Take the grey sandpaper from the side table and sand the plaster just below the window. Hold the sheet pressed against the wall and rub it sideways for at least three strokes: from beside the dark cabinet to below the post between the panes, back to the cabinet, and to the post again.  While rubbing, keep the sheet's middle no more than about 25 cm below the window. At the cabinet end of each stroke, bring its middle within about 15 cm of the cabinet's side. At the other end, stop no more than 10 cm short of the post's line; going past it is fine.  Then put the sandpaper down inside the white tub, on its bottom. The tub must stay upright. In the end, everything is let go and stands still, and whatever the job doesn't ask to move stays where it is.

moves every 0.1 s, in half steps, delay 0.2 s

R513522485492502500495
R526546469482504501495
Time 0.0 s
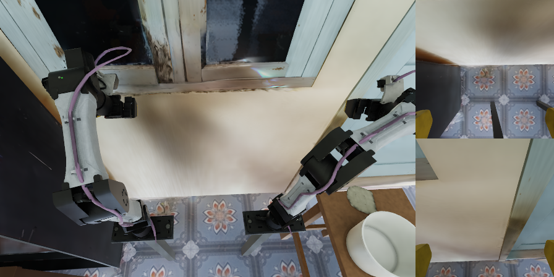C556 R625642377496555583600503503095 L424642369497589545600500506094

R532566458474504503492
R539578450470504504494
R537576448468504502492
R533570448468502500494
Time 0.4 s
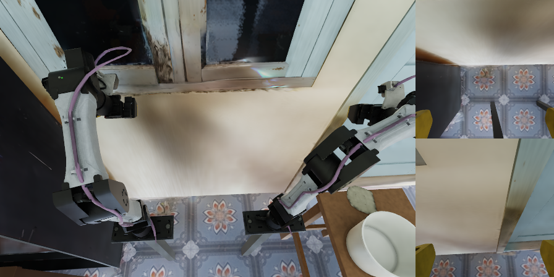C556 R629648373497561579600503501087 L424642369497589545600500506094

R533566446468502500492
R533566446468502500495
R535568446468502502492
R533568446468502502494
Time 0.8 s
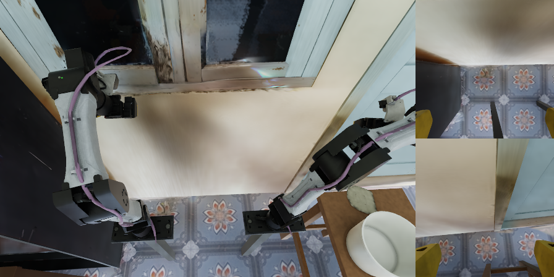C556 R635660366499572569600504498077 L424642369497589545600500506094

R533568446468502502492
R533568444468502502495
R535568444468502502492
R535568444468504502494
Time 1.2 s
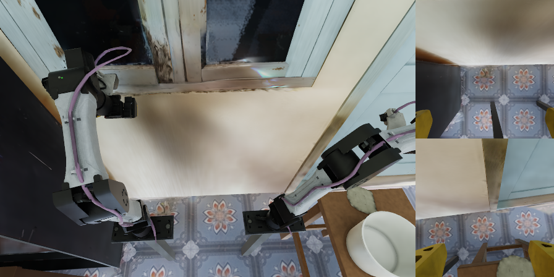C556 R641671358500582557600504495067 L424642369497589545600500506094

R535568444468504502492
R537566444468504500495
R539566444468502500492
R541566444468502500494
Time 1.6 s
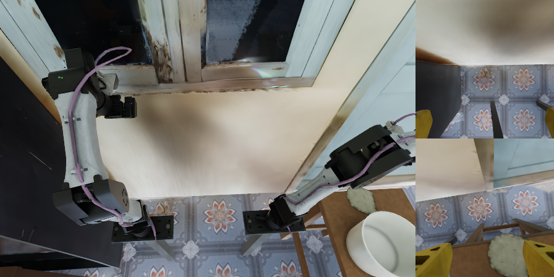C556 R646682350499590544600505492058 L424642369497589545600500506094

R543566444468504500492
R541566444468504502495
R539566442468504502492
R539566442468504502494
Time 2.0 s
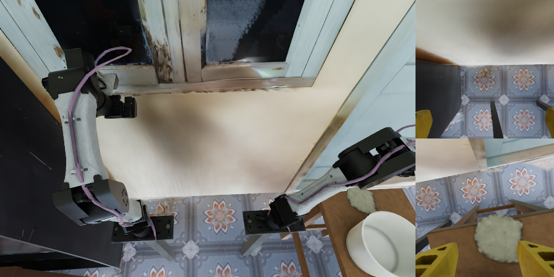C556 R653693342500595530599503489048 L424642369497589545600500506094

R526546457476502501500
R524540459478502501495
R522536463480502501495
R524538463480502501500
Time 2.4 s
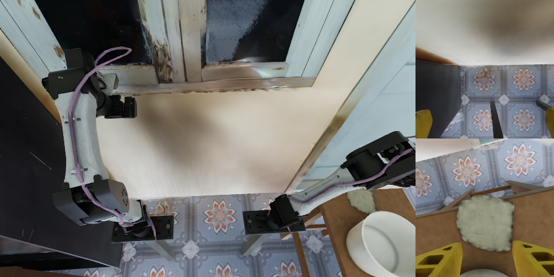C556 R658703335500599517599502486041 L424642369497589545600500506094

R513532471484500503500
R509526474486500503494
R509520476488500503494
R511520479488500503500
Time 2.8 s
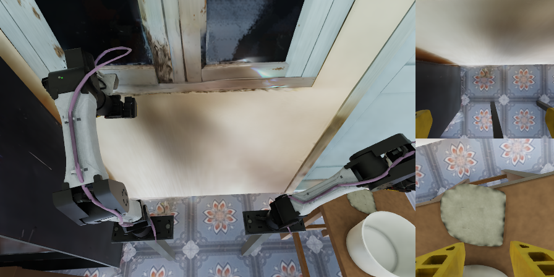C556 R661708331501600509599500485036 L424642369497589545600500506094

R509522478488502505500
R505522480490502505500
R503520480490502505500
R501518480490502505500
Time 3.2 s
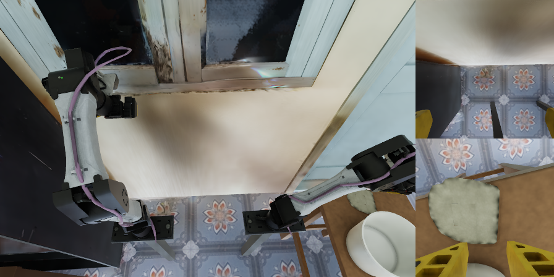C556 R664710329502600504599499485032 L424642369497589545600500506094

R503518480490502505500
R501514484494500506500
R499510488496500506500
R497506490496500504500
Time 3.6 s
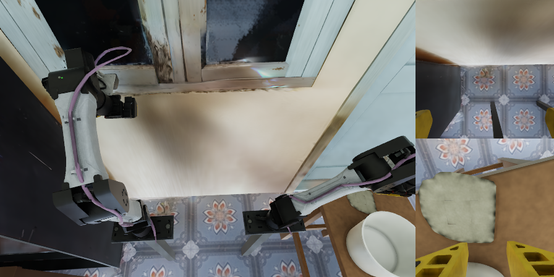C556 R665713328501600501599499484032 L424642369497589545600500506094

R494504492
R494504494498500506500
R492504494498500506500
R492504494498500506500
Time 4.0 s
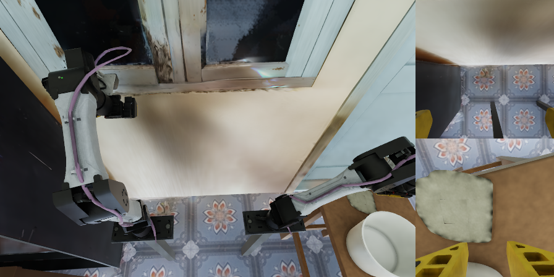C556 R666713327502600500599498484032 L424642369497589545600500506094

R490504494498500506500
R492504496
R494502498
hold
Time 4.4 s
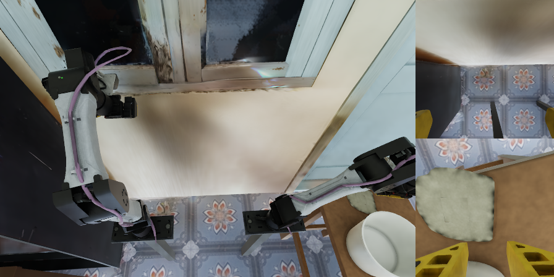C556 R665713326500600499599500484032 L424642369497589545600500506094

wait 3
R502504500
R504510500
R504514500
R504518498
R506520500500502498500
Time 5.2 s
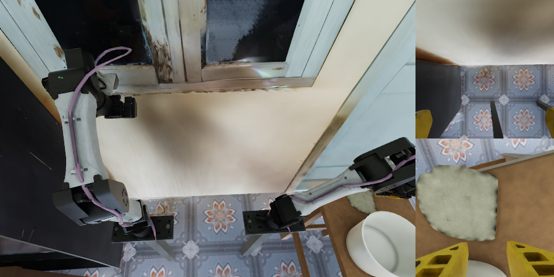C556 R664714326499600499599501484032 L424642369497589545600500506094

R508520498
R506524498
R504526498
R502524498
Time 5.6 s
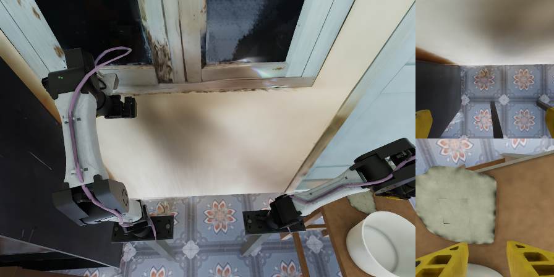C556 R665716326499600499599501484032 L424642369497589545600500506094

R502526498500504500500
R500528498
R500528498
R500528498
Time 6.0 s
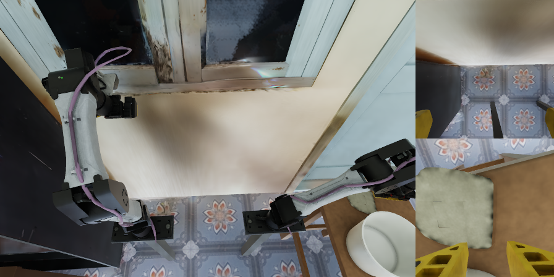C556 R666718326499600499599500484032 L424642369497589545600500506094

R500528498
R500526498
R498526498
R498528498
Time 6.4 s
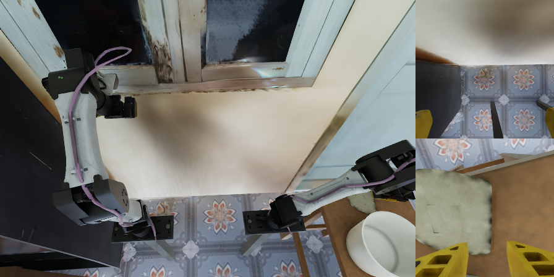C556 R667721326499600499599500483032 L424642369497589545600500506094

R498526498
R498528498500504500500
R498528500
R496528500
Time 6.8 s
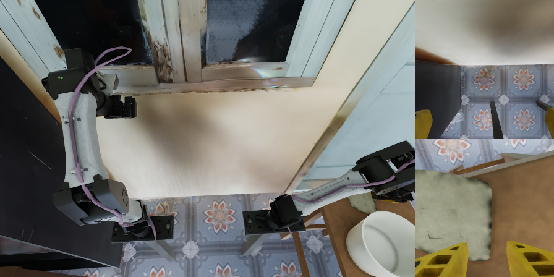C556 R667723326499600499599500483032 L424642369497589545600500506094

R496528500
R496528500
R498528500
R498528500
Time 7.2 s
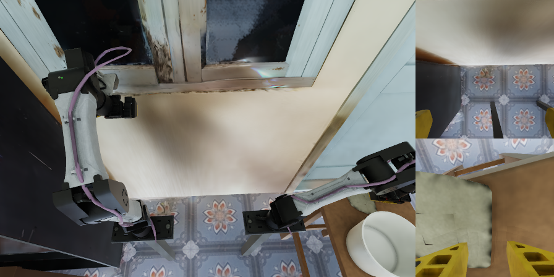C556 R667726326499600499599500483032 L424642369497589545600500506094

R496528500
R496526500
R496528500
R496528500
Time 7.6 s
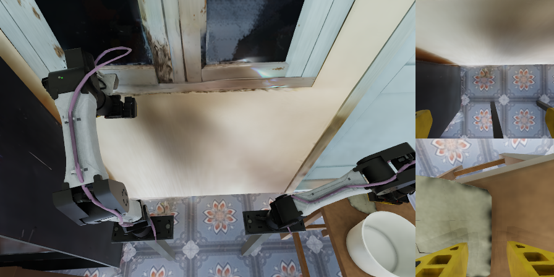C556 R667728326499600499599500483032 L424642369497589545600500506094

R496528500
R496528500
R496530500
R496532500
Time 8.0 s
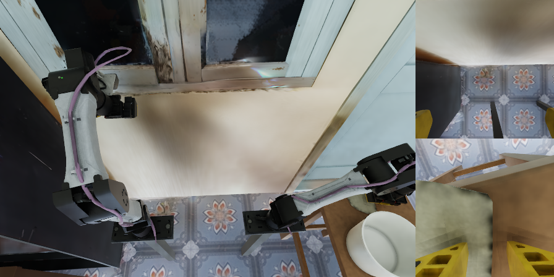C556 R667730326499600499599500483032 L424642369497589545600500506094

R496538500
R500500500500500500500
R500500500
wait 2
R502502500500500498489
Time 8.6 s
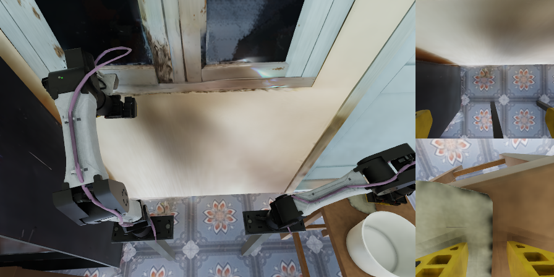C556 R667731326499600499599500483032 L424642369497589545600500506094

R502502500500500498489
R504504500500500498493
R506504500
R506502500
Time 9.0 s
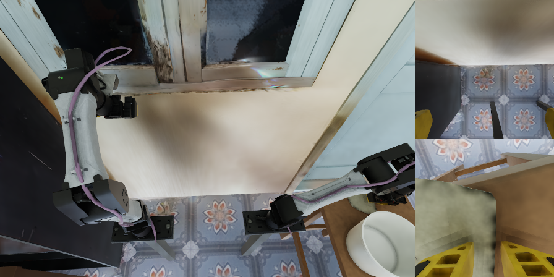C556 R666731326498600499599501483022 L424642369497589545600500506094

R506502500
R504504500500500498490
R502502500500500498490
R502502500500500500494
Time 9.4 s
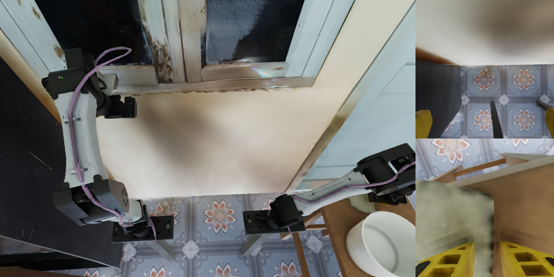C556 R667731326499600499599501483019 L424642369497589545600500506094

hold
hold
hold
R500502500500500500488
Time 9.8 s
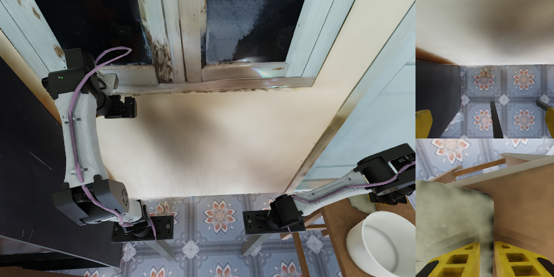C556 R667731326499600499599501483012 L424642369497589545600500506094

R500502500500500500488
R500502500500500500492
R500502500500500500492
R500502500500500500492
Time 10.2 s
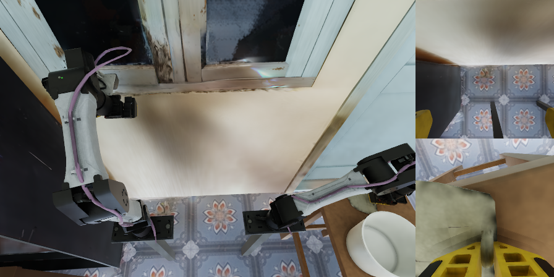C556 R667731326499600499599501483009 L424642369497589545600500506094

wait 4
R506472500 L510506508500506498500
R512444503 L517512517502514498500
R516416503 L525518525502520496500
R508398502 L533522530502524494500
R486392501500502506492 L534520532504526494500
R474386503500502508492 L536520532504526492500
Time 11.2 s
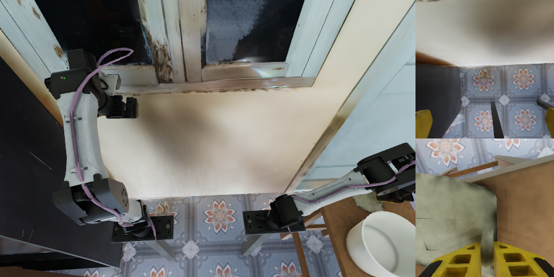C556 R672725326503600499599497483009 L426644370499589545600500502094

R463378510502504508492 L537520530504526492500
R461366518502506506492 L539520530504526492500
R452360530504510504492 L539520528504526492500
R444364541506514502492 L541520528504528492500
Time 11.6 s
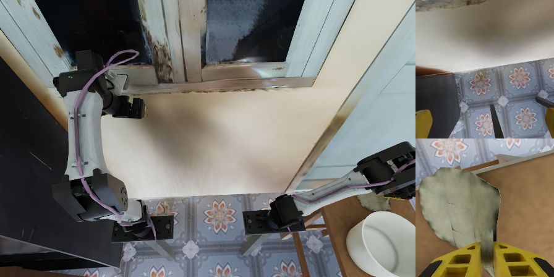C556 R671716326500600499598500482009 L431647374507589546600498491094

R431380555508516504492 L541518528506528492500
R425390562512518507492 L541520526506528492500
R421406566512522509492 L543520524506528492500
R415416568514526509492 L543520524506528492500
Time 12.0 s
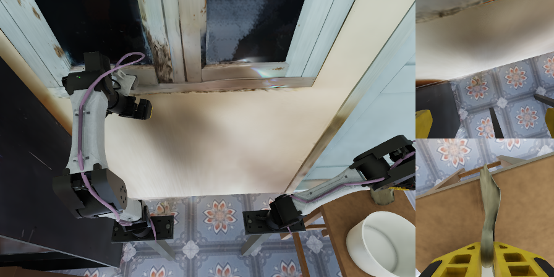C556 R667703331500600499597500477009 L436650378514588546598495479094

R411428568513528511492 L545520522506528492495
R404436569513528513492 L545520522506528492495
R405444567513530513492 L545520520506526490500
R405450565511530513492 L545520520506526490500
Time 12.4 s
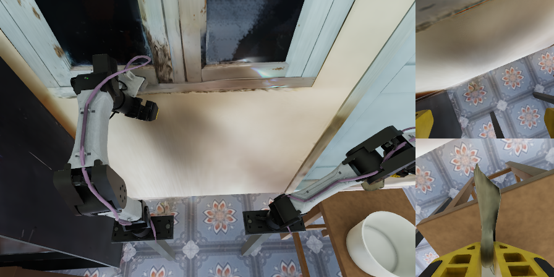C556 R658696341497600503595504468009 L441653381521586546594494467091

R403450561511532513492 L545520518506528490500
R407450559511532511492 L547518516506528490500
R405450557511532511492 L547518514506528490500
R407452555511532511492 L547518514506528490500
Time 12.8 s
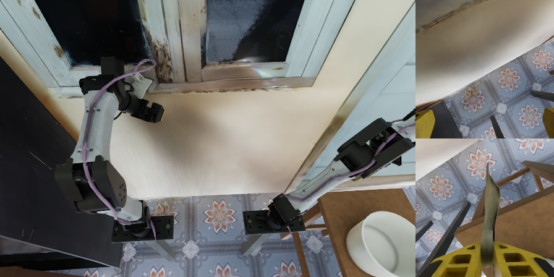C556 R646694351491599506590511457009 L447656383529585545590492457090

R405454555511532513492 L547520512506528490500
R405456553511532513492 L548520510506528490500
R403458549509532512492 L550520508506528490500
R402458547509532514492 L550518508507528488500
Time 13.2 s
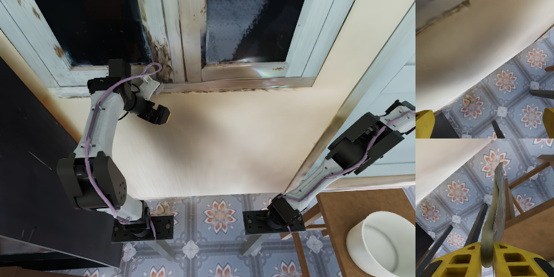C556 R633693359486599509583517447009 L453659385536583543584491446090

R402458545509532514492 L550518506507528488495
R402458543507532514492 L550520504507528488495
R400460541505532516492 L550520502507530488500
R400460539505530516492 L550518502507530488500
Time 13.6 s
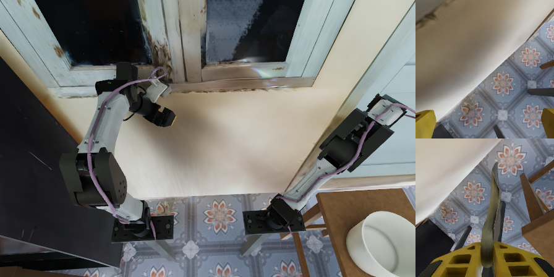C556 R620692366481597512574522437009 L459662386543580540577491437087

R398462535503530518492 L550518500507528488500
R398462531503530518492 L550518498507528488500
R396462529501530518492 L552518497507528486500
R397462525499530520492 L550518496509528486500
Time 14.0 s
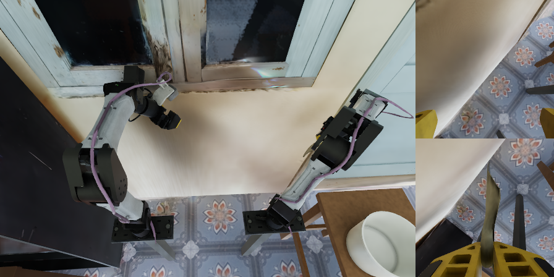C556 R606691372476596513565526429009 L465665386550578537568490427086

R397462523499530520492 L550518494509528486500
R397464519497530520492 L550516493507530486500
R395464515495530520492 L550516493507530486500
R393462515495530520492 L551516491507528486500
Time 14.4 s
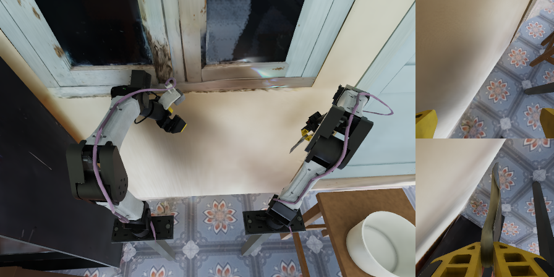C556 R592691377470594513554529421009 L472669386557575533559491420086

R393462511493530522492 L549518486507528486500
R396462507491530522492 L549516484507528484500
R396462503489528521492 L549516484509528484495
R396462501487528521492 L549516482507528484495
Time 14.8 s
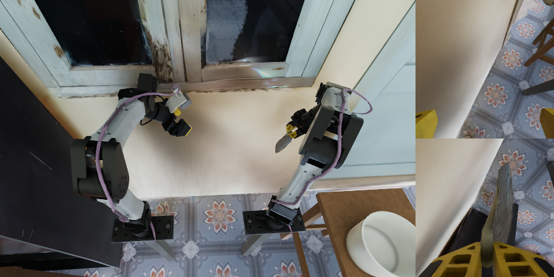C556 R577690381463592512543528414009 L478672385564572528548491413086

R394462495487528521492 L549514482507528484500
R394462491485526521492 L547514482507528484500
R395462483483526519492 L547514478507528484500
R397462481481526519492 L545514476507528484500
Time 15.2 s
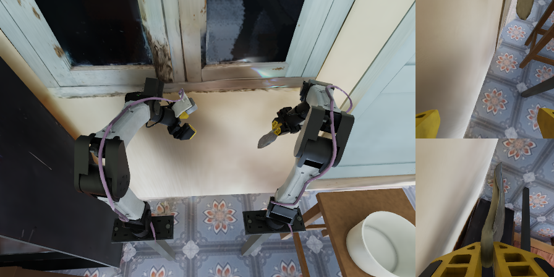C556 R562689383457590509532524408009 L484674383569568523538493408081

R399462473479526519492 L545514474507528482500
R399462469479526519492 L545514474507528482500
R429466472485522515492 L533508480505522486500
R435466471485520513492 L531506480505522486500
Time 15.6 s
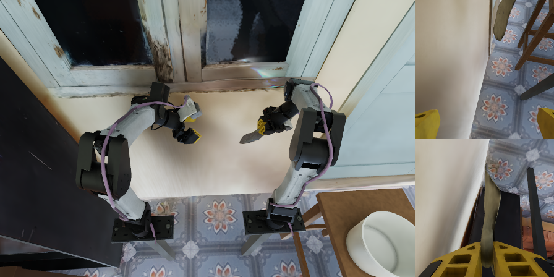C556 R547687382451587504522517404009 L490677380575564517527495404081

R441466473485518513492 L529504479505520486500
R439466471485516511492 L529508477503520486500
R451468472490510509492 L525508479499516488500
R459468470490510509492 L521504481499514488500
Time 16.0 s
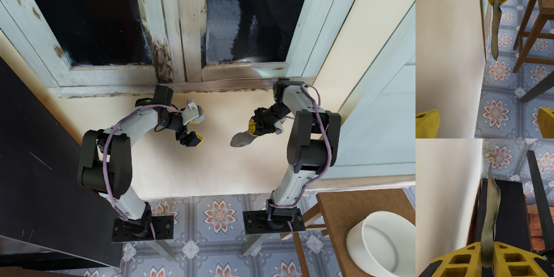C556 R538686380448585501513509401009 L493678378578561514518498402081

R465468470492510508492 L519502481499512490500
R463468470492508508492 L519504481499512490500
R463468470492506508492 L519504481499512490500
R469470472494506508492 L517504483499512490500
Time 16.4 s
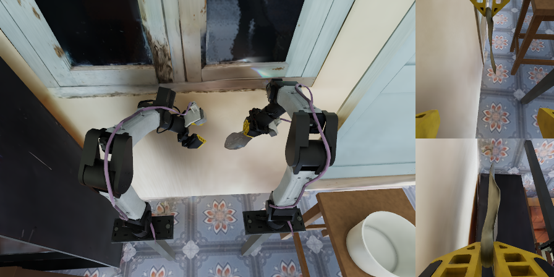C556 R533686378446584498509504400009 L495679377580559511514499401081

R471470473494506508492 L515504483499512490500
R471470471494506508492 L515504483496510492500
R471470471494506508492 L515504481496510492500
R477470473496504506492 L515504483496510492500
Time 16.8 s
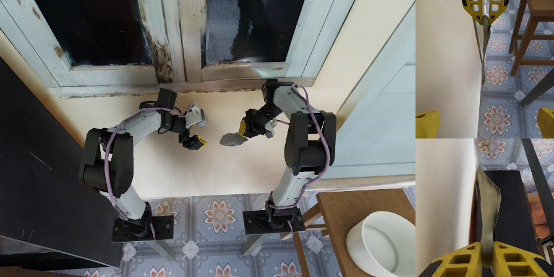C556 R529685377445583497507500400009 L497680376581558510511501401081

R483470477498502506492 L511502485496508492500
R487470477 L509502486494506492500
R489470479 L509502486494506494500
R489472477 L509502486494506494500
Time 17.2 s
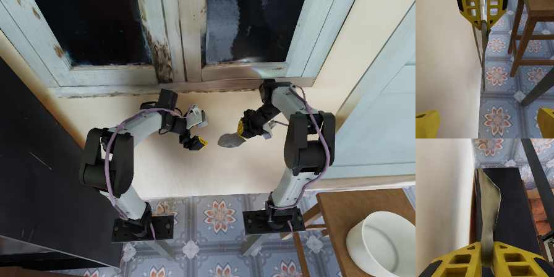C556 R528685376444583496505498400009 L497680376582557509510502400081

R489472479 L507502488494506496500
R489476479 L504502490496504496500
R493486482 L502500494
R497496488 L500500496
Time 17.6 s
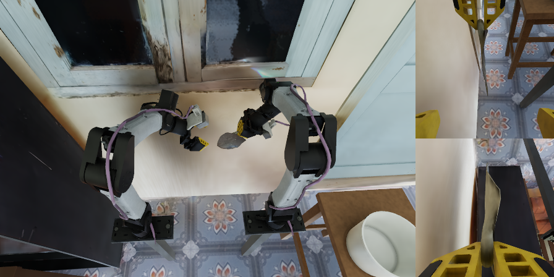C556 R527683376443582497505500400009 L498680375583555506508500400081

R500502494
hold
hold
hold
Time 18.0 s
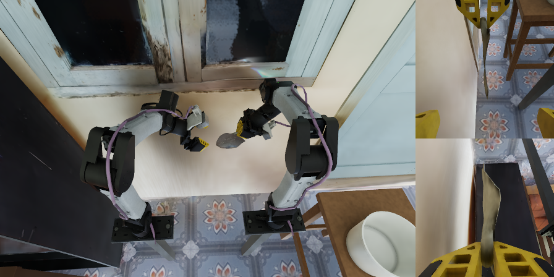C556 R526681374442581496505499400009 L499680374584554505507499400081

hold
hold
hold
hold
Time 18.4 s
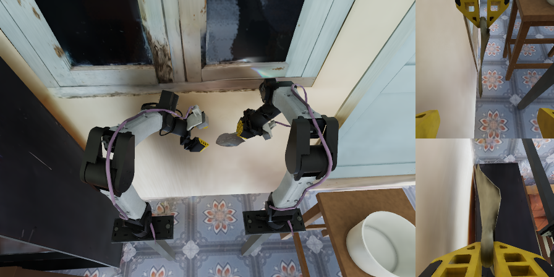C556 R526681374442581496505498400009 L499680374584554505507499400081

hold
hold
hold
hold
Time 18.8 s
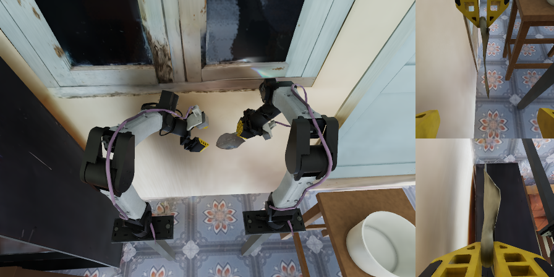C556 R526681374442581496505498400009 L499680374584554505507499400081

hold
hold
hold
hold
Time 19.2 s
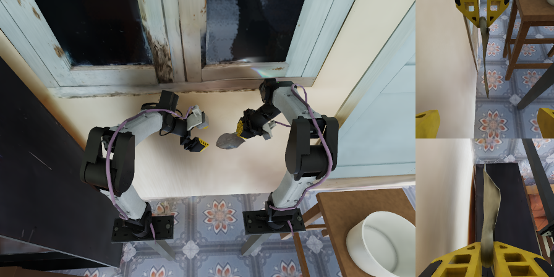C556 R526681374442581496505498400009 L499680374584554505507499400081

hold
hold
hold
hold
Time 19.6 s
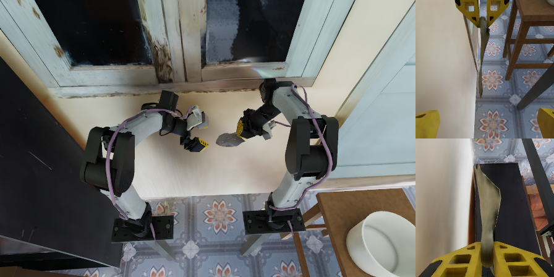C556 R526681374442581496505498400009 L499680374584554505507499400081

hold
hold
hold
hold
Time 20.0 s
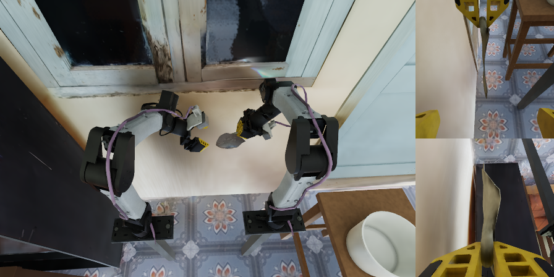C556 R526681374442581496505498400009 L499680374584554505507499400081

hold
hold
hold
hold
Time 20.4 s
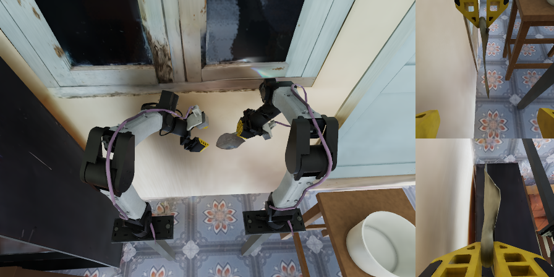C556 R526681374442581496505498400009 L499680374584554505507499400081

hold
hold
hold
hold
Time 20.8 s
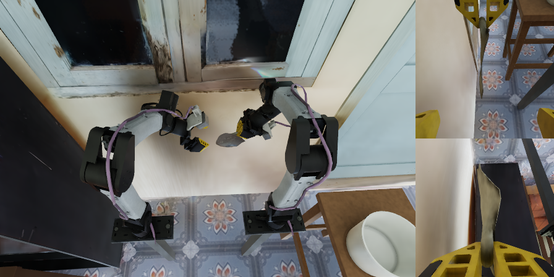C556 R526681374442581496505498400009 L499680374584554505507499400081

hold
hold
hold
hold
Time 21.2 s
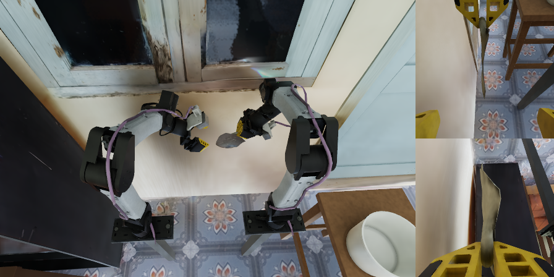C556 R526681374442581496505498400009 L499680374584554505507499400081

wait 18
L516512501
L534524504498500502500
L544532504
L544534504
L534528506
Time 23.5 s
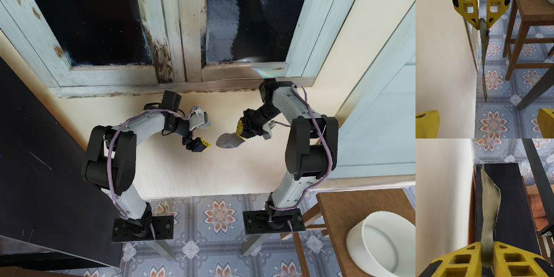C556 R526681374442581496505498400009 L502682374583555504505499400081

L520522503
L514522501
L512524499
L514526497
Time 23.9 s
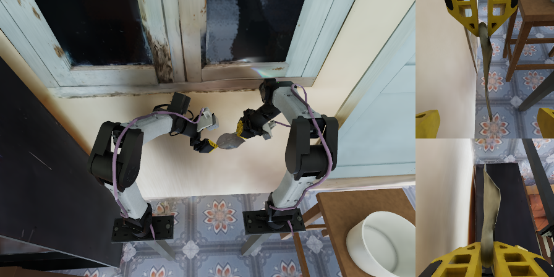C556 R526681374442581496505498400009 L507684375583555504505499400081

L514528495
L514526495
L514524495
L510522495
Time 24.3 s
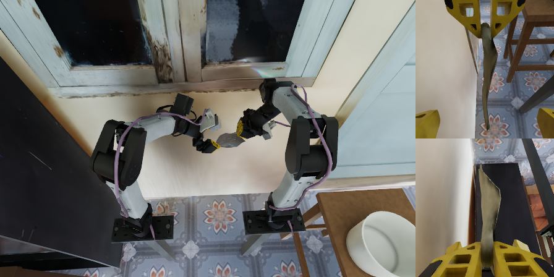C556 R526681374442581496505498400009 L510686376583555504506499400081

L506520494498498502460
L500516494498498502460
L498516492498498502469
L498514492498498500489
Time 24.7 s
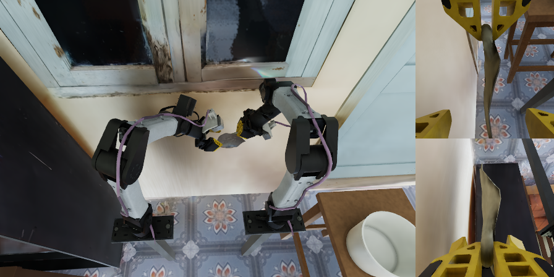C556 R526681374442581496505498400009 L512687376583555505506499400052

L498514492498498500494
L498510492
L500504496
hold
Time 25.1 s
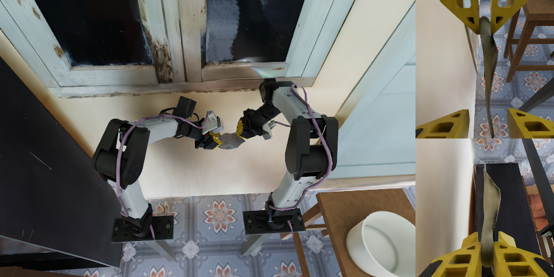C556 R526681374442581496505498400009 L511689375583556505507498400031

L500498500502500500489
L500498500502500500489
L500498500500502500494
hold
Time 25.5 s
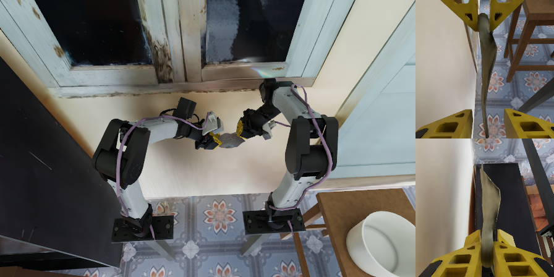C556 R526681374442581496505498400009 L511689375583556505507498400023

hold
hold
L500498498500500500493
L500498500500500500493
hold
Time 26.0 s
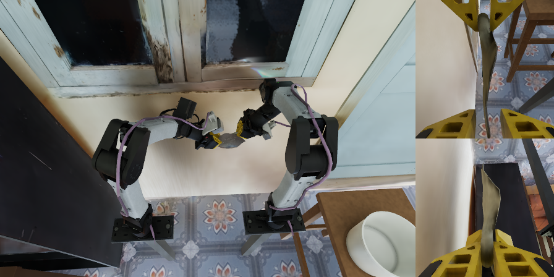C556 R526681374442581496505498400009 L511689375583556505507498400019

hold
hold
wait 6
L500496500500500500487
L500496500500500500487
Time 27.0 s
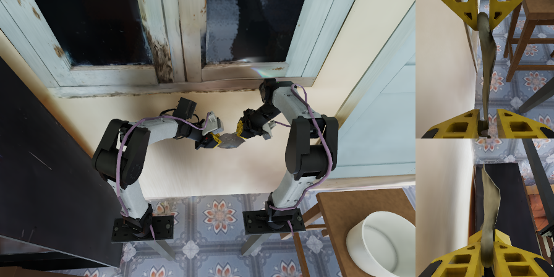C556 R526681374442581496505498400009 L511689375583556505507498400014

L500496500500500500492
L500496502502500498493
L502496502502500498493
L502496502
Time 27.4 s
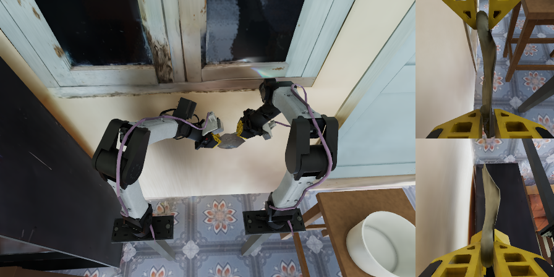C556 R526681374442581496505498400009 L511690375583556505507498400009

L502496502
L502496502
L502496502
L502496502
L502496502
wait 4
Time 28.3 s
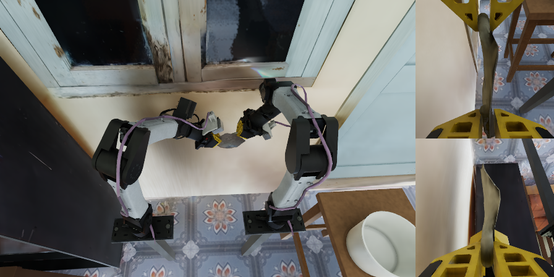C556 R526681374442581496505498400009 L511689375583556505507498400009

R500500500500500500514
R500500500500500500514
R500500500500500500512
hold
hold
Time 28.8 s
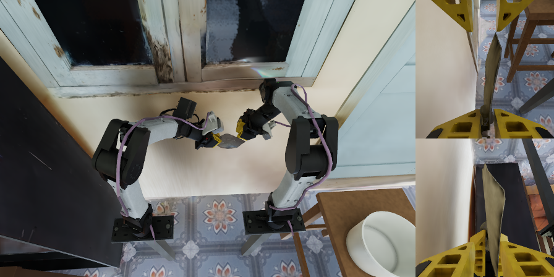C556 R526681374442581496505498400021 L511689375583555505507499400009

hold
R514480501500500500525
R528460501500500500525
R532448502500500510528 L484490497
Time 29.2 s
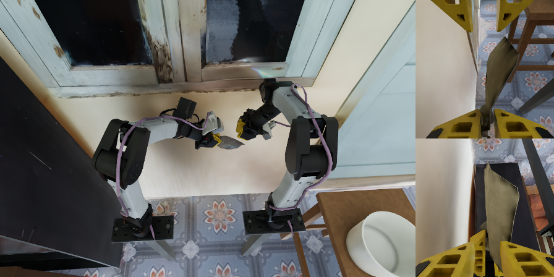C556 R526681374442581496505498400027 L511689375583555505507499400009

R534448502499500520515 L470482497
R514472493496496532517 L446472495502500504493
R495490490496494542509 L426470496502498508493
R478502491498494550512 L416476496505496514493
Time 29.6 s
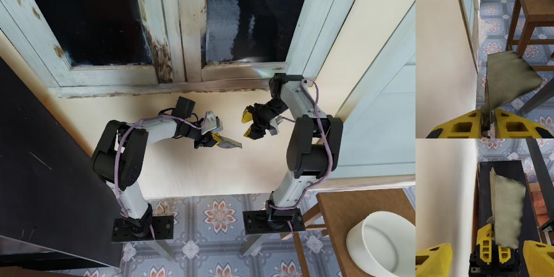C556 R532675376439579498503500400062 L510687375583555506507500400009

R472510493497494554507 L412484492507494518493
R476504497500496540500 L410496490509492522493
R482494499503498526500 L404504493511490529493
R486484501505498516500 L402512495510488533493
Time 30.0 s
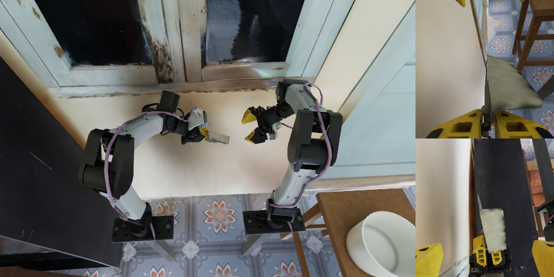C556 R531678375425566494505496400075 L497680377581557513511507401009

R490484500505500512500 L400518495510486535493
R492488500503500510500 L400520495512486535493
R494490500502500508500 L398520495512486535493
R496492498 L398524493510486535493
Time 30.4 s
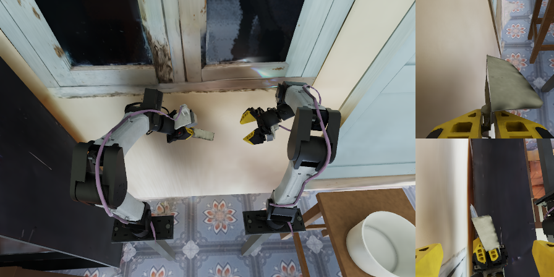C556 R530678375421561494506498400075 L483677378573563525518518403009

R498494498 L398528491508486534493
R498496496 L398530489506486534493
R500498496 L399530487506486534493
L401528487506484534493
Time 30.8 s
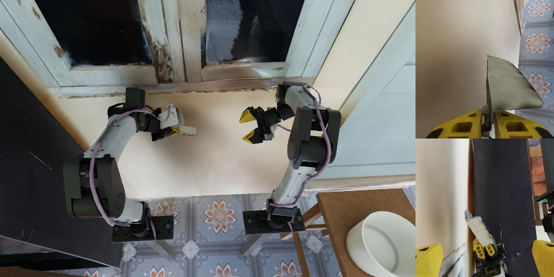C556 R529677375419559495506500400075 L468674380562568540523533408009

L403528487506484534493
L402528489506486532493
L400528491506486532493
L402526493506486532493
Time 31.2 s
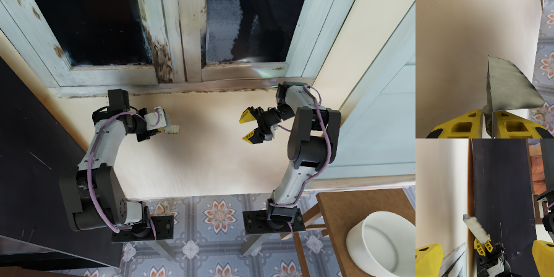C556 R529676375419558494506499400075 L453673381548571552525546415009

L404524495508486532493
L404520497512486531493
L402518499512484531493
L400516501512484531493
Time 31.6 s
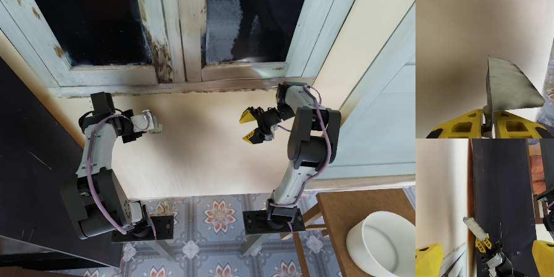C556 R529676375419558494506499400075 L439672381533572561525556421009

L402512505514484531493
L402512505514484531493
L402512505514484531493
L400510505514484531493
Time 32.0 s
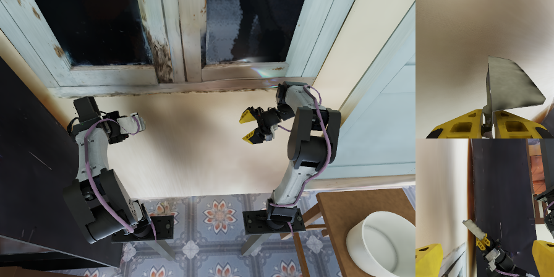C556 R529676375419558494506499400075 L424671382518568571524566429009

L400510507514484531493
L400512507514484531493
L399514511515484529493
L399518517511484527493
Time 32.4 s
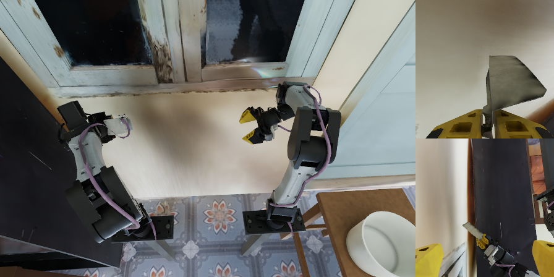C556 R529676375419558494506499400075 L410669382503562579519577439009

L399518521509486522493
L427520516505490516493
L433514521503492514493
L439506527505494512493
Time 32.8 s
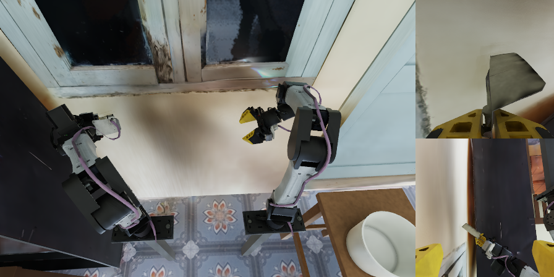C556 R529676375419558494506499400075 L396669384491555583514583446009

L436504529503494510493
L449504521502494508493
L457504520502496506493
L463506518
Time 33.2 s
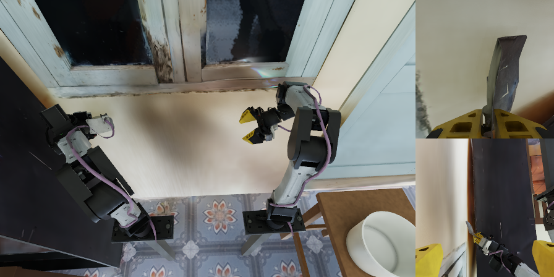C556 R529676375419558494506499400075 L389670388487553584512585448009

L461510518
L465512516
L469512514
L471512515
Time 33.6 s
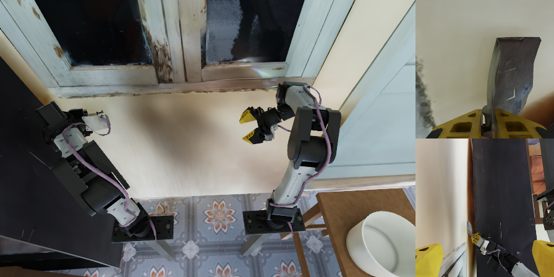C556 R529676375419558494506499400075 L385669390486552584510586449009

L469512512
L469514512
L476516509
L482516505
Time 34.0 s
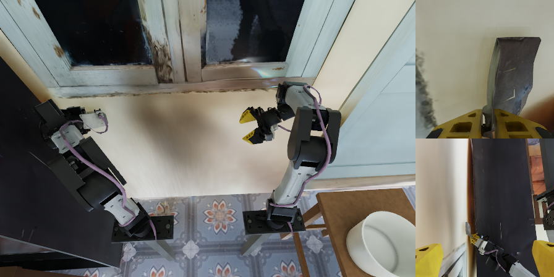C556 R529676375419558494506498400075 L382668392486551585510586450009

L484518501
L484516501
L484516501
L484516503
L488514501
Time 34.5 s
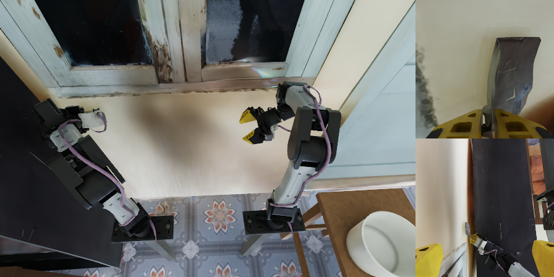C556 R529676375419558494506498400075 L381668393486551585510586450009

L492508502
L494502500
L494500500
L496502500
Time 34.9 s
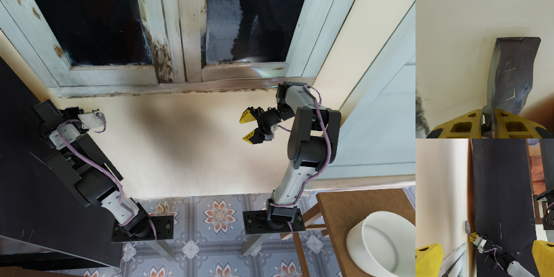C556 R529676375419558494506498400075 L380670393486552584511585449009

hold
hold
hold
hold
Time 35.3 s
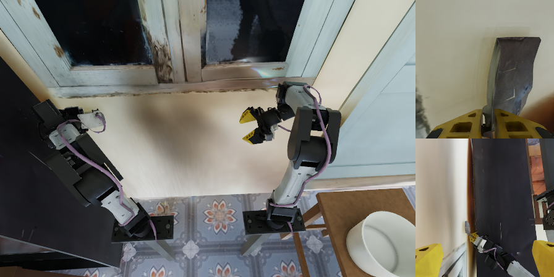C556 R529676375419558494506498400075 L380670393485552584511585449009

hold
L500502506
L501500512
L501500516
L501498518
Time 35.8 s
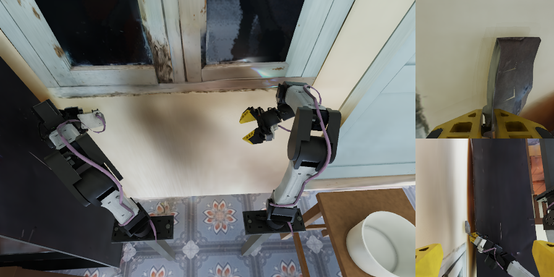C556 R529676375419558494506498400075 L379670393485552584511585449009

L503496520
L505496520
L505496520
L503498520
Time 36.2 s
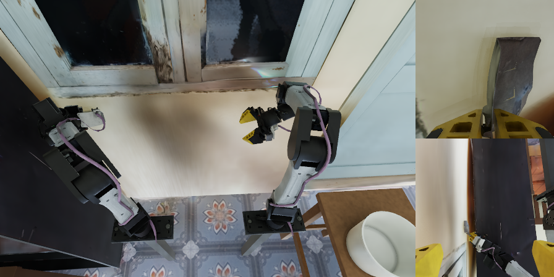C556 R529676375419558494506498400075 L378671395484553584510585448009

L503498520
L503498520
L505498520
L505498522
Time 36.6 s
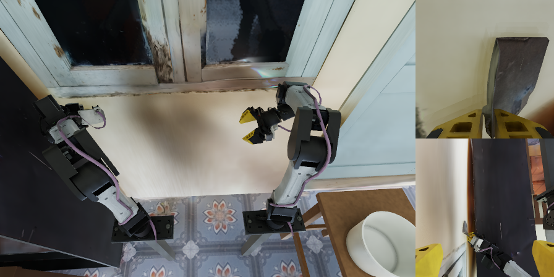C556 R529676375419558494506498400075 L378671398484553584510585448009

L500500500500500500493
hold
L502500498
L504500498
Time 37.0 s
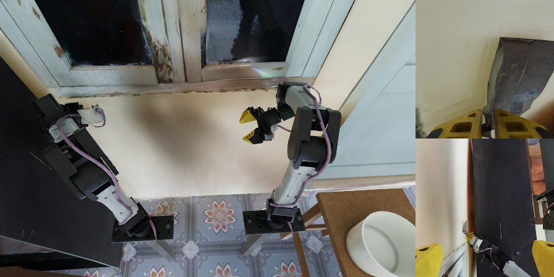C556 R529676375419558494506498400075 L378671398484553583511585448009

L506498498
L508498496
L508498494
L508496492
L508496492
L510496491
L510496491
L530490499506508498493
L552484511510516495493
L572484512510518495493
L588484510510520495493
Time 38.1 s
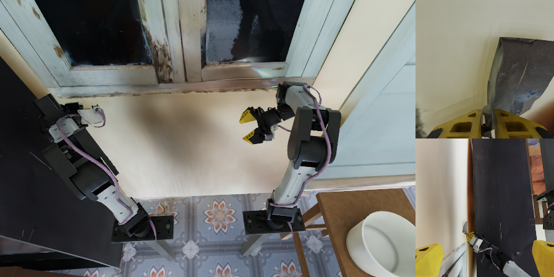C556 R529676375419558494506498400075 L378670398484553583510585448009

L606484511510522495493
L612486512510524493493
L610488511510524493493
L606488511510522493493
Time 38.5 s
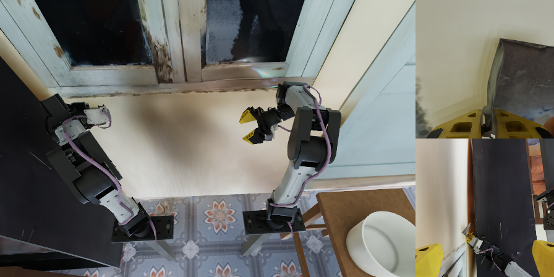C556 R529676375419558494506498400075 L385670399487551585507586449009

L608488509508522492493
L610488509508522492493
L612488510508522492493
L610490507508522492493
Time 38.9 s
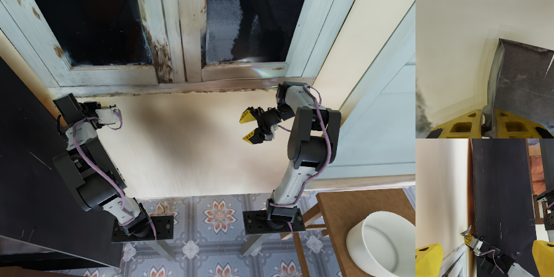C556 R529676375419558494506498400075 L396669400491550586504587450009

L610490507508520492493
L610492505508520492493
L610492505508518492493
L610490507508516492493
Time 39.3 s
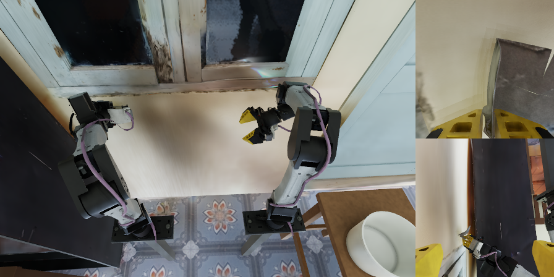C556 R529676375419558494506498400075 L408669400495550587502587450009

L608490507508514492493
L608490507508512490493
L610488507510514491493
L608488507510514491493
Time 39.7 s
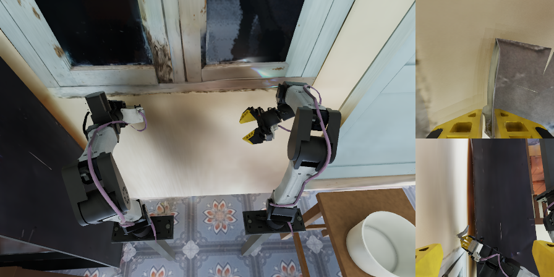C556 R529676375419558494506498400075 L419669401496550587501587450009

L608486507510514491493
L608486507511512489493
L614486508513514489493
L616484508513516487493
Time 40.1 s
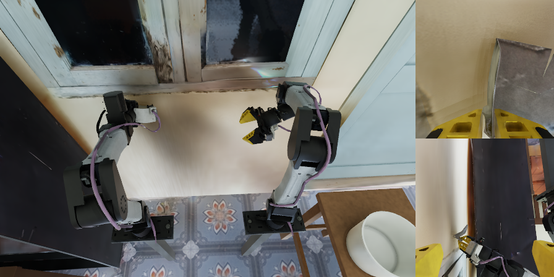C556 R529676375419558494506498400075 L429669401494550586501587450009

L614484508513516487493
L606482507513512487493
L598484507513508487493
L588486506511504489493
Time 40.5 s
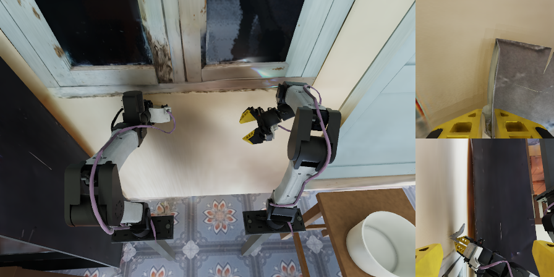C556 R529676375419558494506498400075 L443669402498549587500587451009

L574490508508498490493
L568492507506494490493
L564488509506492492493
L560482509506492492493
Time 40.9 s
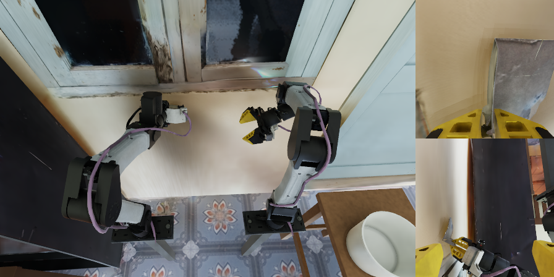C556 R529676375419558494506498400075 L459670402505548588500588452009

L558482509506490492493
L560484507506490492493
L576484510506496490493
L592484511507502486493
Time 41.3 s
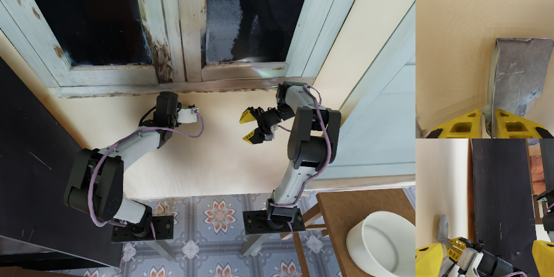C556 R529676375419558494506498400075 L467670403500548588502588452009

L588484510507502486493
L582482510507500486493
L538486508506492492493
L496490506506484498493
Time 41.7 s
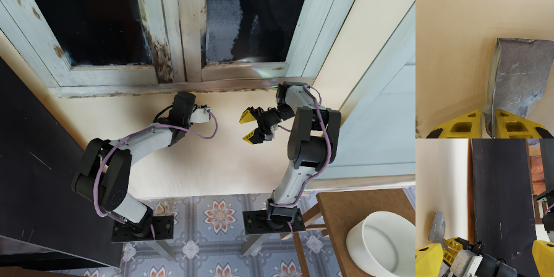C556 R529676375419558494506498400075 L478671403499549587502587451009

L456496504504476504493
L432500501501470510493
L412500500503472510493
L392500499504474508493
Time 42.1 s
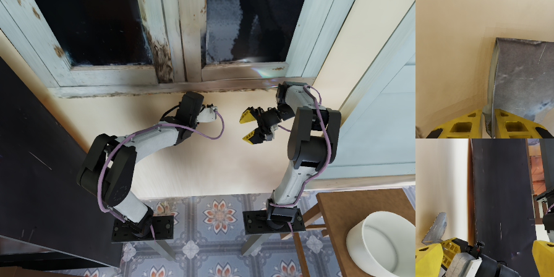C556 R529676375419558494506498400075 L482671404499548587503587452009

L374500496504476508493
L370500494504478508493
L382496494506484508493
L392494495506486508493
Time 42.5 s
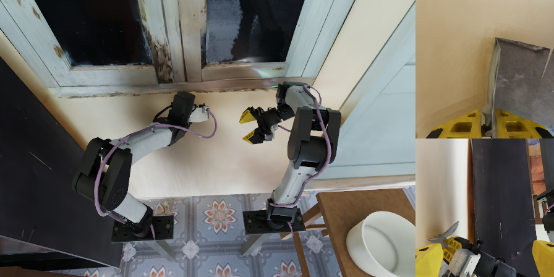C556 R529676375419558494506498400075 L472671404495549587505587451009

L398490495508490506493
L402488497508490506493
L402486497510492504493
L406486497510492504493
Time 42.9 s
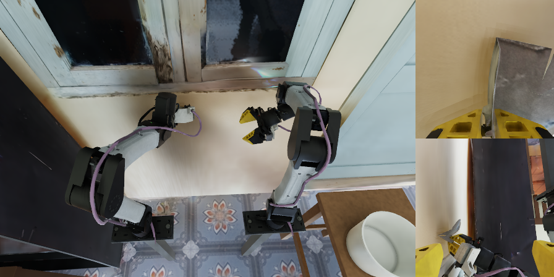C556 R529676375419558494506498400075 L459672403492550586505587450009

L402484497512490507493
L404482497512490507493
L404480497512492509493
L404480497512492509493
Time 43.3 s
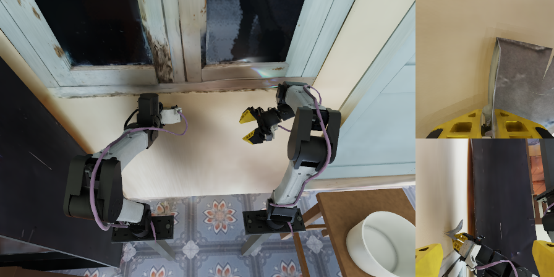C556 R529676375419558494506498400075 L448673402493550586505586450009

L402480497514492509493
L400480497514490509493
L402478497513490511493
L410478498513492511493
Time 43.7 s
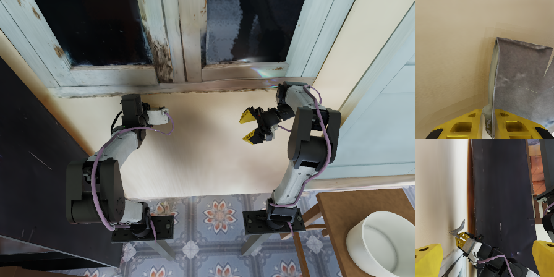C556 R529676375419558494506499400075 L436673402493550586505586450009

L418482498512498509493
L426486500510500508493
L432492501506504506493
L442492503506508504493
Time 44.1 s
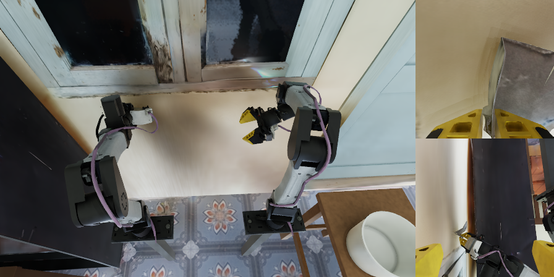C556 R529676375419558494506498400075 L420672401486547587505588453009

L446486503506510504493
L446484505508508504493
L440484503508504504493
L438484503506502504493
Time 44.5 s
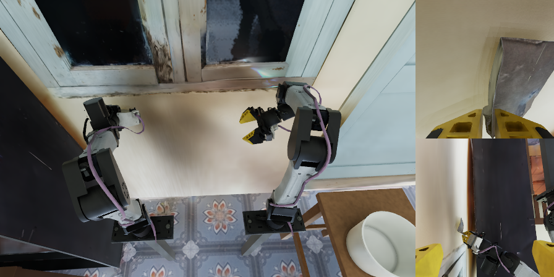C556 R529676375419558494506499400075 L409673400485548587504588452009

L420484502506492508493
L412484502506488508493
L412484502505488510493
L414482502505490510493
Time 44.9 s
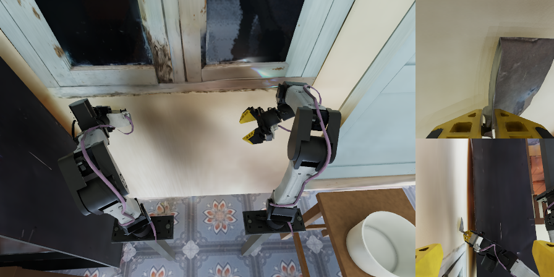C556 R529676375419558494506499400075 L400674399488548587505588452009

L418484502506490508493
L416482502506490508493
L436482503505490510493
L438480503505490510493
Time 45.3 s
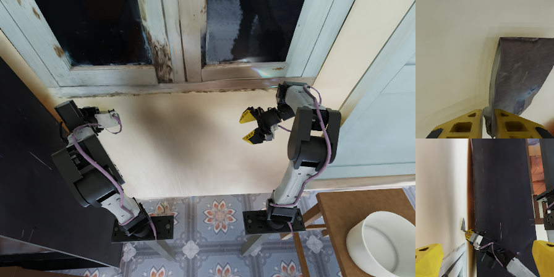C556 R529676375419558494506499400075 L389675399485548586507588452009

L444482503505490510493
L444482503506492508493
L448482503505492510493
L442480503505488512493
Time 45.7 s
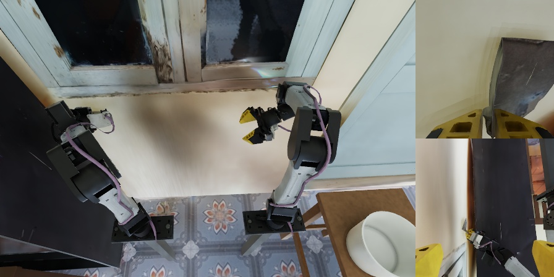C556 R529676375419558494506499400075 L383675398484548586508588452009

L444480503505488512493
L450480504505490512493
L454480504505490512493
L460482502505492510493
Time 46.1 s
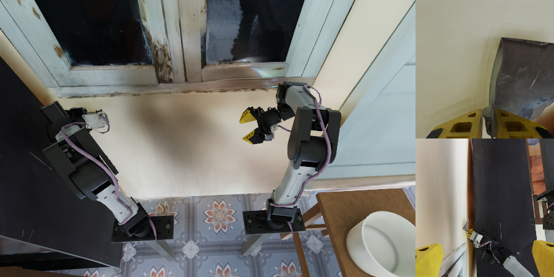C556 R529676375419558494506499400075 L378675398482549586509587452009

L468484502506496508493
L468484502506496508493
L476484503506496506493
L484484505504498506493
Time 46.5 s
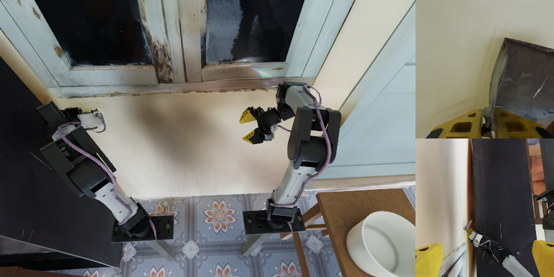C556 R529676375419558494506499400075 L373675398478548585508588453009

L490486505504500504493
L492486506504500504493
L492486504504498504493
L492486504504498504493
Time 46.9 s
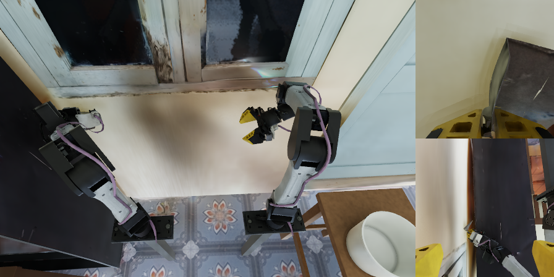C556 R529676375419558494506499400075 L372675398477547585508588453009

L492486504504498504493
L492486504504498504493
L492486504
L494488504
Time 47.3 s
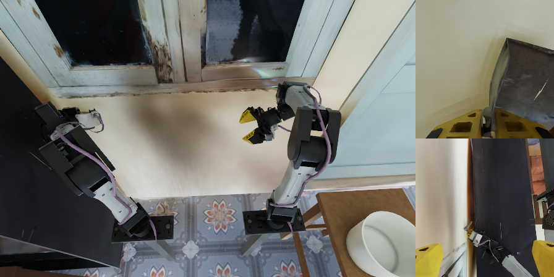C556 R529676375419558494506499400075 L371675398477547585508588453009

L494488504
L494488504
L494488504
L494488504
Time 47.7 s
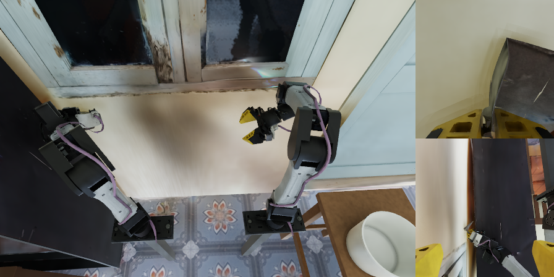C556 R529676375419558494506499400075 L371675398477547585508588453009

L496488504
L496488504
L496490504
L496490504
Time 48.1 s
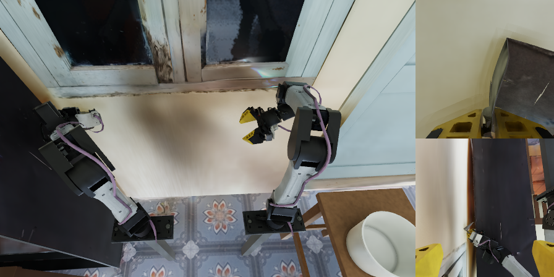C556 R529676375419558494506499400075 L371675398477547585508588453009

L496490504
L496490504
L496490504
L496490504
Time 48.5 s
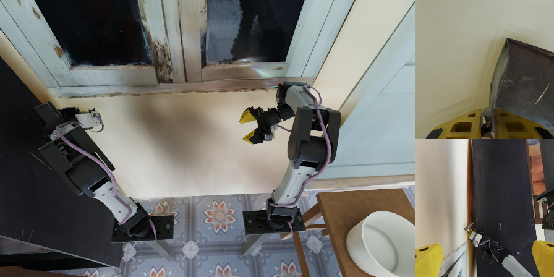C556 R529676375419558494506499400075 L371674398477547585508588453009

L498490502
L520496507502508496493
L541504512502516490493
L563510515501524486493
L581516516501530480493
L601516515501532480493
L623516514501534480493
L645516515501536482493
L644516513501536480493
L653518516499540480493
L660524514499542478493
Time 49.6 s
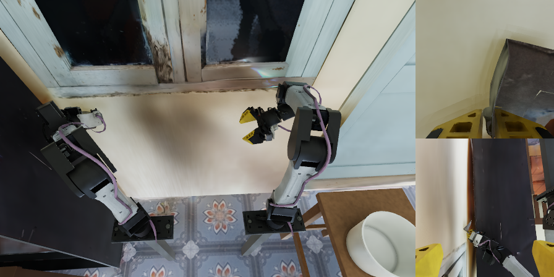C556 R529676375419558494506499400075 L374674398476546585506588454009

L650526513499542478493
L662526514499544476493
L644528513497542474493
L658530512497544474493
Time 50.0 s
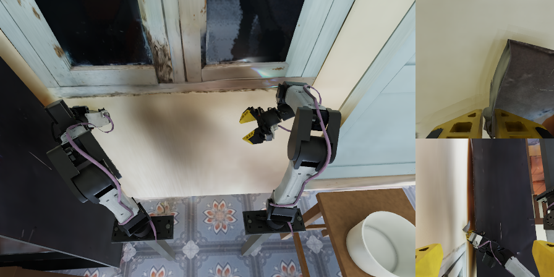C556 R529676375419558494506499400075 L380673399476545586504589454009

L650530511497544474493
L642532511497544474493
L654532512497546474493
L646532509497546474493
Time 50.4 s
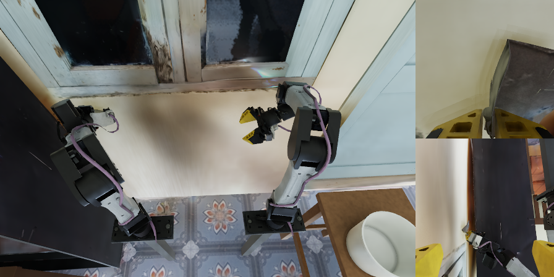C556 R529676375419558494506499400075 L385672399476545586503589454009

L642532509497546474493
L656532510497548474493
L650532509497548474493
L646532509495548474493
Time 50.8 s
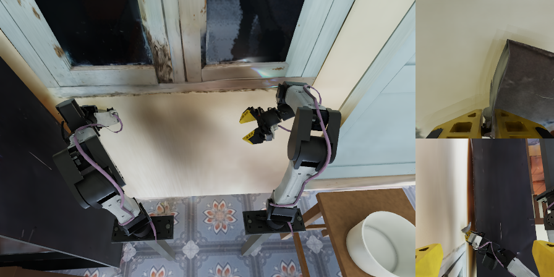C556 R529676375419558494506499400075 L388672399476545586503589455009

L656532510495550476493
L650534507495548474493
L648534507495548474493
L662534508497550474493
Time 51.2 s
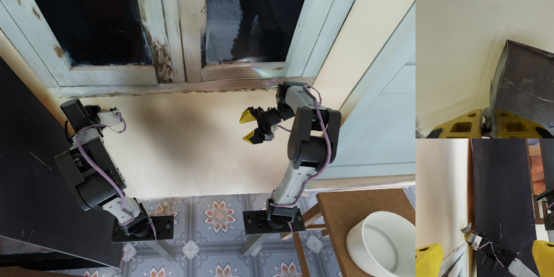C556 R529676375419558494506499400075 L391672399476544586502589455009

L654534508497550474493
L650534507497550474493
L660532510495552474493
L654532508495552474493
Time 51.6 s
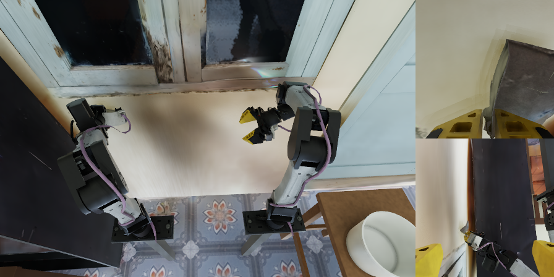C556 R529676375419558494506499400075 L395672400477544587501589455009

L650534505495552474493
L646534507497554472493
L642534507497552472493
L662532508497554472493
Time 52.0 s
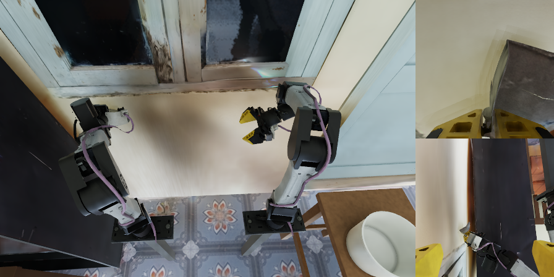C556 R529676375419558494506499400075 L397672400476544586501589455009

L662532508497554472493
L658532508495554474493
L646532507497554472493
L664532508497554472493
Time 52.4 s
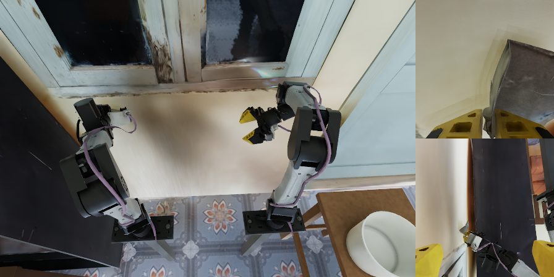C556 R529676375419558494506499400075 L400672400476544586501589455009

L664532508497554472493
L660532508497556474493
L648530507497556474493
L642530507497556474493
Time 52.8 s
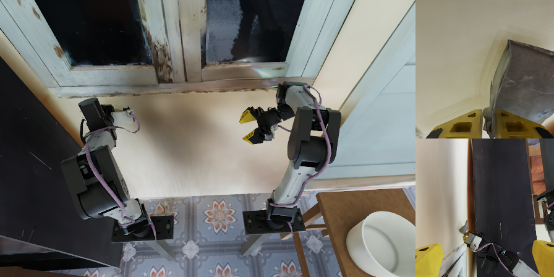C556 R529676375419558494506499400075 L402672400475544586502589455009

L664530508497556474493
L664530508497556474493
L660530508497556472493
L652530508497558472493
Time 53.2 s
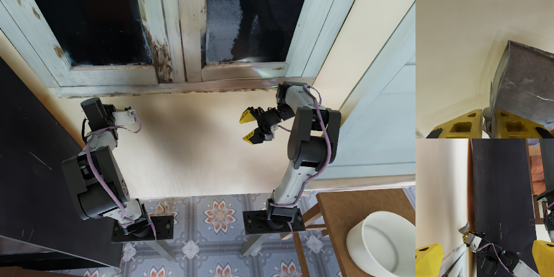C556 R529676375419558494506499400075 L404672400474544586502589455009

L648530507497558472493
L646530507497558472493
L646530507497558472493
L646530507497558472493
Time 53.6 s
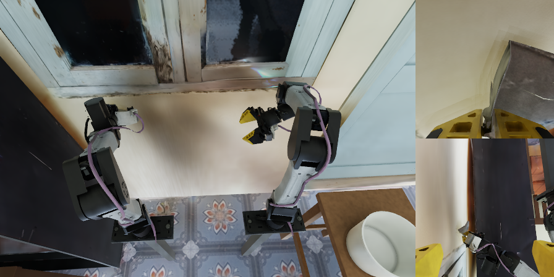C556 R529676375419558494506499400075 L405672400474544586502589455009

L644530507497558472493
L644530507497558474493
L644530507497558474493
L644530507497558474493
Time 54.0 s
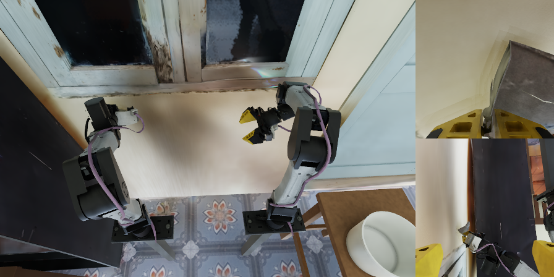C556 R529676375419558494506499400075 L405672400474544586502589455009

L644530507497558474493
L644530507497558474493
L500500500500500500493
hold
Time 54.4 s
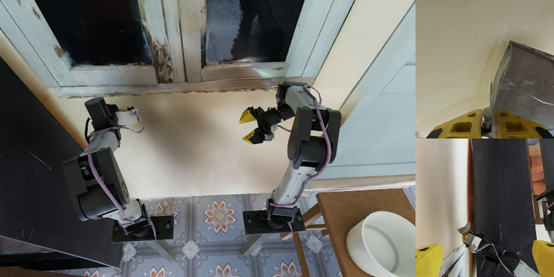C556 R529676375419558494506499400075 L406672400475544586502589455009

L508500500
L510500499
L512500497
L512500497
L514500495
L514502493
L514502491
L514502491
L516502491
L516502491
L516502491
L516502491
L516502491
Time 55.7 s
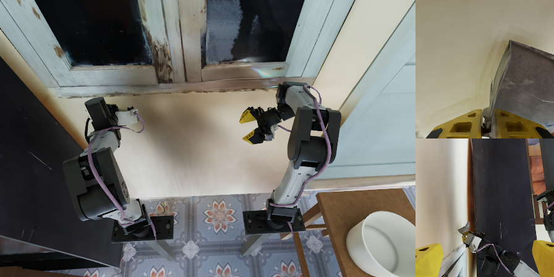C556 R529676375419558494506499400075 L406672400474544586502589455009

L516502491
L516502491
L514502491
L536492496504514496493
L558484501508522494493
L578482502506528492493
L596480503506530490493
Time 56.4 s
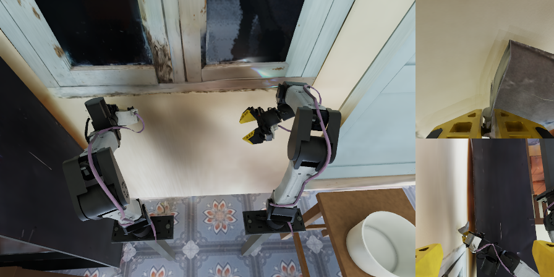C556 R529676375419558494506499400075 L406672400474544586502589455009

L616480504505534486493
L628486504503538482493
L636492505501542480493
L642496505499544478493
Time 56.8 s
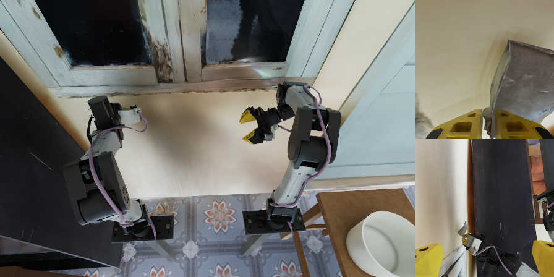C556 R529676375419558494506499400075 L410669400476543587501590456009

L648500505497546476493
L654500506495548474493
L658502504495548474493
L662502504495548474493
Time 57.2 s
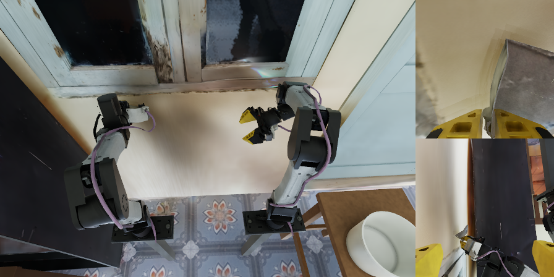C556 R529676375419558494506499400075 L418668401480543588501590456009

L666502502497546476493
L664502502497542478493
L644504501499542478493
L640502501499540480493
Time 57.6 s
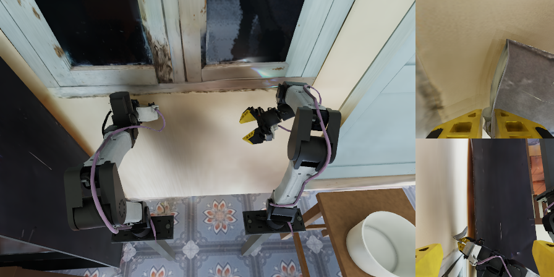C556 R529676375419558494506499400075 L429667402484545588502589455009

L642502501499538480493
L652502500499536480493
L650504499499534482493
L640508499499530482493
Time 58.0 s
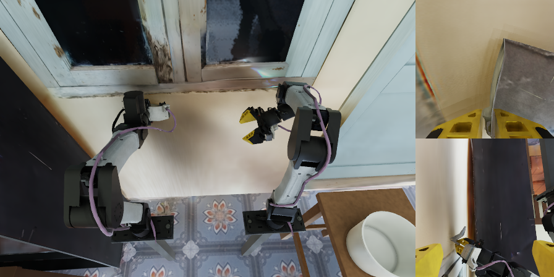C556 R529676375419558494506499400075 L440667402488545589503589455009

L628512498497526484493
L628514498495524486493
L630514496495526486493
L638514497495528484493
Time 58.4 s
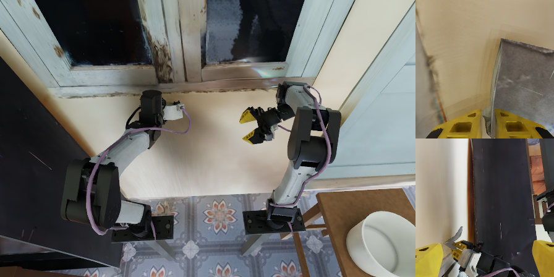C556 R529676375419558494506499400075 L452666403490544589504590456009

L644514497495530484493
L614514496495528484493
L606514495495528484493
L608514493495530484493
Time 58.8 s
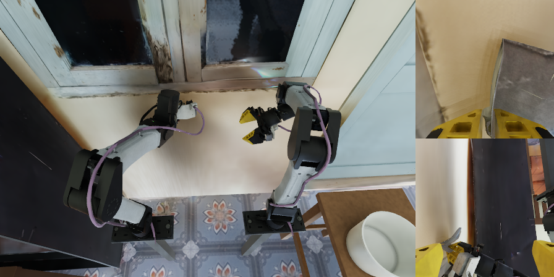C556 R529676375419558494506499400075 L463666404489544589505590456009

L612514494495530486493
L600514493495530486493
L588514492495528486493
L579514492495526488493
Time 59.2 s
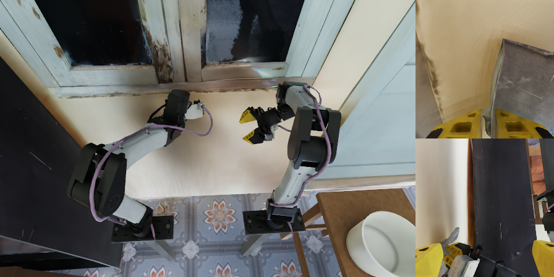C556 R529676375419558494506499400075 L470666404491544589506590457009

L580516492495526488493
L580516492495526490493
L579516492493524490493
L579516492493524490493
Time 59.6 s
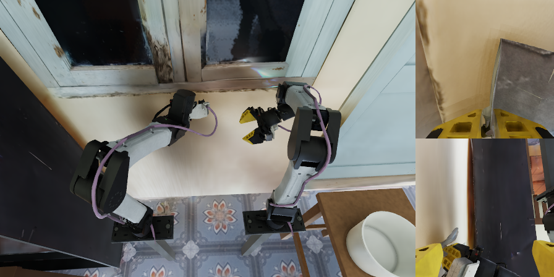C556 R529676375419558494506499400075 L474666404492543590507590457009

L577516490493526490493
L575516490493528488493
L573516490493528488493
L567516491493528488493
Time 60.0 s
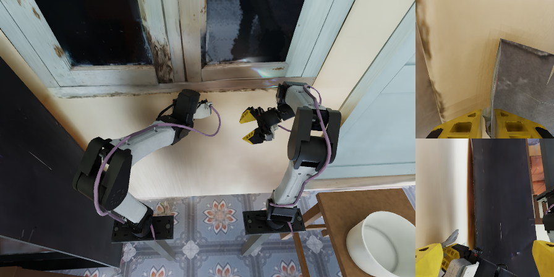C556 R529676375419558494506499400075 L476666404490544589507590457009

L563516491493528490493
L561516489493526490493
L559516489493526490493
L559516489495526490493
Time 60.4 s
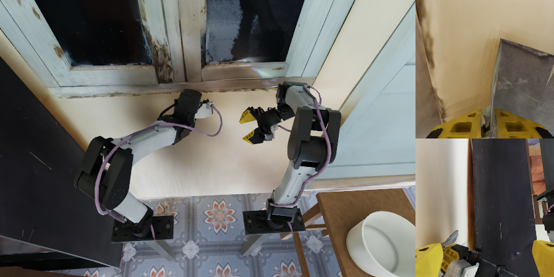C556 R529676375419558494506499400075 L477666404491544590507590457009

L557516489495526490493
L555516489493526490493
L555518491492526492493
L553518489492524492493
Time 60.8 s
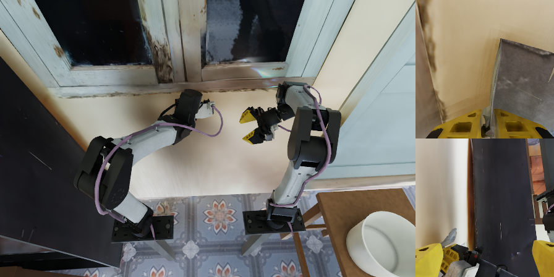C556 R529676375419558494506499400075 L478666404492544590507590457009

L551516489494524492493
L551518489494524492493
L551518489492524492493
L551518489492524492493
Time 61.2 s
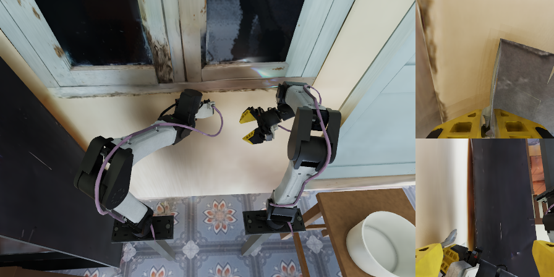C556 R529676375419558494506499400075 L478666404493544590507590457009

L551518489492524492493
L551518489492524492493
L558522461487526489493
L567526433479528485493
L576532414467532478493
L559542401455528480493
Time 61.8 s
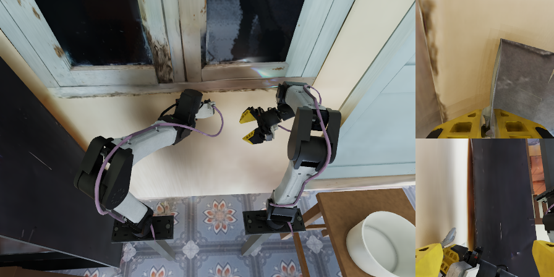C556 R529676375419558494506499400075 L481666404496544590508590457009

L535562408441522485493
L522580413432522489493
L520594415426522490493
L518600415422524492493
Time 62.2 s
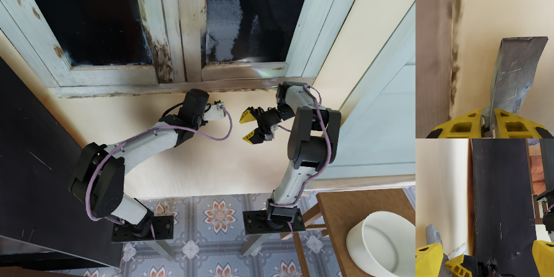C556 R529676375419558494506499400075 L493661397516549586517584449009

L514604415420524492493
L514608413418526492493
L515608407416528492493
L517602403416528492493
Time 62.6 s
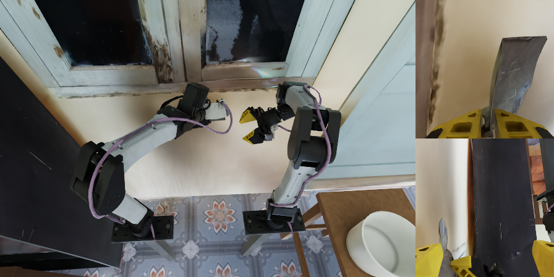C556 R529676375419558494506499400075 L498664393530563572520570431009

L519594401418528490493
L519590397418528488493
L515586397420526488493
L511580398424524490493
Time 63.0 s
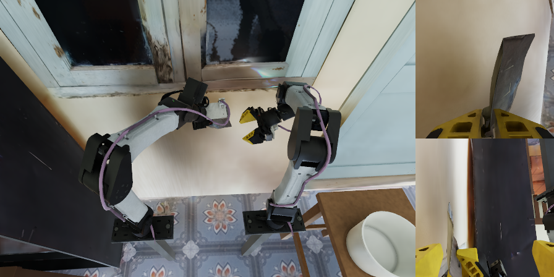C556 R529676375419558494506499400075 L502670390543574552517549415009

L507570402430522493493
L500560410442518497493
L498554412446516499493
L496552414448516499493
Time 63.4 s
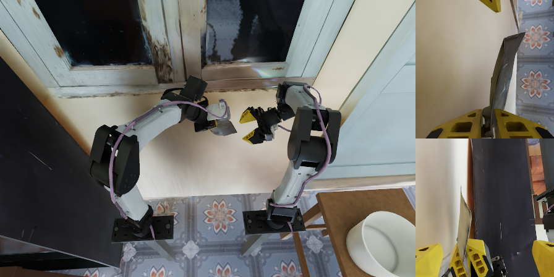C556 R529676375419558494506499400075 L506675386553578532513530406009

L496554416446516499493
L496556416444516499493
L494554416446514499493
L490548417454514502493
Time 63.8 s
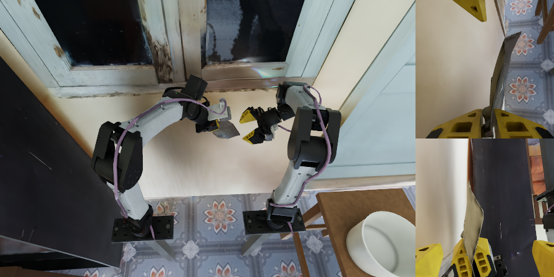C556 R529676375419558494506499400075 L508677384558578523510521403009

L486542421458512504493
L486538425462510506493
L484538427464508508493
L484540429466508508493
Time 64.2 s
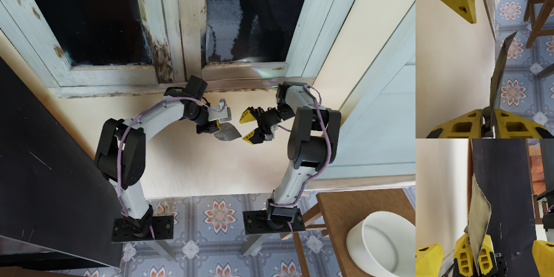C556 R529676375419558494506499400075 L510678383561578516508514401009

L483540433468508508493
L483538441472506509493
L482534451476504509493
L486526463482502509493
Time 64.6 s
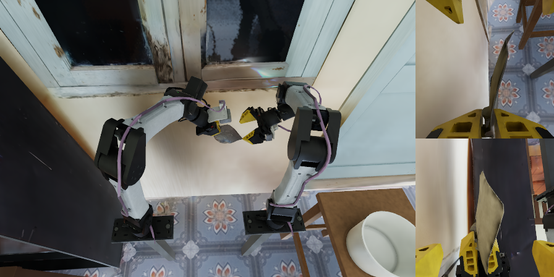C556 R529676375419558494506499400075 L510679380562578510506509401009

L489514475488500507493
L493508486494500506493
L494504494
hold
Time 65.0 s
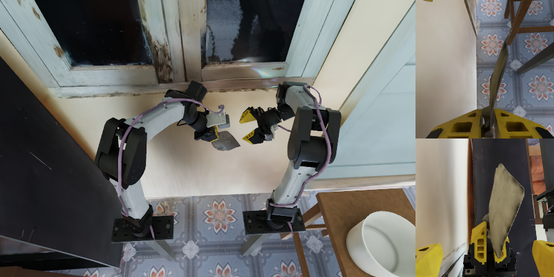C556 R529676375419558494506499400075 L508683375559581503504500400009

hold
hold
hold
hold
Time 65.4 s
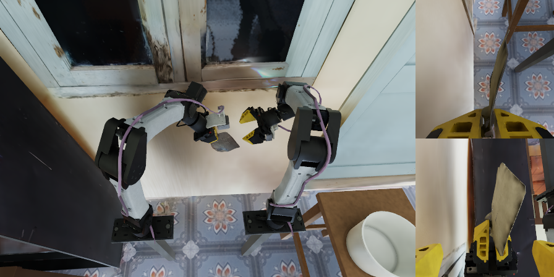C556 R529676375419558494506499400075 L507683374558581501505499400009

hold
hold
hold
hold
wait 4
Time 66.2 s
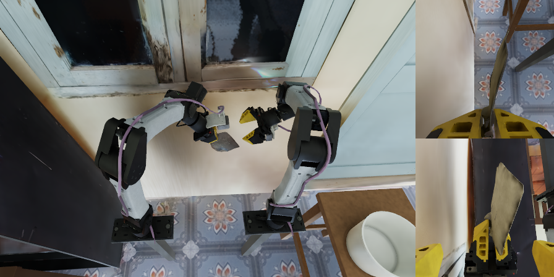C556 R529676375419558494506499400075 L507683374558581502505499400009

R487512483500502500500
R476522469500504500500
R477520471
R471518485
R468520498
R464524496
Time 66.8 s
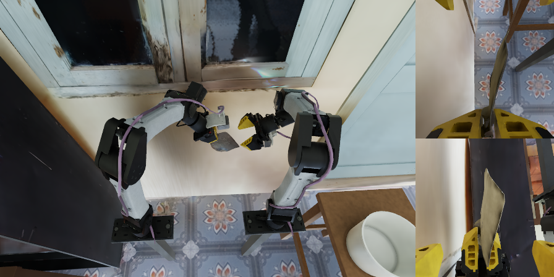C556 R527679370419559495505497400075 L507683374558581502505499400009

R474514501
R478508507504504504500
R480506507504504504500
R476508503
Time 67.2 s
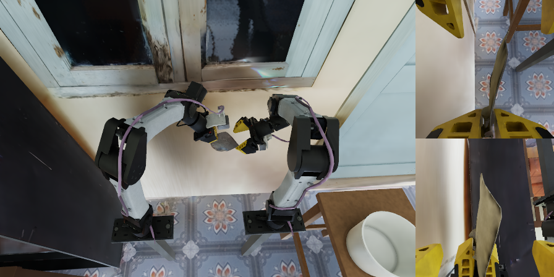C556 R524683369420560495505497400075 L507683374558581502505499400009

R476508503
R478506505
R478506505
R478506503
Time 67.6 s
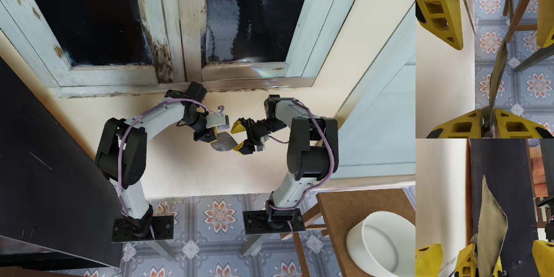C556 R521685369420560496504498400075 L507683374558581502505499400009

R482502501502502504460
R488498501502502504460
R492496502502500504472
R492496502502500504493
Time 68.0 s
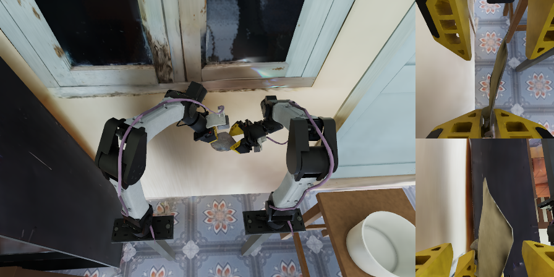C556 R519687369420560496503498400047 L507683374558581502505499400009

R492496500
R492496500
R494496500
R496498500
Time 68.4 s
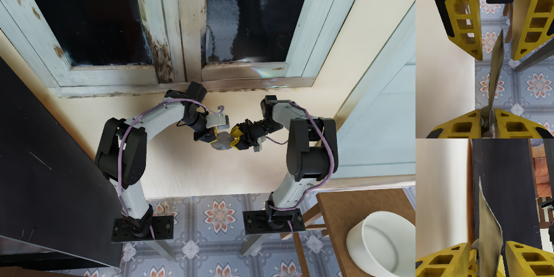C556 R519686369420559497503498400030 L507683374558581502505499400009

R498498500500500502489
R498498500500500500489
R498500498500500500494
hold
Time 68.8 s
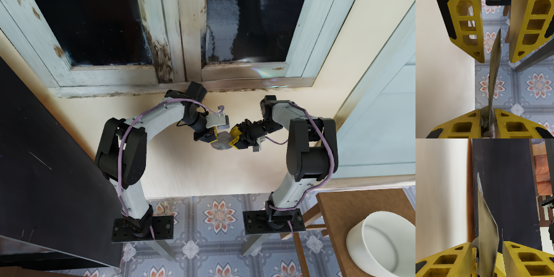C556 R518686369419558497503498400023 L507683374558581502505499400009

hold
hold
R502500500500500500492
R502500500500500500492
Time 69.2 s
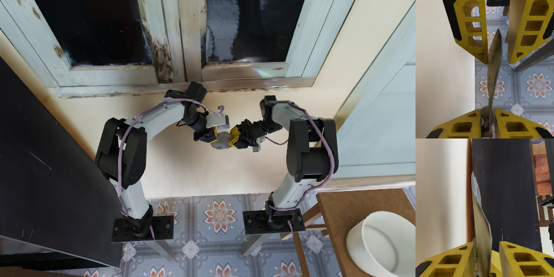C556 R518686369419558497503498400020 L507683374558581502505499400009

R502500500500500500495
hold
hold
hold
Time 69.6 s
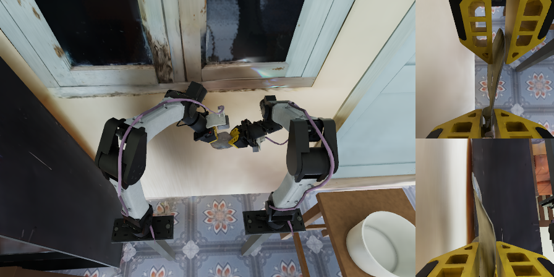C556 R518686369419558497503498400012 L507683374558581502505499400009

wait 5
R500500500500498500488
R500500500500500500488
R500500500500500500492
R500500500500500500492
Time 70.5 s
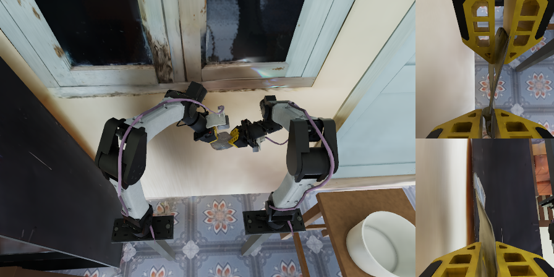C556 R518686369419558497503499400008 L507683374558581502505499400009

R500500500500500500492
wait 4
L500498500500500498515
L500500500500500498515
L502500500500500500512
L502500498
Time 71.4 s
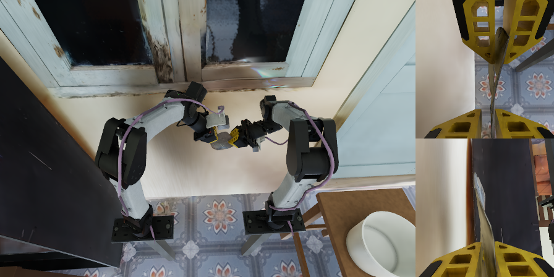C556 R518686369419558497503499400008 L507683374558581502505499400016

hold
hold
L484478497498500500526
L466456498498500500526
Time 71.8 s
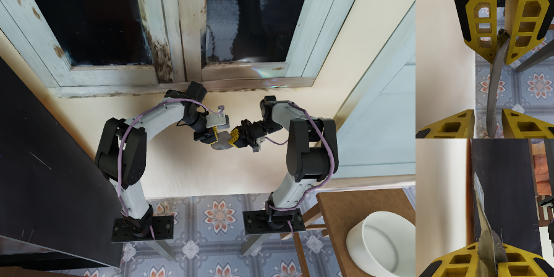C556 R518686369419558496503498400008 L507683375558581503505500400022

R516500503 L454434496498502500526
R534500504 L448420497500500498513
R560500505500498496492 L464442492498502498506
R578500506500498494492 L483470485496504500500
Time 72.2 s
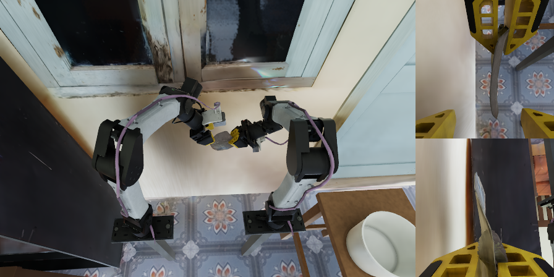C556 R519686369419558497503499400008 L503678375558581504506500400057

R586502500501492484492 L495494484492504502500
R588502492501490474492 L499498490494504502500
R589502488504486468492 L500498494
R593504487502486464492 L502496496
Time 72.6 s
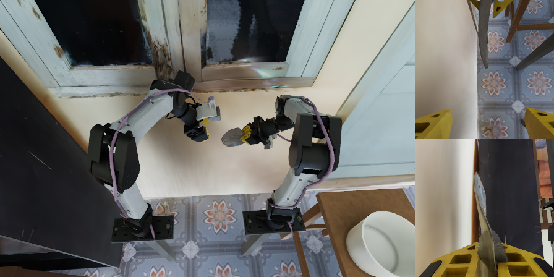C556 R531684372420560501501503400008 L499672374558581504505501400060

R595506485500486462492
R597508485498486462492
R597508487500486462492
R599508487500486462492 L500506502
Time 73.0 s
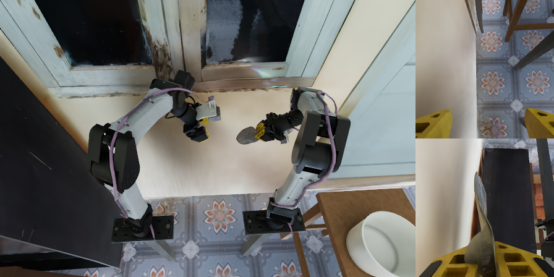C556 R545682373431572503505509400008 L499671374558581503504500400060

R599508487498486462492 L500506502
R601506487498486462492 L500506502
R601506485498488462492 L500504502
R601504483498490464492
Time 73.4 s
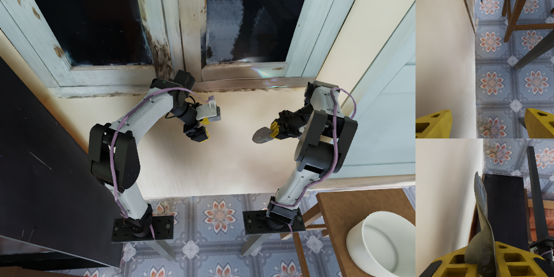C556 R559681374444583505510512401008 L499672374558581502504500400060

R601504479496492464492
R601502479496492464492
R599502475496494466492
R600502471496494466492
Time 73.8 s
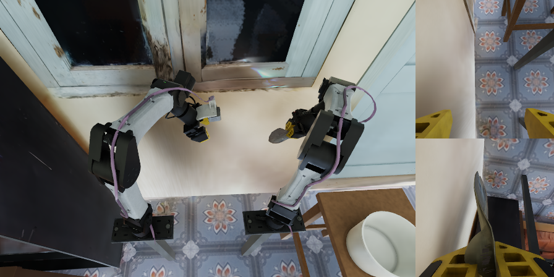C556 R574680373458591507514514402008 L499672374558581502504499400060

R600500467494498468492
R600496465494498468492
R598492463496500470492
R596492459496502470492
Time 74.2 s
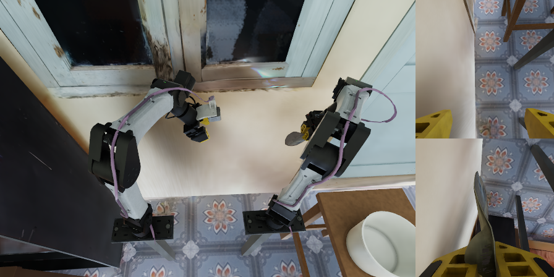C556 R588679369471595508515513402008 L499672374558581502504499400060

R592492453493504472492
R592488453495504472492
R593482451495506472492
R593480449495506472492
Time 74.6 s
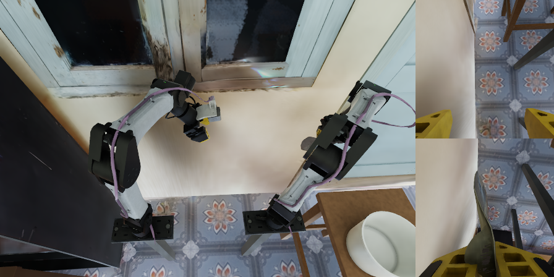C556 R601678363481598508513511401008 L499672374558581502504499400060

R589478444495508472492
R587478442495510472492
R583478438495510474492
R581476436495510474492
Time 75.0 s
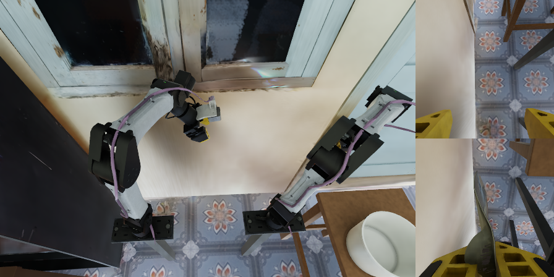C556 R613677355490599508507509401008 L499672374558581502504499400060

R577476432493510472492
R574476430493510472492
R570478425493512472492
R566478421493512474492
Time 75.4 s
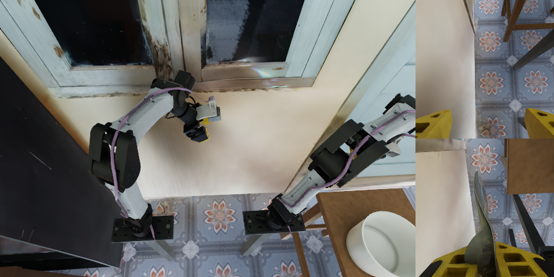C556 R623675345498600507500507400008 L499672374558581502504499400060

R560482415491512474492
R554488413489510475492
R547492410489510475492
R543496408489510477492
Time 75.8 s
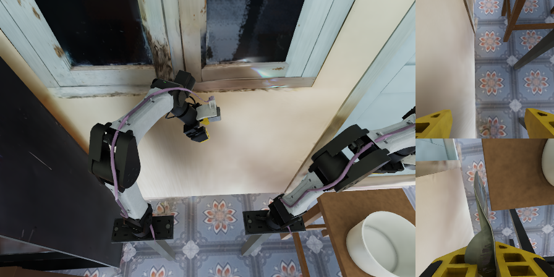C556 R631673333506600506493506400008 L499672374558581502504499400060

R539496408489508477492
R535496406489508477492
R529498405487508479492
R525500405487508479492
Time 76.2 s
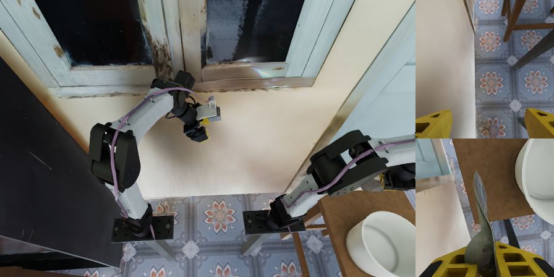C556 R635673319513599503486505401008 L499672374558581502504499400060

R523498433489504481492
R521498439489504483492
R521496441489502483492
R517496439491504486492
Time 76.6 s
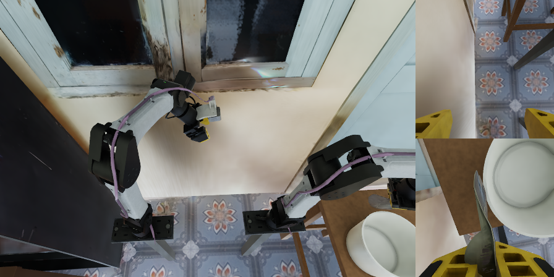C556 R637674306518598500481503402008 L499672374558581502504499400060

R514496451491504486492
R516494461491502488492
R514496465493502488492
R514494465493504488492
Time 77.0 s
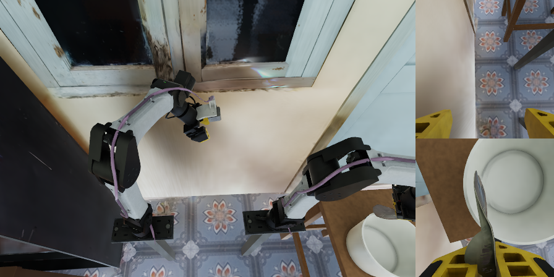C556 R637675299521598498479502402008 L499672374558581502504499400060

R514496465493504488492
R514494469493504490492
R513494471493502490492
R513494471493502490492
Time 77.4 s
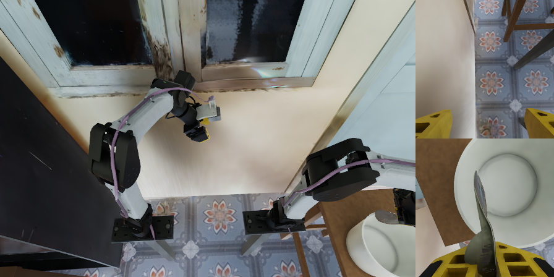C556 R638675295523597497478502402008 L499672374558581502504499400060

R511496471493504490492
R511494479495502490492
R511494483494502492492
R513492489494502492492
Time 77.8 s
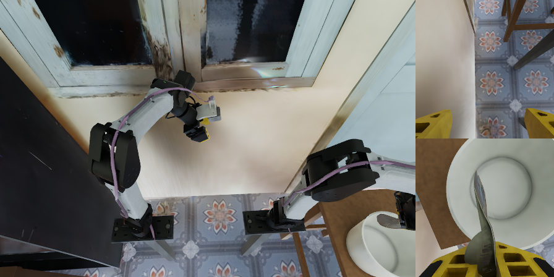C556 R638676292524597496478501403008 L499672374558581502504499400060

R513492489494502492492
R513492489494502492492
R513492489494502492492
R510494491494502492492
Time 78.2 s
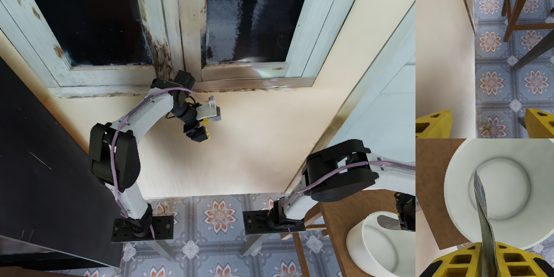C556 R638676291525597495478501403008 L499672374558581502504499400060

R506496492496502494492
R502498494
R500500496
hold
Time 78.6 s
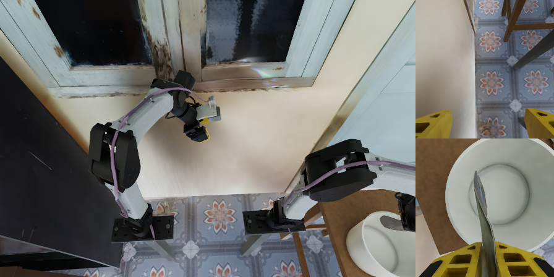C556 R639675291528596494478501403008 L499672374558581502504499400060

hold
hold
hold
hold
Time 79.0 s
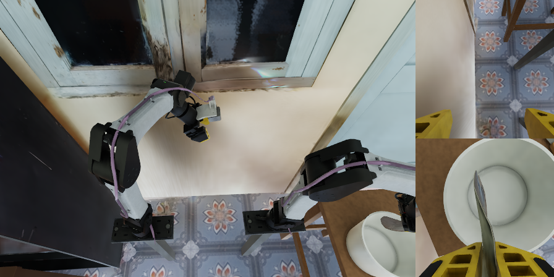C556 R639675290528596493477500403008 L499672374558581502504499400060

R504528506
R505556512
R509580516
R517584519
R527582521500502496492
R533584522
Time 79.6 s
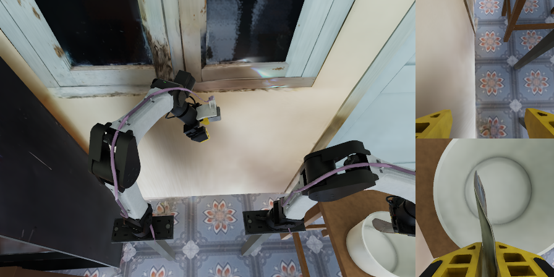C556 R637684291526596493477499403008 L499672374558581502504499400060

R531592520
R527596521
R522578499
R527554475
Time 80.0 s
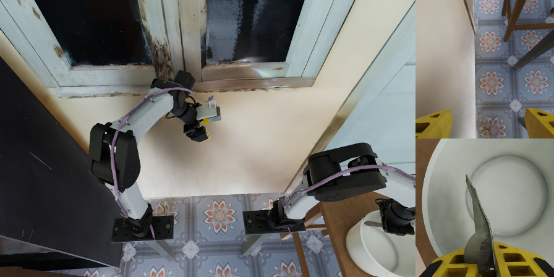C556 R640696294527596493477499403008 L499672374558581502504499400060

R530532457
R529530449
R522538455
R518544461502494502492
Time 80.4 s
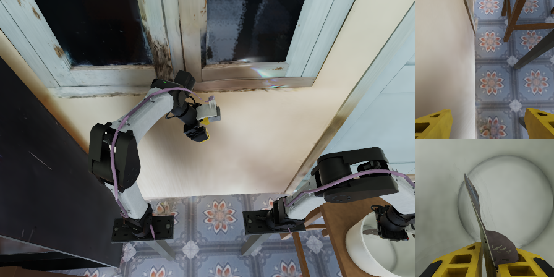C556 R642704290527596491474499403008 L499672374558581502504499400060

R513548475502492500492
R511548485504492500492
R504548494504494500492
R504538500504494502492
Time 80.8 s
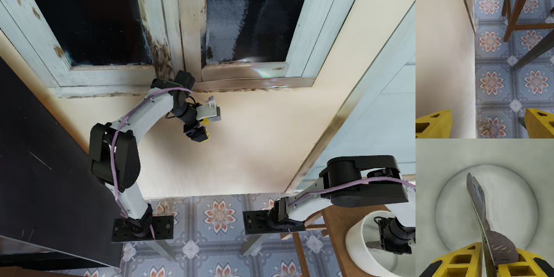C556 R643709282528596490474498404008 L499672374558581502504499400060

R502536500504496502492
R502536502504496504492
R498540500506496504492
R496540502506496504492
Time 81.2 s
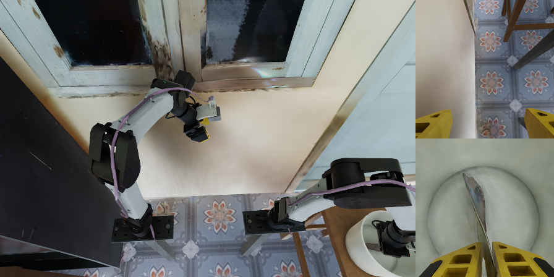C556 R644713281529595490475498403008 L499672374558581502504499400060

R496538502506496504492
R496538502504498504492
R496532504504498504492
R496528504504498504492
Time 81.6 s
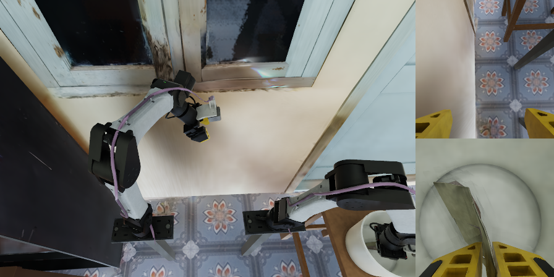C556 R644716280529595491475498403008 L499672374558581502504499400060

R496524506506498504492
R496522506506498506492
R496522506506498506492
R496522508506496506492
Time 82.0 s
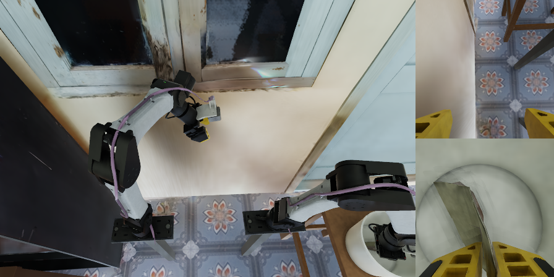C556 R644717280530595490475498403008 L499672374558581502504499400060

R496516506504498504492
R500508504
hold
hold
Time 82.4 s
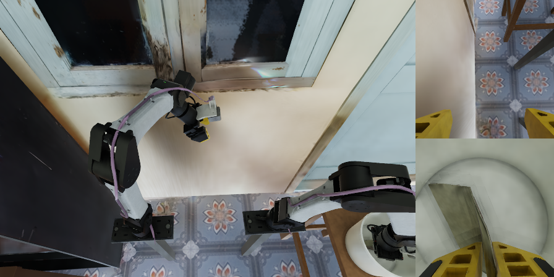C556 R643719280528596492476499403008 L499672374558581502504499400060

hold
hold
R500498500500500500514
R500498500500500500508
R500500500500500500506
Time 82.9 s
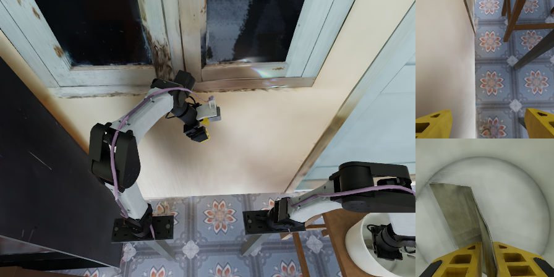C556 R643720281527596493476500403009 L499672374558581502504499400060

hold
hold
hold
hold
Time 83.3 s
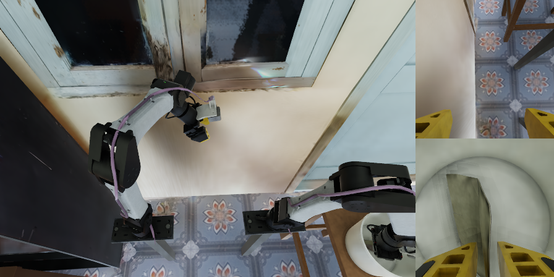C556 R643720281528596493476500403016 L499672374558581502504499400060

R500498500500500500511
R500500500500500500512
R500498500500500500507
hold
hold
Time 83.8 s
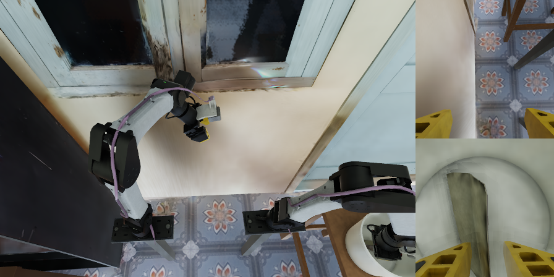C556 R643720281528596493476500403027 L499672374558581502504499400060

hold
R502486500
R504474502500498500500
R506446500
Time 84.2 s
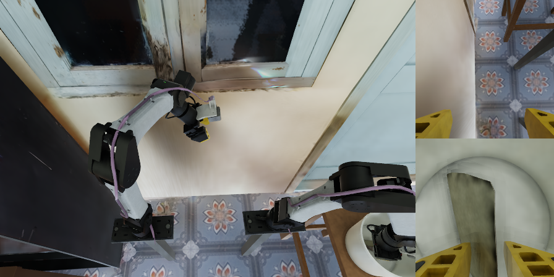C556 R643720281527596493476500403027 L499672374558581502504499400060

R508422500
R506402500
R500396502
R490400505
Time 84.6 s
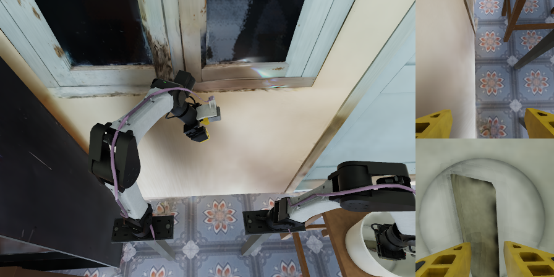C556 R644714281526596493476500403027 L499672374558581502504499400060

R480406509
R471410511
R467408512
R467408512
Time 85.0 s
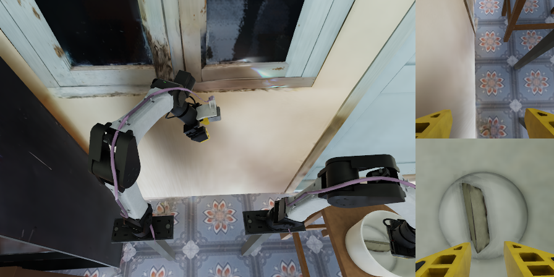C556 R644700280528596493476500403027 L499672374558581502504499400060

R467406512
R473432511
R480458509
R486482507
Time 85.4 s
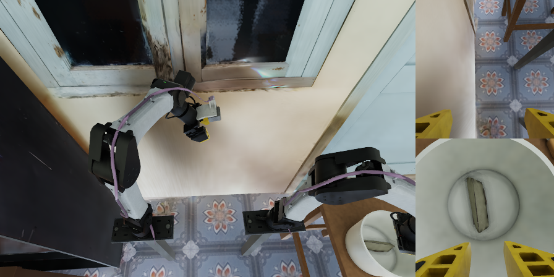C556 R641687281528596493476500403027 L499672374558581502504499400060

R492488506
R498486506
R500484504
R502486502
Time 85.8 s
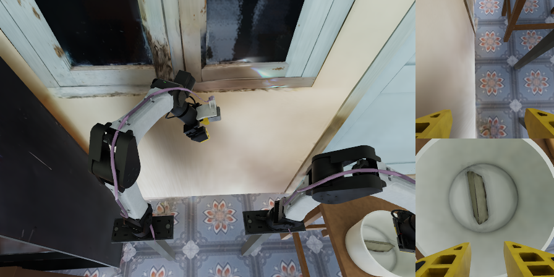C556 R639686282526596493476500403027 L499672374558581502504499400060

R504488500
R504494500
hold
hold
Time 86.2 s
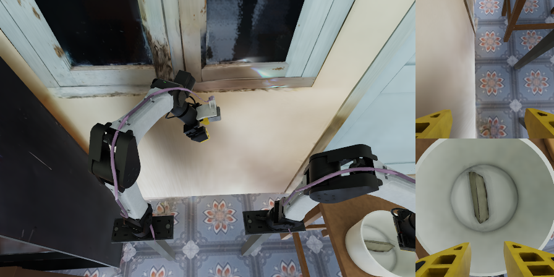C556 R639684282527596493477500403027 L499672374558581502504499400060

hold
hold
hold
hold
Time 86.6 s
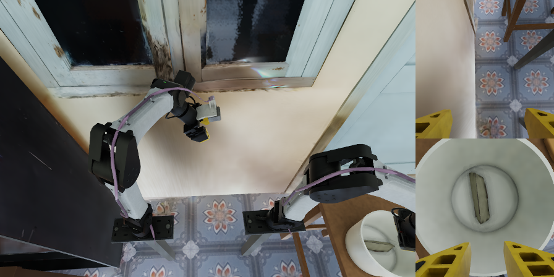C556 R639684282527596493476500403027 L499672374558581502504499400060

hold
hold
hold
hold
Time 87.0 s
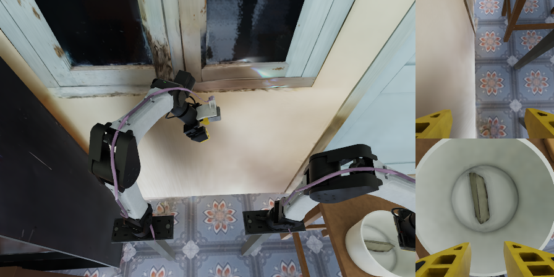C556 R639684282527596493476500403027 L499672374558581502504499400060

hold
hold
hold
hold
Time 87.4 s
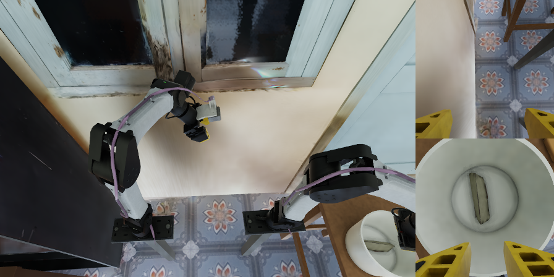C556 R639684282527596493476500403027 L499672374558581502504499400060

done
